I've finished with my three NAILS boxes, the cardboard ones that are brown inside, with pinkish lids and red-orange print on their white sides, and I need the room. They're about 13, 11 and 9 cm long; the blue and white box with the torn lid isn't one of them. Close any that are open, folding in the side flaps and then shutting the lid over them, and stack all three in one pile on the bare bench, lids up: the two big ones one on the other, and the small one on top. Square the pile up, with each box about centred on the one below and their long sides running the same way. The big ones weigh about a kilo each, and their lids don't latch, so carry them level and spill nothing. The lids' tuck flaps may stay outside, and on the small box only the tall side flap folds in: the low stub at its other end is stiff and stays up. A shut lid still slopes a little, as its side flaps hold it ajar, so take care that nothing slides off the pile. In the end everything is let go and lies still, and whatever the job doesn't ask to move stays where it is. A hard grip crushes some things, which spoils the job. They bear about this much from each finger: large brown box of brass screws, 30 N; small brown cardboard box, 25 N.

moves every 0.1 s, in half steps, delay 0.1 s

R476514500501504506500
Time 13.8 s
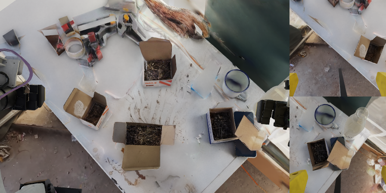C571 R589709317506588547599499490094 L412709331506588547600498492095

R453526499504506512500
R432538494504506516500
R426534491507508517500
R426530493509508517500
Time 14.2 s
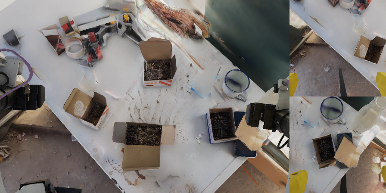C571 R582715315501589545599504490094 L412709331506588547600498492095

R426532495509508517500
R429534496507508517500
R429534496507510517500
R454518503508510513500
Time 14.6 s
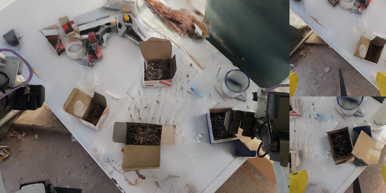C571 R569723313493589545599513491094 L412709331506588547600498492095

R454518501508510513468
R448522502508510515468
R429534496506506515483
R449520499506506513500
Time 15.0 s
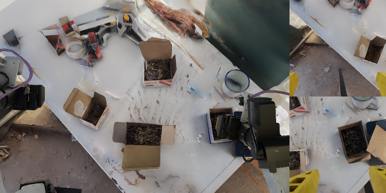C571 R559728311488588545598519490063 L412709331506588547600498492095

R452518503508508513475
R446520504508508515475
R429530496507504517487
R450520501506506513500
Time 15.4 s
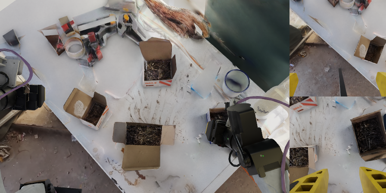C571 R550734309482587545596525491039 L412709331506588547600498492095

R450518505508508515471
R442518504508508515471
R427528497509504517485
R446518502508506515500
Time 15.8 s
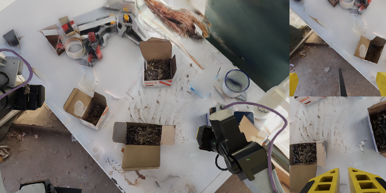C571 R540740307476586544595531492010 L412709331506588547600498492095

R448518506508508515490
R442520506507506517490
R427530499507502517500
R446524502504504514500
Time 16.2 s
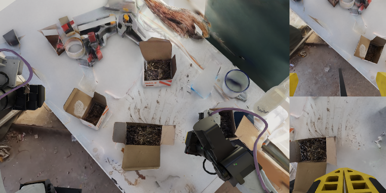C571 R531745305470584545593537492000 L412709331506588547600498492095

R452520503504504512500
R456514506506506511500
R456520502505502509500
R464520501503502508500
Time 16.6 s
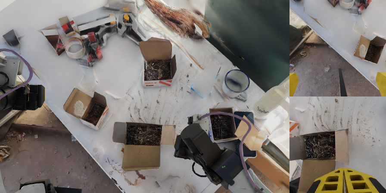C571 R523750304465583544591542493000 L412709331506588547600498492095

R472514504503504506500
R476510503503502504500
R482510501
R486514500
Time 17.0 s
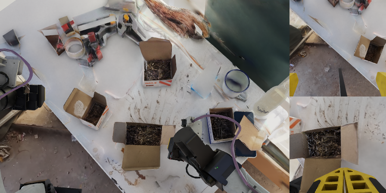C571 R518753303463582543590544493000 L412709331506588547600498492095

R490514497502500500500
R490514497
R490512499
R492508501
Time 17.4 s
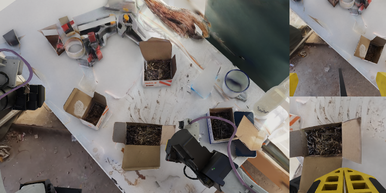C571 R517755302462582542590544494000 L412709331506588547600498492095

R496506503
R499502504
R501502504
R499502504
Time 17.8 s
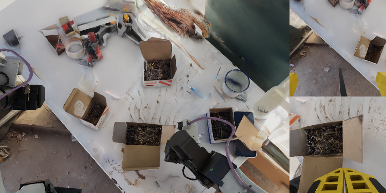C571 R516756302462582542589544494000 L412709331506588547600498492095

R499502504
hold
hold
hold
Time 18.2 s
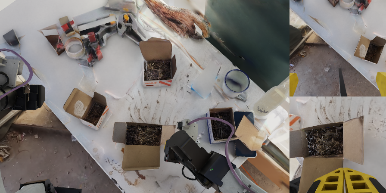C571 R516756302463582544590544494000 L412709331506588547600498492095

hold
hold
hold
R514510516500494500500
R527520534502488502500
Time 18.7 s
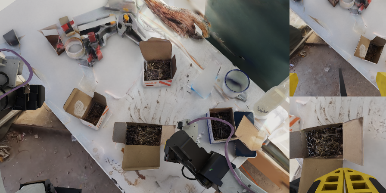C571 R516756302463582544590544494000 L412709331506588547600498492095

R544530550502490502500
R546530554505490503500
R533522546505488505500
R515532534507490507500
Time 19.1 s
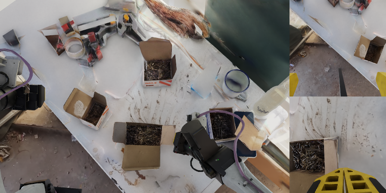C571 R525762310465583544590543492000 L412709331506588547600498492095

R502544526505492507500
R495556509501494504500
R494552501498494502500
R492524503503496504500
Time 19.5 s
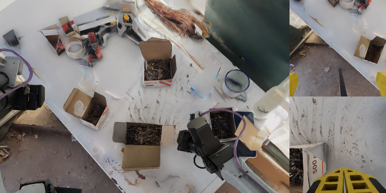C571 R528772312465584542590542492000 L412709331506588547600498492095

R491504507505496505500
R489490510505496505500
R491490507503496504500
R488480502498498502500
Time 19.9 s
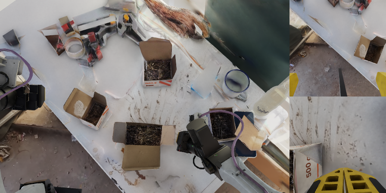C571 R528774312465583543590543492000 L412709331506588547600498492095

R482466501496500501500
R468448505
R459436508
R453440509500502500500
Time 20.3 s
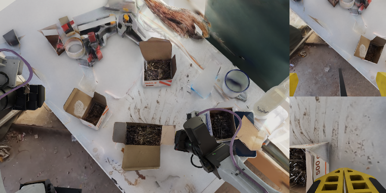C571 R524770313464583543590543493000 L412709331506588547600498492095

R451450507
R447462508498504500500
R443468512
R439482513500506502500
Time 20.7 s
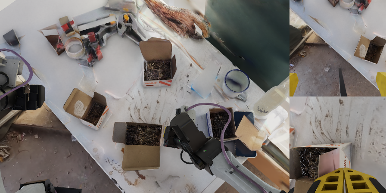C571 R515762314462582543590544495000 L412709331506588547600498492095

R434492516502506502500
R439510513503504504500
R444520516505504505500
R462522514503504504500
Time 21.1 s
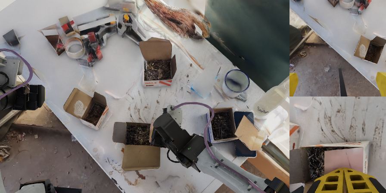C571 R506765315464583542590542494000 L412709331506588547600498492095

R473522510
R474498504504504489500
R469480498504504473500
R443454496505502463500
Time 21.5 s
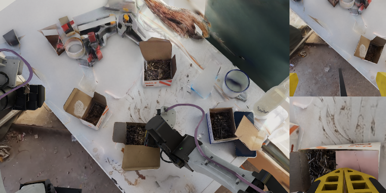C571 R501768315465583543591541494000 L412709331506588547600498492095

R429432498508502460500
R435440499510502460500
R449460495508504460500
R473484494504506461500
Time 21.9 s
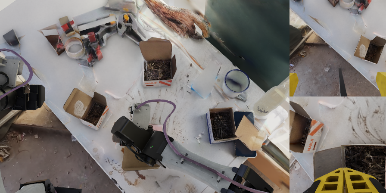C571 R483757315474584547596529501000 L412709331506588547600498492095

R471498494504504461500
R461500496506502461500
R467500497505502467500
R465502495507502467500
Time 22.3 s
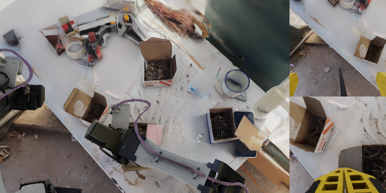C571 R472755315485585550599516503000 L412709331506588547600498492095

R467500497507502467500
R456500502510500470500
R456506500510500472500
R488510498506502475500
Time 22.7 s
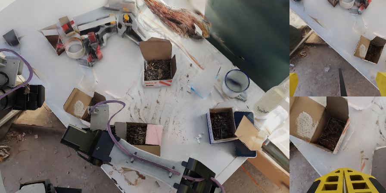C571 R460755315492584553600506505000 L412709331506588547600498492095

R510526501506502475500
R529538502507502477500
R523542507507502479500
R517546506507502481500
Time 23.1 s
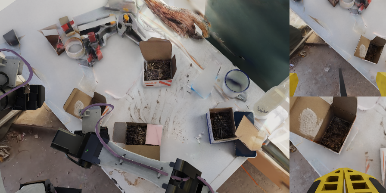C571 R457758315498583555600499506000 L412709331506588547600498492095

R509534505506500487500
R510530501504500487500
R514526500504500487500
R514526500504500485500
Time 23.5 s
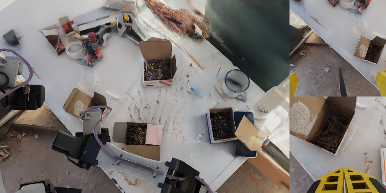C571 R458763315500582557600496506000 L412709331506588547600498492095

R516530500502500486500
R516532498502500486500
R518532497502500484500
R516526498502500486500
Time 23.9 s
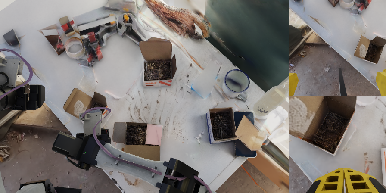C571 R458765315502582557600494506000 L412709331506588547600498492095

R514520500502500488500
R514514500503500490500
R514510500503500490500
R514510500503500490500
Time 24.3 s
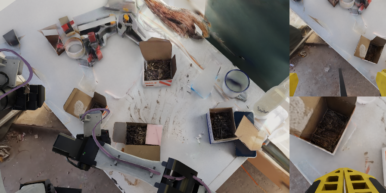C571 R458767315503582557600492506000 L412709331506588547600498492095

R514508500503500490500
R514508500501500490500
R512510498499500490500
R508506499499500492500
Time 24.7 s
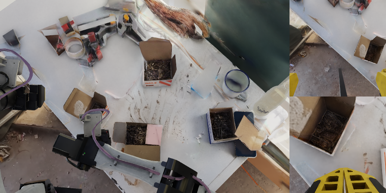C571 R459767315505581558599490506000 L412709331506588547600498492095

hold
R498492500
R494486503
R494488503
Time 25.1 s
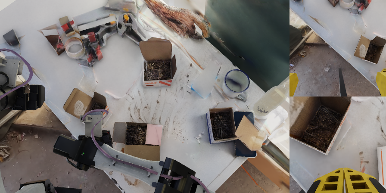C571 R460769315508582557599486506000 L412709331506588547600498492095

R494490501
R496492501
R498496500
hold
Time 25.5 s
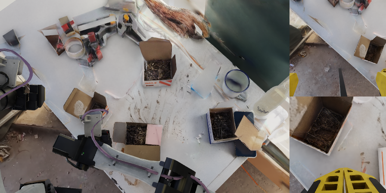C571 R460768315507581558599487506000 L412709331506588547600498492095

R514484500
R530468500501498504500
R549456501
R555438504501500508500
R554432508504500512500
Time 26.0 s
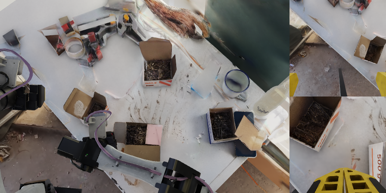C571 R465768313510582557598483507000 L412709331506588547600498492095

R560446511504502512500
R566470510501500510500
R568484510501500508500
R564502511501500508500
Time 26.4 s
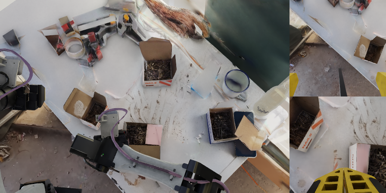C571 R475761313507581558599486507000 L412709331506588547600498492095

R558512510501502510500
R544522508501500510500
R533530507499500510500
R521532505499500508500
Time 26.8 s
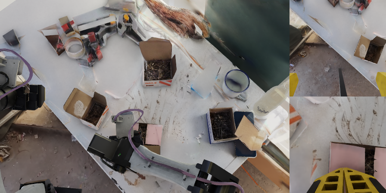C571 R486765313509581558599485507000 L412709331506588547600498492095

R516532502499502506500
R508516501499502508500
R506514501497502507500
R512490498494500503500
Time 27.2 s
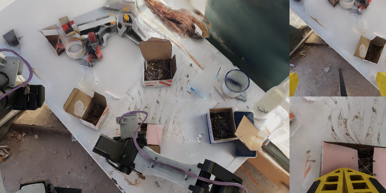C571 R488768314508580559599486507000 L412709331506588547600498492095

R517468493492500499500
R512452496494502501500
R502436502497502507500
R496444503497502510500
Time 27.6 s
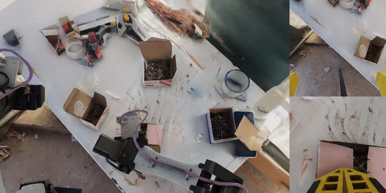C571 R489766313510581558598483507000 L412709331506588547600498492095

R502462502497502508500
R508480499497502507500
R508488499497502507500
R506488499497502507500
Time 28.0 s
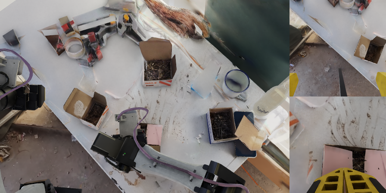C571 R488761314509581559599485507000 L412709331506588547600498492095

R504488499497502507500
R504490499497502507500
R504494497
hold
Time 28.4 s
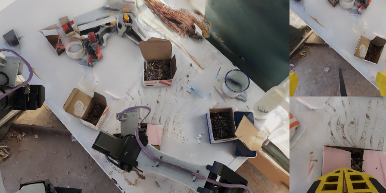C571 R488759314507581558599487506000 L412709331506588547600498492095

R502506498
R502508498
R502506500
R500504500
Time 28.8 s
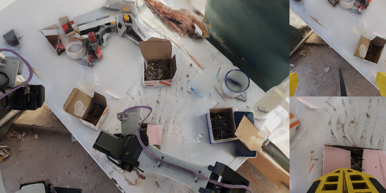C571 R489759314506582557599488507000 L412709331506588547600498492095

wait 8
R513494476500496498500
R524484454500494498500
R524480456500494498500
R515464453503492504500
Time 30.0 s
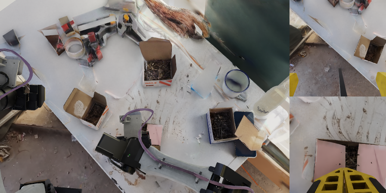C571 R492761310508582556599485507000 L412709331506588547600498492095

R510462458503492506500
R516470457502494502500
R513474464502494502500
R514478470
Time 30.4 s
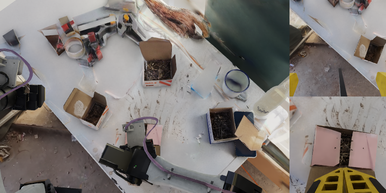C571 R493757304505582557598487511000 L412709331506588547600498492095

R513482480
R508480483502496502500
R506480483
R505480481504496501500
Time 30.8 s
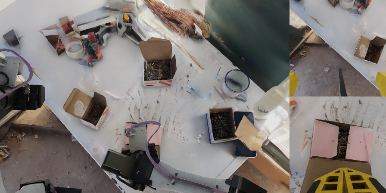C571 R495755301504582556598487512000 L412709331506588547600498492095

R505480479504494501500
R507480479504494501500
R506480485
R505482491
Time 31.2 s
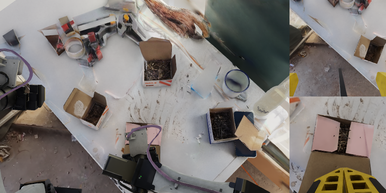C571 R495754298502582557598488515000 L412709331506588547600498492095

R504486497
R504486497
R504486497
R504486497
R502488500
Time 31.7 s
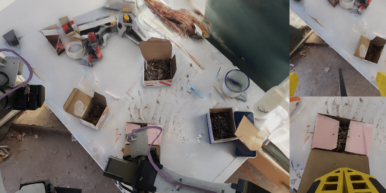C571 R495753297501582557598488515000 L412709331506588547600498492095

R502492502
hold
hold
hold
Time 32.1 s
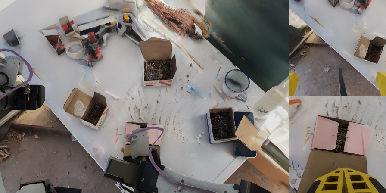C571 R496752297501582558598488515000 L412709331506588547600498492095

hold
R502506471500504500500
R506512445500508502500
R502510419498506502500
R503506413498508502500
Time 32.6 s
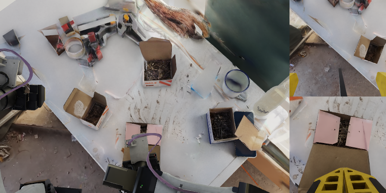C571 R495753292501581558598488516000 L412709331506588547600498492095

R502500431500508502500
R498504446501506504500
R490508457501504506500
R485536480501502506500
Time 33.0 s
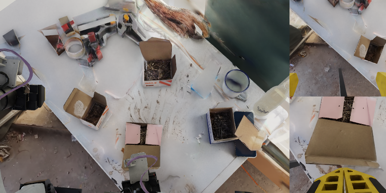C571 R494754279499581558598489516000 L412709331506588547600498492095

R484566498
R488566512500502502500
R488576516
R489582522500502502500
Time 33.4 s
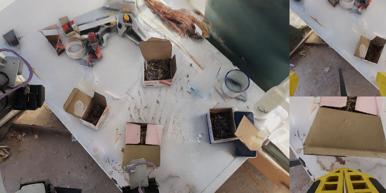C571 R494760277497581558598491517000 L412709331506588547600498492095

R491568520
R496562517499502494500
R500552512499500494500
R501540510499500494500
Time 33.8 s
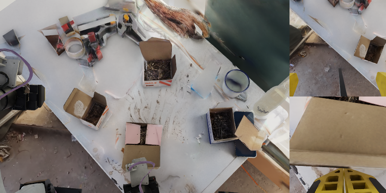C571 R494769279498581558598491515000 L412709331506588547600498492095

R503532508499500492500
R497520507
R499518506
R503494520499498492500
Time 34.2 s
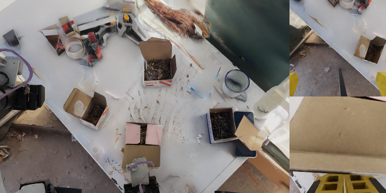C571 R495772279499581558598490516000 L412709331506588547600498492095

R509472531498496488500
R506448544499496490500
R499426547497496494500
R494418555
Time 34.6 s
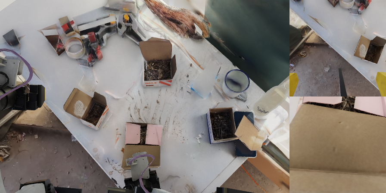C571 R496769284503581558598486515000 L412709331506588547600498492095

R493420562498494502500
R494436570498494502500
R494448572496492501500
R491464548496492501500
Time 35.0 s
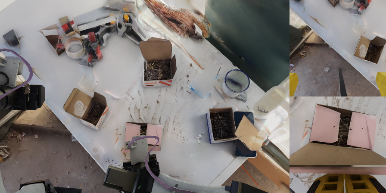C571 R496758296502580560598487514000 L412709331506588547600498492095

R486478553497492505500
R485492561497492507500
R481496551495492507500
R480510558497496508500
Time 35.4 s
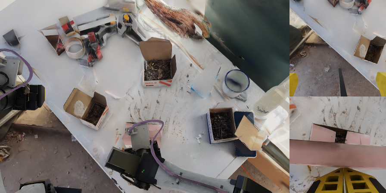C571 R497755305503580559598486515000 L412709331506588547600498492095

R473522550497494508500
R472530547497494507500
R478536540497496507500
R482538529497496507500
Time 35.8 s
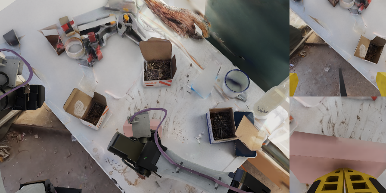C571 R497757313502580560598487515000 L412709331506588547600498492095

R483538521497496507500
R486536516495496505500
R488534512494498503500
R489532508494498503500
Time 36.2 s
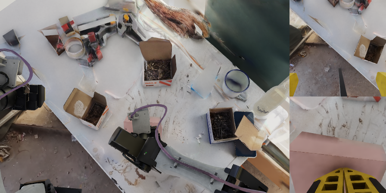C571 R497761316501580560598487515000 L412709331506588547600498492095

R491534505494498501500
R494536503494498501500
R495536505494498501500
R494530503494498501500
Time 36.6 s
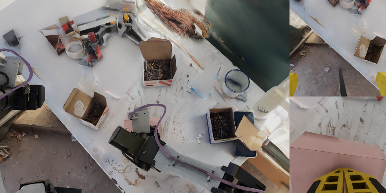C571 R497763317502580560598487515000 L412709331506588547600498492095

R492524503494498503500
R490518501494498503500
R492518501494498503500
R492518501494498503500
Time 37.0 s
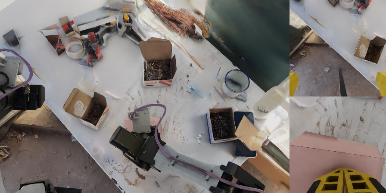C571 R497764317502580560598487514000 L412709331506588547600498492095

R492518501494498503500
R494516501494498501500
R494510499
R496506499
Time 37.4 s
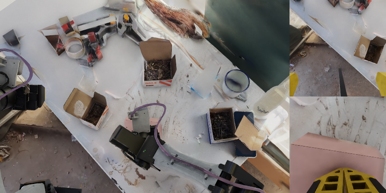C571 R496766317501581559598487515000 L412709331506588547600498492095

R496506499
R496506499
R496506499
R507498523498484498500 L508506503499514504500
R519490550499470494500 L517514508499526508500
R533484572501462492500 L525520508498536512500
R546480582503460490500 L532528511496540513500
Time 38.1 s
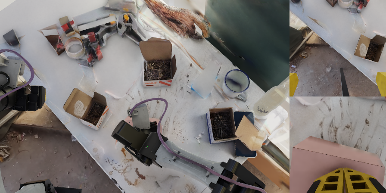C571 R497765321497582557596488523000 L413710331506588546599500487095

R552478575504458487500 L530526514498540512500
R548472568504458487500 L528526514498538512500
R536458565507458493500 L526524514498538512500
R530450568509458495500 L528524514497538510500
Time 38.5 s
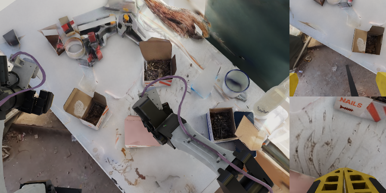C571 R507767334494585553591483538000 L418714332510590542595505468095

R514448551512466498500 L520518513499528508500
R515442558514470500500 L520520511499528508500
R518442564514470500500 L524522511499530508500
R525440575512468500500 L528526512497534508500
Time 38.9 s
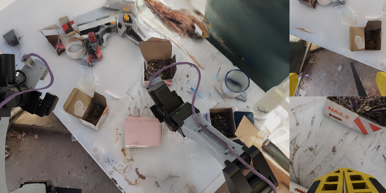C571 R513765342488585551584481551000 L421716333512591540589508455095

R521450562512476500500 L522522511497526507500
R525460557510476497500 L524522513497528508500
R524466555505476495500 L528524510497534508500
R523464559505476495500 L528526510497534510500
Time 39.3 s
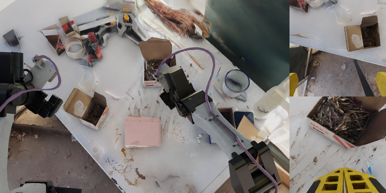C571 R519761353484584552578479559000 L424719334514592537581511443095

R531460560508484497500 L530532512496540513491
R530462550508490499500 L534536513496546515491
R512468529506492499500 L539538515494550515489
R500474514506494499500 L540540512494552517494
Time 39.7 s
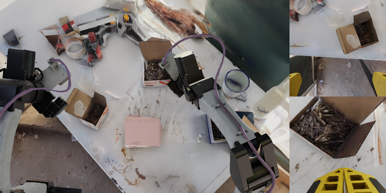C571 R525758362481583552574477563000 L430723335516594532567513427085

R496478503504496499500 L538540513494554517491
R494478501 L538540513494554517493
R496478501 L538540513494554517490
R496476503 L538540511495554519493
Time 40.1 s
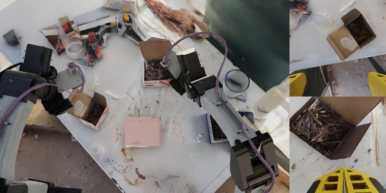C571 R526758363481583552573477564000 L436729337516596524545515412073

R494478503 L538538511495556519491
R496478503 L536536511494556517494
R496484501 L536534513494556517489
R498488498 L539530515496554517491
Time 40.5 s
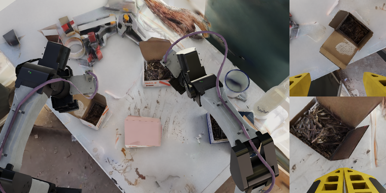C571 R525757364481583552573476564000 L443736338513598515518513403062

R498488500 L541526514498556516495
R500488500 L539526515498556514500
R500488500 L536526513496552515500
R500488500 L532526513496548515500
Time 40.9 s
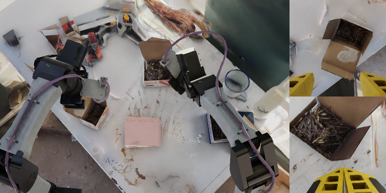C571 R525757363481583552573476565000 L449741339509599510490511401055

R500490500 L525520508498540512500
R500492502 L521516505497532510500
R500496502 L517510506497526508500
L517510506497524507500
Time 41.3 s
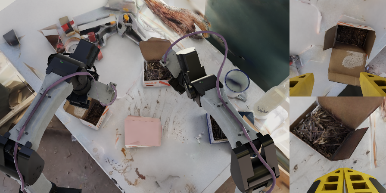C571 R525755363480582553573476565000 L453744341505600507471508405055

L515512504495522507500
L510510501495516505500
L512508500495514505500
L514508500497512505500
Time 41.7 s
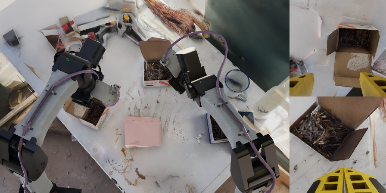C571 R525755363480582553573476564000 L455746342504600506463507407055

L512506498497510505500
L508506497497508505500
L504504499496506503500
hold
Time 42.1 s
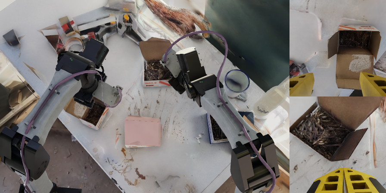C571 R525755363480582553573476564000 L457747342503600506459507409055

hold
hold
L501502496
L501502494
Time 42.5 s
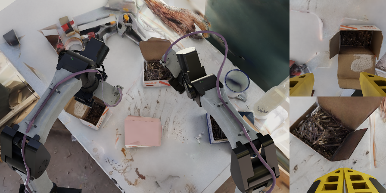C571 R525755363480582553573476564000 L457747343503600506458507409055

L499500492
L499500494
L499500496
hold
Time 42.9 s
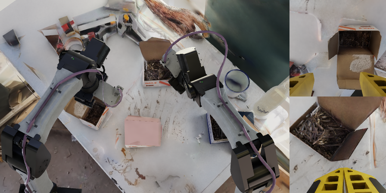C571 R525755363480582553573476564000 L457747342502600505457505410055

hold
hold
R503500510503490510500
R507498521507482519500
R517502534510476527500
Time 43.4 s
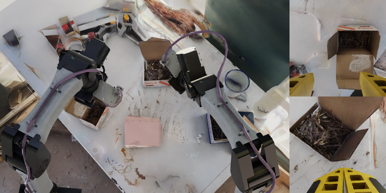C571 R525755364478582553572477566000 L457747342502600504457505410055

R530510540513476530500
R523538533510476529500
R510562527508476527500
R500578516501480520500
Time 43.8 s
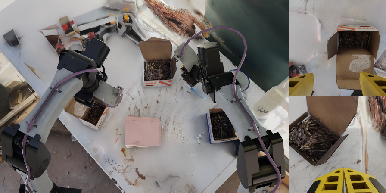C571 R532754371464574557570482569000 L457747342502600504457505410055

R499586506496484515500
R476556500494490511500
R455524497495496507500
R434506502499498506500
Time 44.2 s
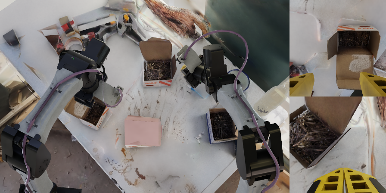C571 R532762372457572554567486573000 L457747342502600504457505410055

R416500504
R418520508501500504500
R432546508
R458570502496502501500
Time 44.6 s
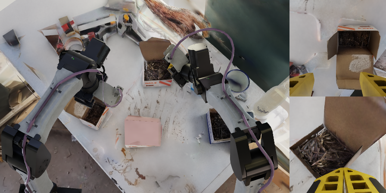C571 R519760372453570554565486574000 L457747342502600504457505410055

R478578499494502499500
R492562499494504501500
R499550496494504501500
R511522492495492509500
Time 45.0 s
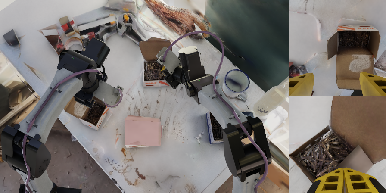C571 R515765373453570554565486574000 L457747342502600504457505410055

R523502491497480519500
R539484504498472531500
R558466522501470536500
R547468544504470538500
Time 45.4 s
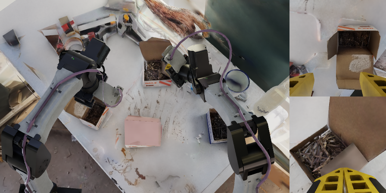C571 R520763374445566551562492578000 L457747342502600504457505410055

R525476559506470538500
R505504548500472530500
R490530542494474525500
R489534548491478522500
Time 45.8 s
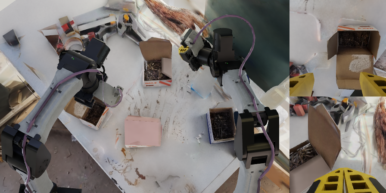C571 R528755386431552550557496582000 L457747342502600504457505410055

R491528546492484517500
R487532546494488513500
R483540547492492511500
R462552546493494507500
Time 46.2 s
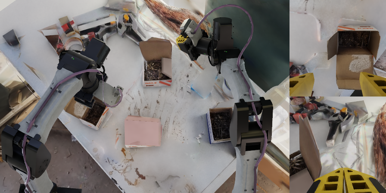C571 R525755397424546546551498586000 L457747342502600504457505410055

R449568536489496506500
R446572518486496504500
R445568510488496504500
R465534483490498501500
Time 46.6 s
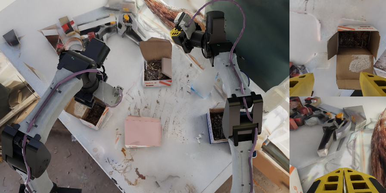C571 R519759404422544545549498587000 L457747342502600504457505410055

R487500464492500501500
R499472441
R504434429502502502500
R499414425511502504500
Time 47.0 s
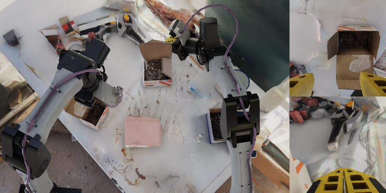C571 R517764397423548541549504587000 L457747342502600504457505410055

R495420422515500506500
R490452447513500504500
R492492443507500503500
R497518436
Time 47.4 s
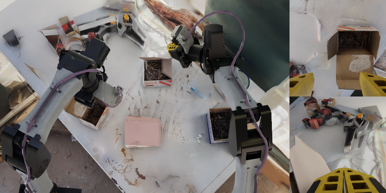C571 R517752386422545544549500587000 L457747342502600504457505410055

R501524441
R499522450
R498518460508500503500
R498522458507500503500
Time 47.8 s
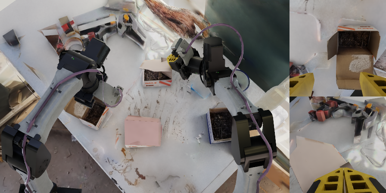C571 R517757377422546543549501587000 L457747342502600504457505410055

R497526466
R496522474
R497520478
R498512484
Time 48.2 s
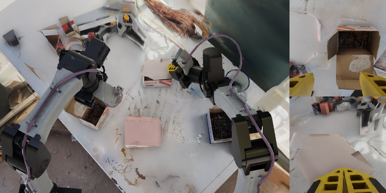C571 R517763371422546544549501587000 L457747342502600504457505410055

R496508486502500502500
R498508488
R498514484
R499518482498500500500
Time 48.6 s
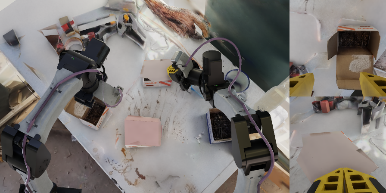C571 R517764371422545544549500587000 L457747342502600504457505410055

R499524480
R499528478492500499500
R499528478492500499500
R499528478490500499500
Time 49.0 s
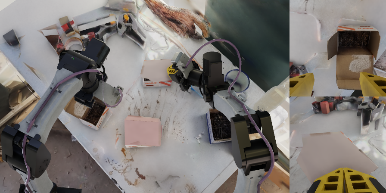C571 R517765370422543545549498587000 L457747342502600504457505410055

R499528478490500499500
R499528478490500499500
R499528478490498499500
R499528478490498499500
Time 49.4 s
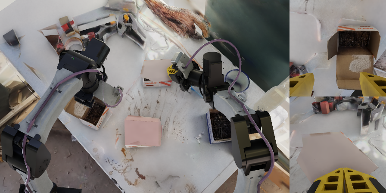C571 R517765370422543546550498587000 L457747342502600504457505410055

R499526480490498499500
R499522482490498499500
R498520484490498499500
R498520486490498499500
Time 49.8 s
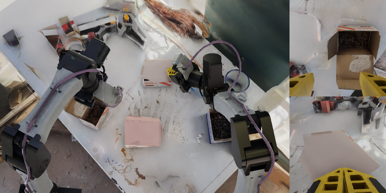C571 R518765370422543546550498587000 L457747342502600504457505410055

R498520488492498499500
R498518488492498499500
R499518490492500499500
R499516490494500499500
R523506476485510494500
R545498463476522491500
R564484452472530488500
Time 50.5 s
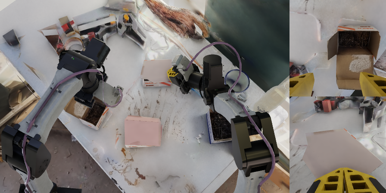C571 R518766367422545544550501586000 L457747342502600504457505410055

R577470458476536487500
R580456470482538487500
R592424478492542487500
R600400479496546486500
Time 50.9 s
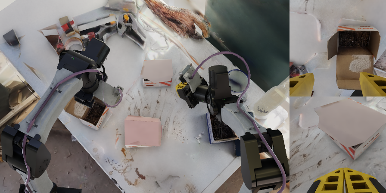C571 R527766354432560543562515577000 L457747342502600504457505410055

R607392470496548484500
R608396464493550483500
R609406458489550483500
R610412453487550482500
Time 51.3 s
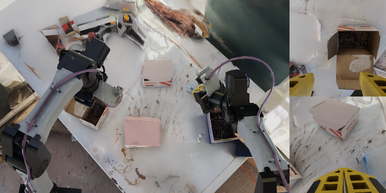C571 R540752345447568551577515562000 L457747342502600504457505410055

R611408455487550482500
R611396459491548481500
R610386462493548483500
R609388456493548483500
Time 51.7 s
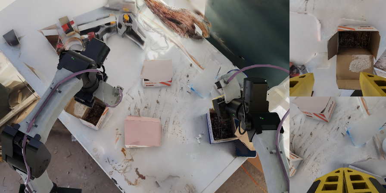C571 R555743334465579551590514541000 L457747342502600504457505410055

R608392452491546481500
R608394448491546481500
R607394446491546479500
R607394444493546479500
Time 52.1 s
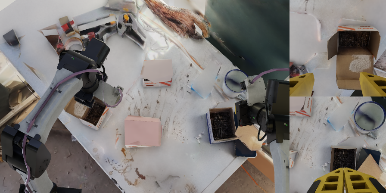C571 R570729325482586548598511518000 L457747342502600504457505410055

R598398451495542481500
R593406460497538482500
R576422479502530484500
R564438495506524485500
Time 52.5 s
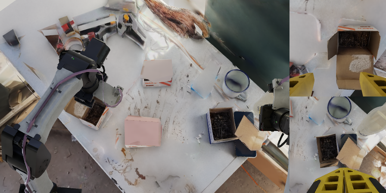C571 R583716317497590544600504498000 L457747342502600504457505410055

R543454506510514488500
R532462513513510490500
R527466520515508490500
R526466524517506489500
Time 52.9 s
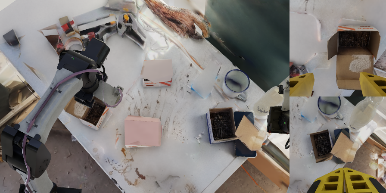C571 R586713314501592540600503492000 L457747342502600504457505410055

R526464526519506489500
R524462527521506489500
R522466525519504491500
R515476522515502494500
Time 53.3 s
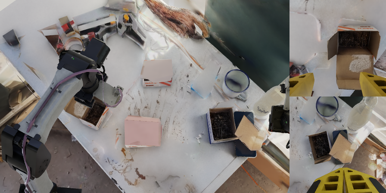C571 R588711314503590543600501491000 L457747342502600504457505410055

R510486515510502497500
R503494510
R501498504
hold
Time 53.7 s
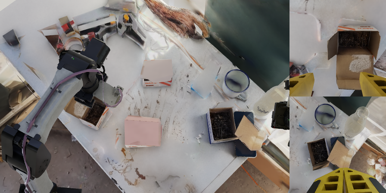C571 R589709317505588547599499490000 L457747342502600504457505410055

hold
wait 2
L508524515504500499500
L517550530506498497500
L519560532506500497500
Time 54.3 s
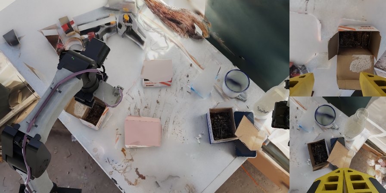C571 R589709317506588548599499490000 L458748343503600505457506410055

L518578528
L518582526
L515570522
L510574515
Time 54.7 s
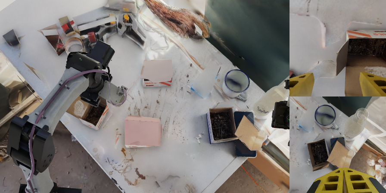C571 R589709317506588548599499490000 L460759347503600506457506410055

L505578509
L500576498498498500500
L497572494494498503500
L499546496
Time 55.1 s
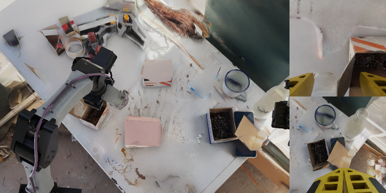C571 R589709317506588548599499490000 L461770347503600505457506410055

L499526496
L506512511
L512510525496496503500
L520508541496494503495
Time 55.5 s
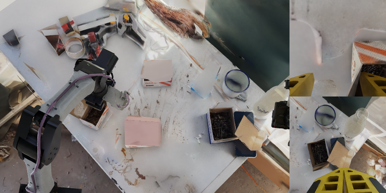C571 R589709317506588547599499490000 L461774349502600505457505410055

L526504551496494503495
L526500553498492502493
L523498549496492503500
L521500545494492503495
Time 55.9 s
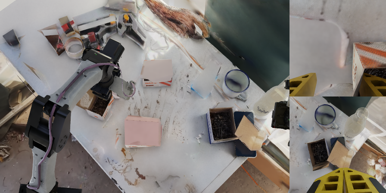C571 R589709317506588547599499490000 L466775358502600505459505409048

L519502546494494503500
L519502544496494503495
L516504542498494502500
L507502523
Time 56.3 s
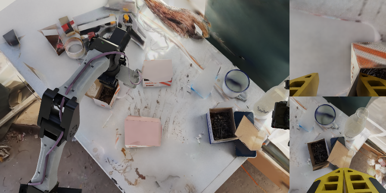C571 R589709317506588547599499490000 L471775368503600505461506408043

L499504506
L487492482498498502500
L481482470
L475470457502498500500
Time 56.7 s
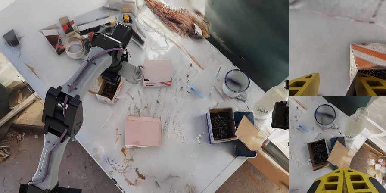C571 R589709317506588547599499490000 L472776369502600504461505408042

L478444459508498497500
L481428464514498496500
L483426466514498496500
L483442464510498497500
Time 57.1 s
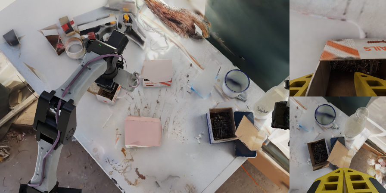C571 R589709317505588547599499490000 L468772362502600504461505408042

L482454462
L485478470510498497500
L489496477516498496500
L491514481514498496494
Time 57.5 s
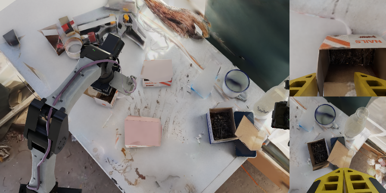C571 R589709317505588547599499490000 L466768358504600507461508408042

L492522487510498497494
L493526491506498499500
L492526489502498502500
L492516489
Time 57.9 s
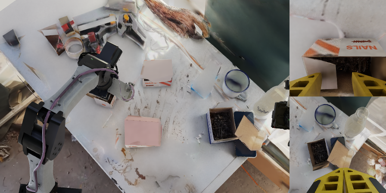C571 R589709317505588547599499490000 L465772355505599510461512409036

L490516489
L489486479496498503500
L485458470492498503500
L483438470493494491500
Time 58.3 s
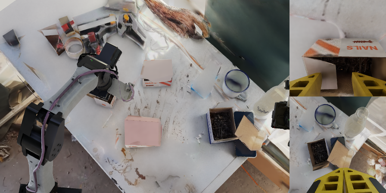C571 R589709317505588547599499490000 L465772355506599511461512409036

L482416476493490481500
L478410487497484466479
L467412497498478456479
L461428496496478456473
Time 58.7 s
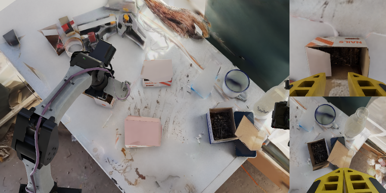C571 R589709317505588547599499490000 L463763352514599508466512407021

L462442489494480458484
L475464481492486471500
L483476480493490479500
L487480482496494486500
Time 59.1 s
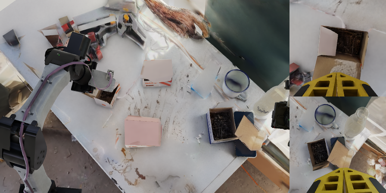C571 R589709317505588547599499490000 L457756354530595509478516404000

L489482483497494490500
L490482485499496492500
L492482487499496494500
L492484487499496496500
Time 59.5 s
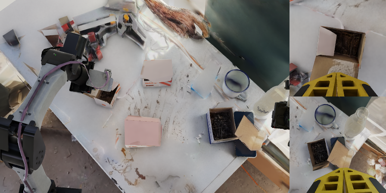C571 R589709317506588547599499490000 L456755353533594508480515403000

L492484487
L492484489
L493486491
L495494493
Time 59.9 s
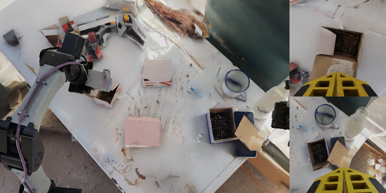C571 R589709317506588547599499490000 L456754353534594509481516403000

L497502494
L500504498
hold
hold
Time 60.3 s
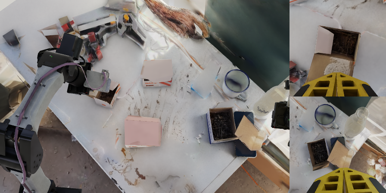C571 R589709317506588547599499490000 L455753351534594508482515403000

hold
L482504515499502492500
L462508528498502486500
L439508541497498480500
L433510550497498480500
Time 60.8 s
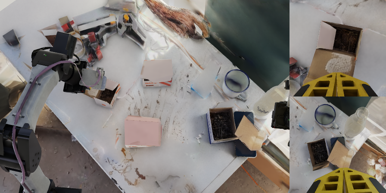C571 R589709317506588547599499490000 L451753354538592509486515402000

L448510544497500480500
L458510545501500482500
L464512546503500481500
L481538539505498481500
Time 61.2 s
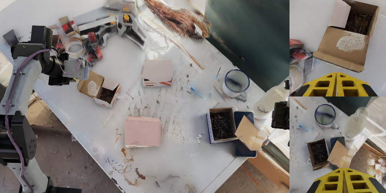C571 R589709317506588547599499490000 L440754361546588511493515401000

L497566533505498481500
L509562521504500487500
L514576514500500488500
L510582513500498486500
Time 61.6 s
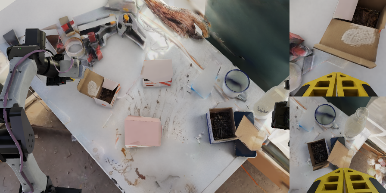C571 R589709317506588547599499490000 L437761363552585512497516401000

L509572509500498488500
L505568503497498490500
L504558501497498492500
L521520495495496495500
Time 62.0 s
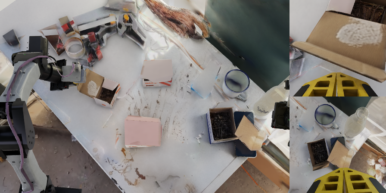C571 R589709317506588547599499490000 L438770362556582511499514401000

L540490484491494495500
L562460483493496497500
L580436480500498498500
L590434479
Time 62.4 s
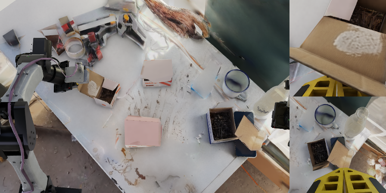C571 R589709317506588547599499490000 L443769361557582511502511401000

L590446479504498499500
L564474484
L560506485500496502500
L563524489505496503500
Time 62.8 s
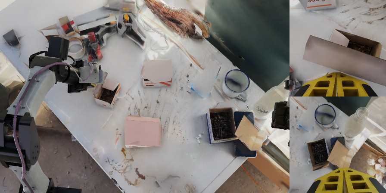C571 R589709317506588547599499490000 L456760357559580511501512401000

L548522495507496503500
L542524500510500503500
L531528508512500502500
L523540505508500503500
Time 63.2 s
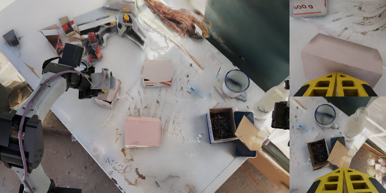C571 R589709317506588547599499490000 L464766353558581509501510401000

L516546502507500505500
L515534504505502503500
L509526507505500503500
L507520509505500503500
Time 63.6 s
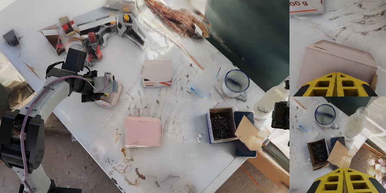C571 R589709317506588547599499490000 L465769352558581510501511401000

L507522505
L507520505
L505520503503502506500
L506492497500504502500
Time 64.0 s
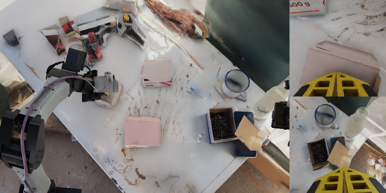C571 R589709317506588547599499490000 L466769353559580511502513401000

L506464489496504499500
L512448470498506484500
L518432455500508470500
L519428439503510455514
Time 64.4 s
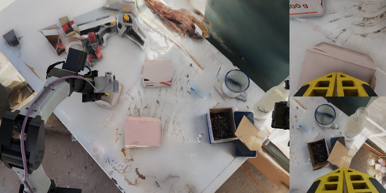C571 R589709317506588547599499490000 L466768351560580509501511401000

L522430428504510447506
L518444431504510443540
L515454437505508441538
L516458443505508441540
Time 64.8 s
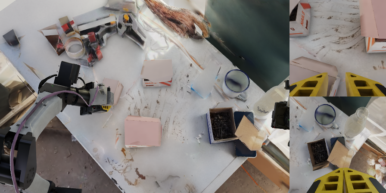C571 R589709317506588547599499490000 L468763338576565505500509400032

L516458445507510440540
L515456449509510440540
L513458450512510442523
L509468454513508448507
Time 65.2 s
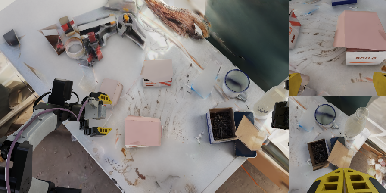C571 R589709317506588547599499490000 L469763326589545502500506400090

L509472462513506454500
L506470483515506465500
L505470491516504471500
L503472495515504476500
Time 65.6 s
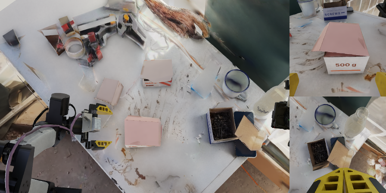C571 R589709317506588547599499490000 L470764318596528501499505400093

L501484490509504478500
L501488492506504483500
L499490496504502487500
L499494494503502492500
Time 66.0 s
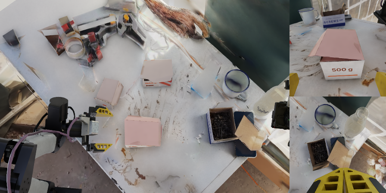C571 R589709317506588547599499490000 L470763316598520501499507400093

L499496492501502492500
L499500492501502492500
L499500492499502494500
L497496496501502494500
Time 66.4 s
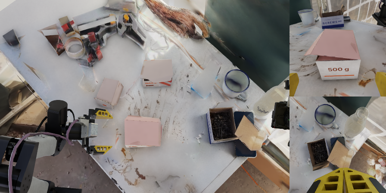C571 R589709317506588547599499490000 L470765314598518501500505400093

L498490500505502495500
L498492502505502495500
L498494502
L498494502
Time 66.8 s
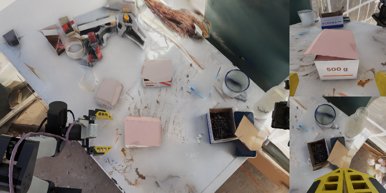C571 R589709317506588547599499490000 L470765314598518500500505400093

L498494500
L498494500
hold
hold
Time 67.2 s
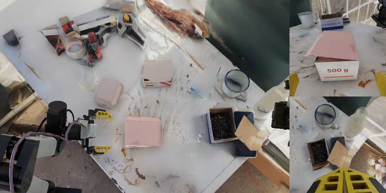C571 R589709317506588547599499490000 L470764314599516500499507400093

hold
hold
hold
L511508508504498499500
L522516515510498499500
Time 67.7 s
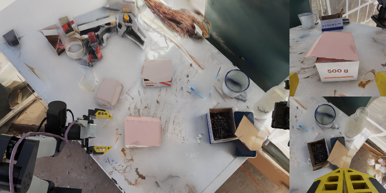C571 R589709317506588547599499490000 L470764314599515500499507400093

L532530513510498499500
L537532515510496499500
L539530515510496501500
L541526516510494501500
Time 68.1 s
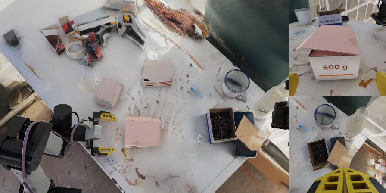C571 R589709317506588547599499490000 L474771313599515498498504400093

L541514518510494501500
L541508520508492501500
L544498524510492501500
L548496525508490501500
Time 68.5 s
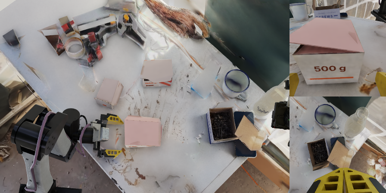C571 R589709317506588547599499490000 L479775312599516497497503400093

L554498522506490501500
L559498520504492499500
L545498518504494499500
L537498517504492499500
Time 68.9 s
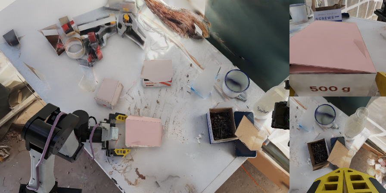C571 R589709317506588547599499490000 L487776313599516498497504400093

L535498517504492499500
L539498517504492501500
L533498515506494501500
L527496516506494499500
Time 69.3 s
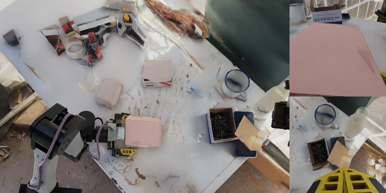C571 R589709317506588547599499490000 L491776313599517498497504400093

L524498515504494499500
L526498512504496499500
L528498510506496499500
L528496510506496499500
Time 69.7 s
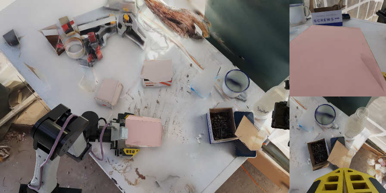C571 R589709317506588547599499490000 L494776313599517498497504400093

L522498511506496499500
L516496512506496499500
L512498512506494499495
L510498513504494499495
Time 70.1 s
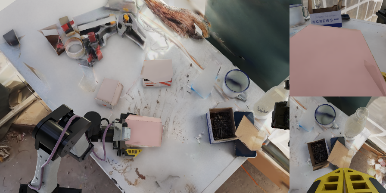C571 R589709317506588547599499490000 L495776313599517497496504400093

L510498513504494499490
L510498511506496499490
L509498509506496499490
L507498507504498499490
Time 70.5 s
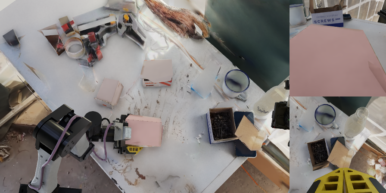C571 R589709317506588547599499490000 L496776314599517498498505400080

L505498503504498499490
L505496503502498500495
L505498503502498500495
L503498504502498500495
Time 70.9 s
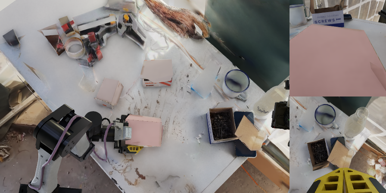C571 R589709317506588547599499490000 L496776314599517499498505400079

L503498504502500500505
L503498504
L502498502
L503498504
L502498502
L502498502
L502498502
L502476502499500496500
L502454502499500490500
L502436502498500486500
L502416502498502484500
L501392508503502479500
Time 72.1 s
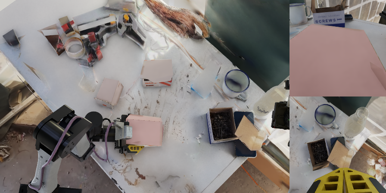C571 R589709317506588547599499490000 L497775314599517500499501400079

L502370512508504473500
L502358514520506469500
L506348513531510463500
L506356511539512464500
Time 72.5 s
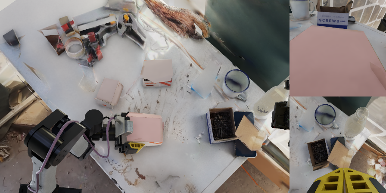C571 R589709317506588547599499490000 L497772315598519501504488401079

L505368509541512464500
L505378507541512466500
L505380507541512466500
L505380507543512465500
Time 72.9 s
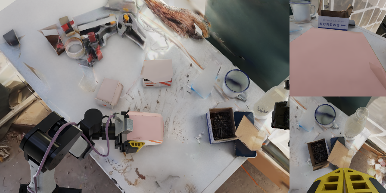C571 R589709317506588547599499490000 L497770315598519502504486401079

L505380507545512465500
L505382507546514467500
L507392503544514469500
L508410497538512472500
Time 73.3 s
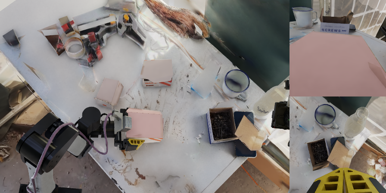C571 R589709317506588547599499490000 L497764317599514502503490401079

L505438491529508480500
L503462493522504487500
L502474500517500489500
L501478504515496492500
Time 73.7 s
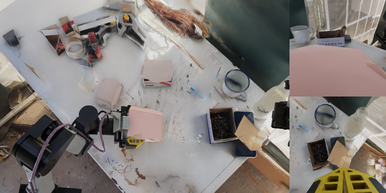C571 R589709317506588547599499490000 L497757316600507496496499400079

L501480506513496492500
L501480506513496492500
L501480506513496492500
L501480506513496492500
L501480506513496492500
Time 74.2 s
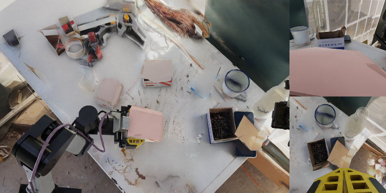C571 R589709317506588547599499490000 L498757316600507496497500400079

L501480506513496492500
L501480504513498492500
L500480502513498492500
L500480500513500492500
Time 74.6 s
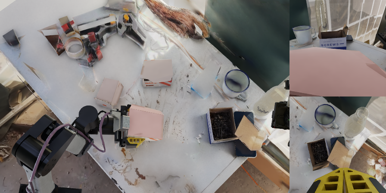C571 R589709317506588547599499490000 L498757317600507498498500400079

L500480500513500492500
L500480498513500492500
L500480498513502492500
L503468520505502495500
L508458539499502496500
L515436562497502496500
L518420584495498497500
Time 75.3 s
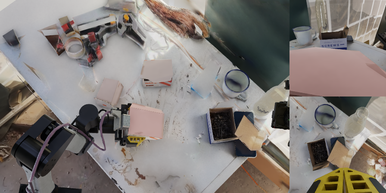C571 R589709317506588547599499490000 L498756319600506498498500400079

L517422590495498497500
L515434587492498497500
L512458565490500499500
L514476567488502502500
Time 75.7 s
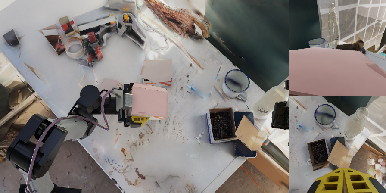C571 R589709317506588547599499490000 L501744333600502501501503400079

L517488574486502502500
L517496572486502502500
L515502585484496502500
L513504591484496502500
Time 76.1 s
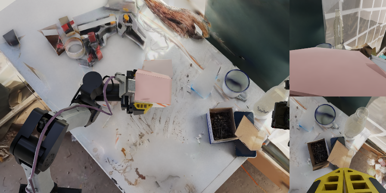C571 R589709317506588547599499490000 L503740342600501499499502400079

L514502581486498502500
L517504586486496502500
L515506591486496502500
L516506579486496502500
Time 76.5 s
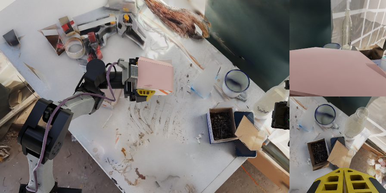C571 R589709317506588547599499490000 L506740353600500500500500400079

L513514585486496502500
L511522589486494502500
L511518577488496502500
L509516572490494503500
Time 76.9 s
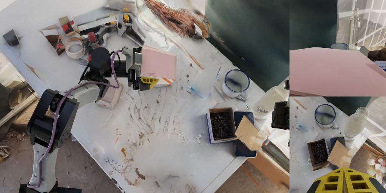C571 R589709317506588547599499490000 L509743364600500500500498400079

L505510562490494501500
L505518548493496507500
L503530534496498511500
L500542524494498515500
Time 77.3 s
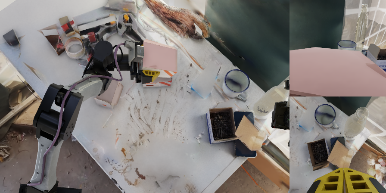C571 R589709317506588547599499490000 L510747370600501502502496400079

L499548520494498517500
L499552520494498517500
L499550518494498517500
L499556518491498520500
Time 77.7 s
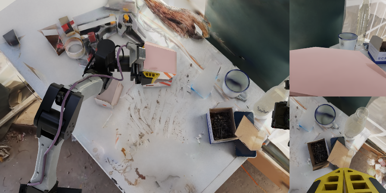C571 R589709317506588547599499490000 L510751371600506501502497400079

L498566514487498522500
L496572513481496523500
L494578511477496526500
L493584507473494524500
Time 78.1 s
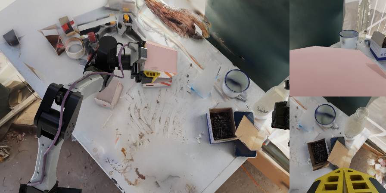C571 R589709317506588547599499490000 L510752372600510500500502400079

L491590505469492523500
L490594503465492523500
L490594503465492521500
L492598501465492521500
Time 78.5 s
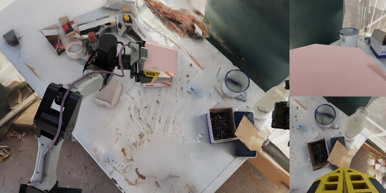C571 R589709317506588547599499490000 L510753372599511500500502400079

L492600499465492521500
L492606499463492524500
L492606497463492524500
L493606497463492524500
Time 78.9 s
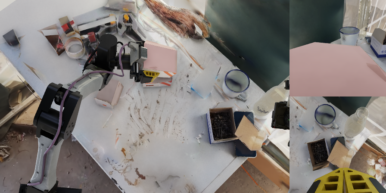C571 R589709317506588547599499490000 L510753372599512501501501400079

L493602497465492521500
L492600497467492521500
L492600497467492521500
L492598497467494521500
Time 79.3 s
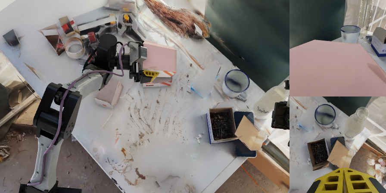C571 R589709317506588547599499490000 L509754373599513502502499400079

L493594495466494519500
L495584493468496519500
L498558486474498514500
L499550482475500512500
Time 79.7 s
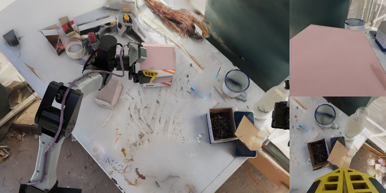C571 R589709317506588547599499490000 L508760375599516504505496400079

L498550484475500512500
L500526488483502507514
L503502493490504503510
L501502492488504504512
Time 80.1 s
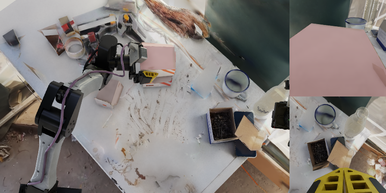C571 R589709317506588547599499490000 L509760375598518505506498400086

L496498488486506502505
L469504482482506503500
L444508478480508503500
L426508475478508501500
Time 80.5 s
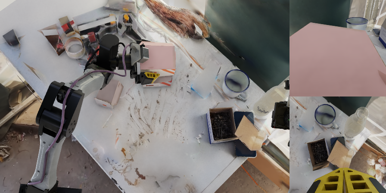C571 R589709317506588547599499490000 L509760376598518505505502400093

L409504473476508502500
L405490472478508499500
L405482470480508499500
L406462463478508499500
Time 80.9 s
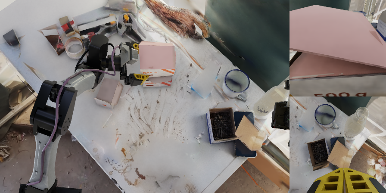C571 R589709317506588547599499490000 L499763376598519505505500400094

L405446459475508498500
L407416459475508498500
L411396457477510495500
L428400462479510493500
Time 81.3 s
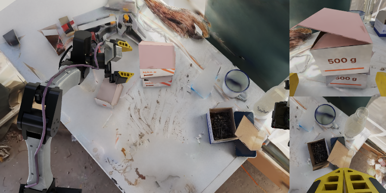C571 R589709317506588547599499490000 L485758376597522506507499400094

L445406470482508490500
L465434467480508491500
L478456463478508491500
L487466464476508491500
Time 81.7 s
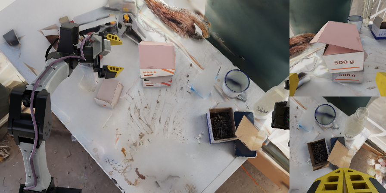C571 R589709317506588547599499490000 L478749377597522507506501400094

L487464466478506491500
L487462468480506491500
L487460470480506489500
L488464471482506490500
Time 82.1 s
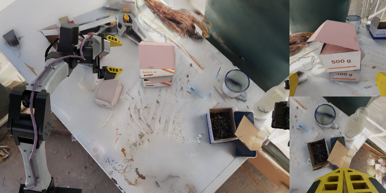C571 R589709317506588547599499490000 L478748376597522505505499400094

L491476477485504492500
L495494482485504496500
L501506490490502497500
L501512494492500499500
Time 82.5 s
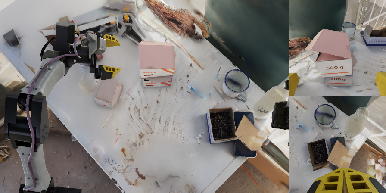C571 R589709317506588547599499490000 L477743373598518502503494400094

L500510498
L502510500
L501504504
L501502506
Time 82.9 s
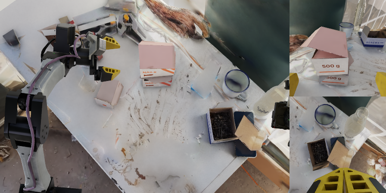C571 R589709317506588547599499490000 L477744372598518501503490401094

L501502504
L501502504
L500504502
L500504502
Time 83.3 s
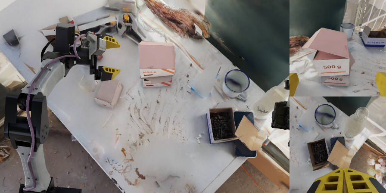C571 R589709317506588547599499490000 L477744372598517502503492400094

L500504500
L500504500
L500504500
L500504500
L500504500
L500504500
L495506495501486504500
L488506490501474508500
L481506468499462510500
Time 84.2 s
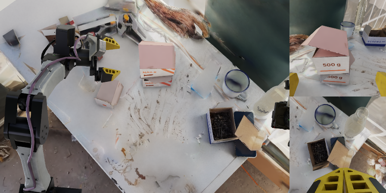C571 R589709317506588547599499490000 L476747371598519504506489401094

L477490465504456512500
L476484459508452513500
L475488465508448513500
L473496470506444513500
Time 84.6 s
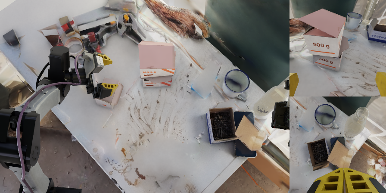C571 R589709317506588547599499490000 L471751360594527522526486405094

L476502473504444514500
L476504477502444514500
L475504479502444514500
L473506480502442514500
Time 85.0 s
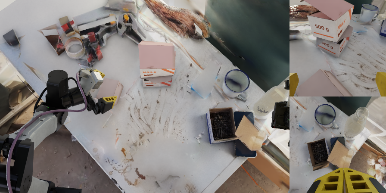C571 R589709317506588547599499490000 L468754350583536543550487414094

L470510478502442516500
L469510478502440516500
L465510479502440514500
L461514481500436514500
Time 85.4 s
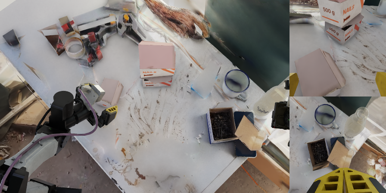C571 R589709317506588547599499490000 L465758342567544560569491429094

L459518484500436512500
L463516495499448510500
L463520508499450508500
L466520517501454508500
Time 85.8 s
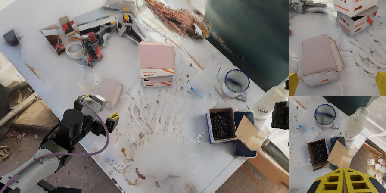C571 R589709317506588547599499490000 L463761336549548572584496446094

L470522517501456506500
L480516513503466504500
L484508514504476501500
L492500511506484501500
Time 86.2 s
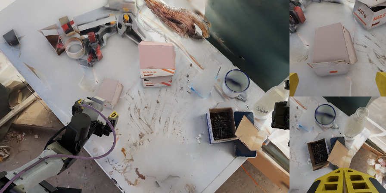C571 R589709317506588547599499490000 L460765337535552578592499460094

L499502508504488501500
L505506503502492502500
L505506503502492500500
L501500508504494499500
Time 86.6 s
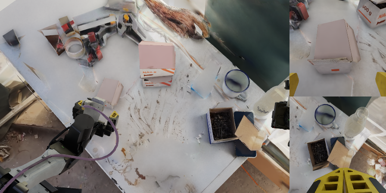C571 R589709317506588547599499490000 L460767337531553579593500463094

L501494508506494499500
L499492508506494499500
L499494508504494499500
L501494508504496499500
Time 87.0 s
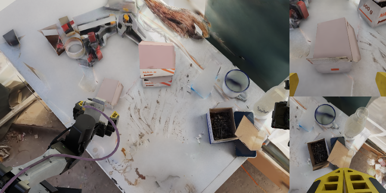C571 R589709317506588547599499490000 L460768337530553579593501464094

L501494508
L501494506
L503492506
L503492504
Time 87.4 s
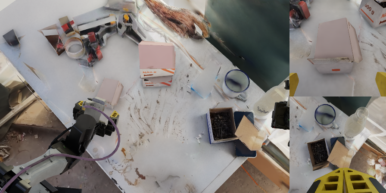C571 R589709317506588547599499490000 L460768337529553580594501465094

L503496504
L500496502
hold
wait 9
L513504522504502497500
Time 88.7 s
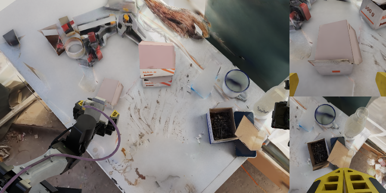C571 R589709317506588547599499490000 L460767337529552580594501466094

L525512543505504495500
L527522549504504497500
L521522547
L518512542506502497500
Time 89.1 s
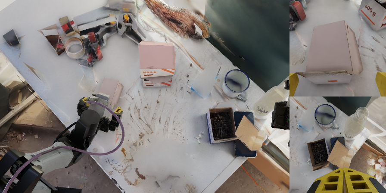C571 R589709317506588547599499490000 L463771342530553580594501465094

L516512540506502497500
L513514536
L509516533
L506516527
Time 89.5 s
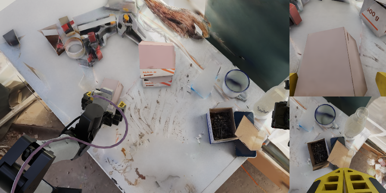C571 R589709317506588547599499490000 L465773348530552580594500465094

L505512519
L504512516
L502514514500500502500
L500518516
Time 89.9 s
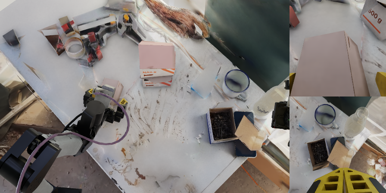C571 R589709317506588547599499490000 L467774351531551580593500464094

L500520516
L498520512
L497516508
L497512505
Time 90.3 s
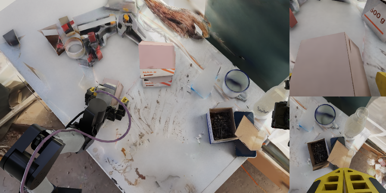C571 R589709317506588547599499490000 L467776352530552580594500465094

L497510505500500500495
L495510505500500502495
L494510503498500502495
L496510501498500502495
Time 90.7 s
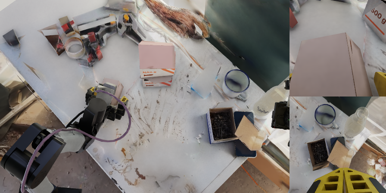C571 R589709317506588547599499490000 L467776353530552580594500465089

L500504500500502500495
L500504500500502500495
L500502500500500500495
L500500498500500500495
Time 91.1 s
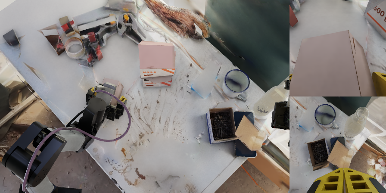C571 R589709317506588547599499490000 L467777353530552580594501465083

L502502498500500500495
L502502498500500500495
hold
hold
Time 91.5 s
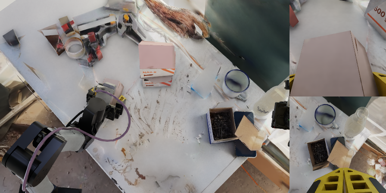C571 R589709317506588547599499490000 L466777353530551580594501465078

hold
L500502498498500500508
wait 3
L497488492494502503500
L496474486491502505500
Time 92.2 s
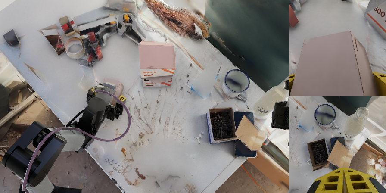C571 R589709317506588547599499490000 L467777353530551580594501465078

L500446486491510505500
L507416491494518503500
L512390496500532500500
L510380499502544500500
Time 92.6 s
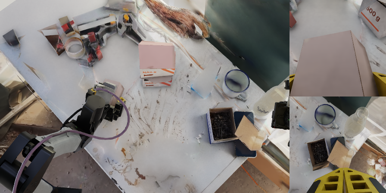C571 R589709317506588547599499490000 L467771351533556576591500459078

L507384493500552500500
L512390484498558502500
L522394485500560502500
L529394488504560499500
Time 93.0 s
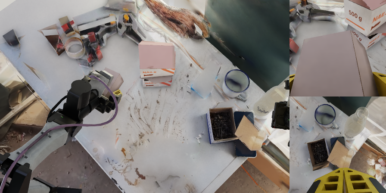C571 R589709317506588547599499490000 L467754353549555568581500442078

L547412501506558499500
L562432511508558499500
L580460519504558499500
L584484520500558500500
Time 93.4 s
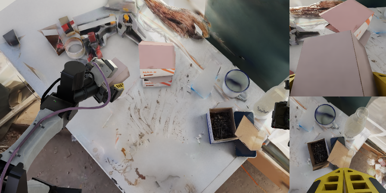C571 R589709317506588547599499490000 L474741357565554554564501423078

L587488517500558500500
L589482517502558498500
L593476515504560497500
L595474510501560496500
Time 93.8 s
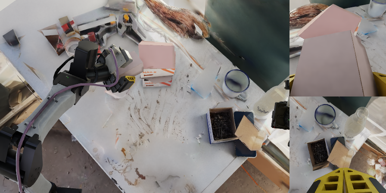C571 R589709317506588547599499490000 L486742364575556536543500410078

L588478507500558498500
L577482501498552498500
L553486490497540496500
L540486484495534497500
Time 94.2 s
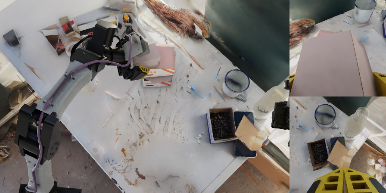C571 R589709317506588547599499490000 L499741371581556518521501402078

L536486485495530497500
L537480492497528496500
L530482487497524494500
L524484484495520495500
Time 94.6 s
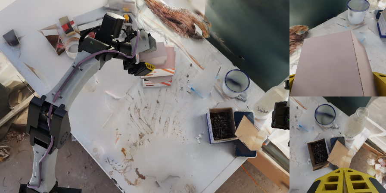C571 R589709317506588547599499490000 L505741373582556509510502400078

L520484485497516494500
L521480491499514494500
L521478491499512494500
L523478493499512492500
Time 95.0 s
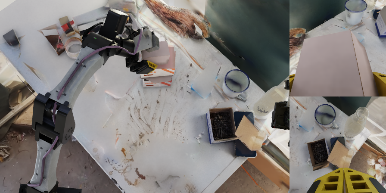C571 R589709317506588547599499490000 L507741374582557505505502400078

L521478491499512492500
L516482487499512492500
L512484484497510494500
L510482482497508494500
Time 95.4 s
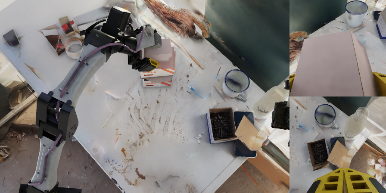C571 R589709317506588547599499490000 L508740375583556504504503400078

L510482482497508492500
L510480484499508492500
L510480484499508492500
L508482485499508494500
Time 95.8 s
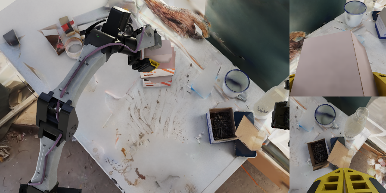C571 R589709317506588547599499490000 L509740375583556503503502400078

L506484489499506496500
L503488493
L502494498
hold
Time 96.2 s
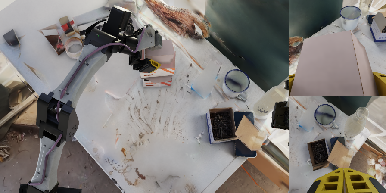C571 R589709317506588547599499490000 L510738373584553500500502400078

hold
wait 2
L501514506502498500500
L501524508504498497500
L503526508
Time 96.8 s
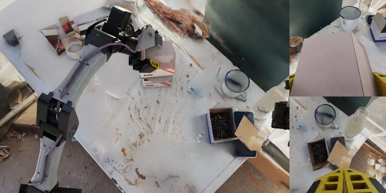C571 R589709317506588547599499490000 L510739373585553500499502400078

L501528506
L501516506
L501516506
L501512504
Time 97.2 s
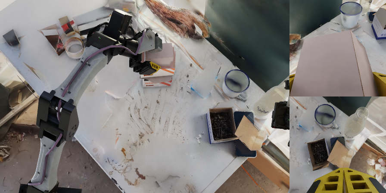C571 R589709317506588547599499490000 L510743373585553500499502400078

L498510502502498500500
L498514498
L496520499498498502500
L495520497
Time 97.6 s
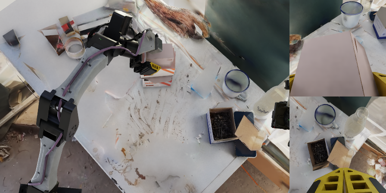C571 R589709317506588547599499490000 L510744374585552500499503400078

L493520497497496505500
L493520497497496505500
L493520497497496505500
L492520497497496507500
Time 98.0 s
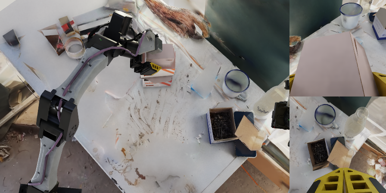C571 R589709317506588547599499490000 L511744374586551500498503400078

L492520497495496507500
L492520497495496507500
L492518497495496507500
L492518497495496507500
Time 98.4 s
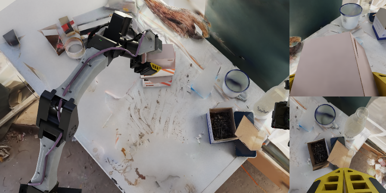C571 R589709317506588547599499490000 L511745374586551500498504400078

L492518497495496507500
L492518499495496507500
L492516499495496507500
L494516499495496505500
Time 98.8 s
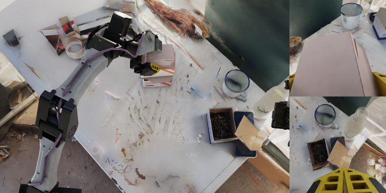C571 R589709317506588547599499490000 L511745374586551501498504400078

L494514499495496505500
L494510499495498505514
L496508499495498505509
L500500498498502500511
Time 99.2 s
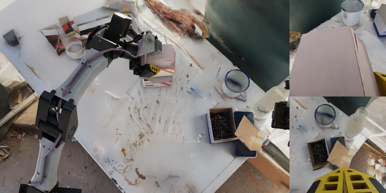C571 R589709317506588547599499490000 L509747373584555501501501400086

L508486503503504493505
L497472505506506489500
L485460506508508487500
L474450504508508487500
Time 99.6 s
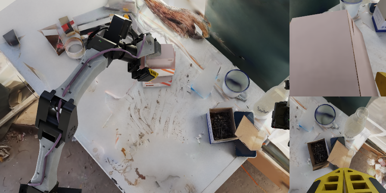C571 R589709317506588547599499490000 L508749371581558500502497400094

L464440501506508487500
L451430499506506487500
L445420498508506487500
L464422499510508484500
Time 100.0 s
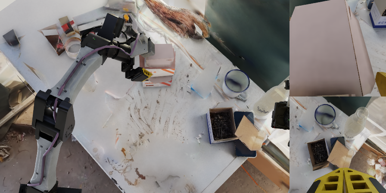C571 R589709317506588547599499490000 L501749371580560498502494400094

L462408500513510482500
L459396498517510479500
L461386508521508479500
L466382515525506476500
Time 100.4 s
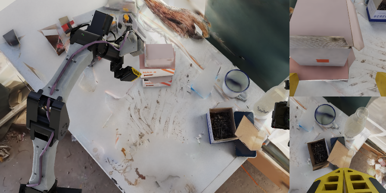C571 R589709317506588547599499490000 L492747370579562496503490401094

L488394514527508476500
L505410507523510476500
L513420504521510477500
L515422508521510477500
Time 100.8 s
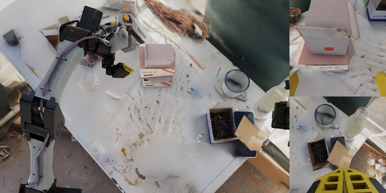C571 R589709317506588547599499490000 L487742371579561498504492400094

L516422510523510478500
L516422512523508478500
L513434508519508479500
L509454505514506484500
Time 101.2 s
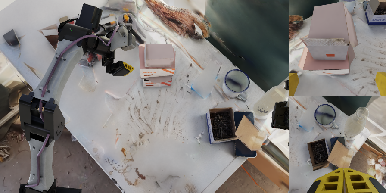C571 R589709317506588547599499490000 L488738372581558499501496400094

L507470505508504489500
L503486506505502493500
L501496504
hold
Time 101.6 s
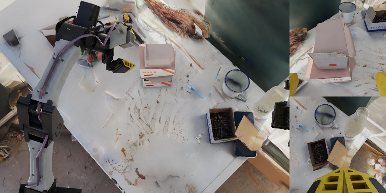C571 R589709317506588547599499490000 L489732372585553500499501400094

L500504500
L500506500
L500506500
L500506500
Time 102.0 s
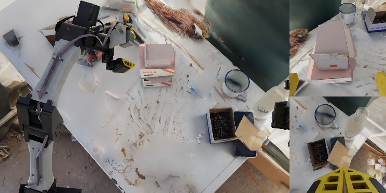C571 R589709317506588547599499490000 L489732373585552500499502400094

L500506500
L500506500
L500506500
L500506500
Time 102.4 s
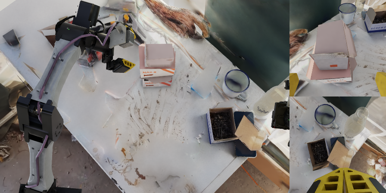C571 R589709317506588547599499490000 L489732373585552500499502400094

L500506500
L500506500
L500506500
L500506500
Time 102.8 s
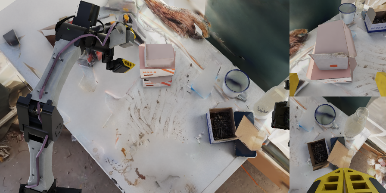C571 R589709317506588547599499490000 L489732373585552500499502400094

L500504500
L500504500
L500504500
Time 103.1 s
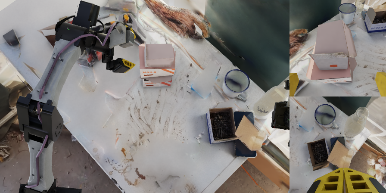C571 R589709317506588547599499490000 L489732373585552500499502400094

L500504500
L500504500
L500504500
done
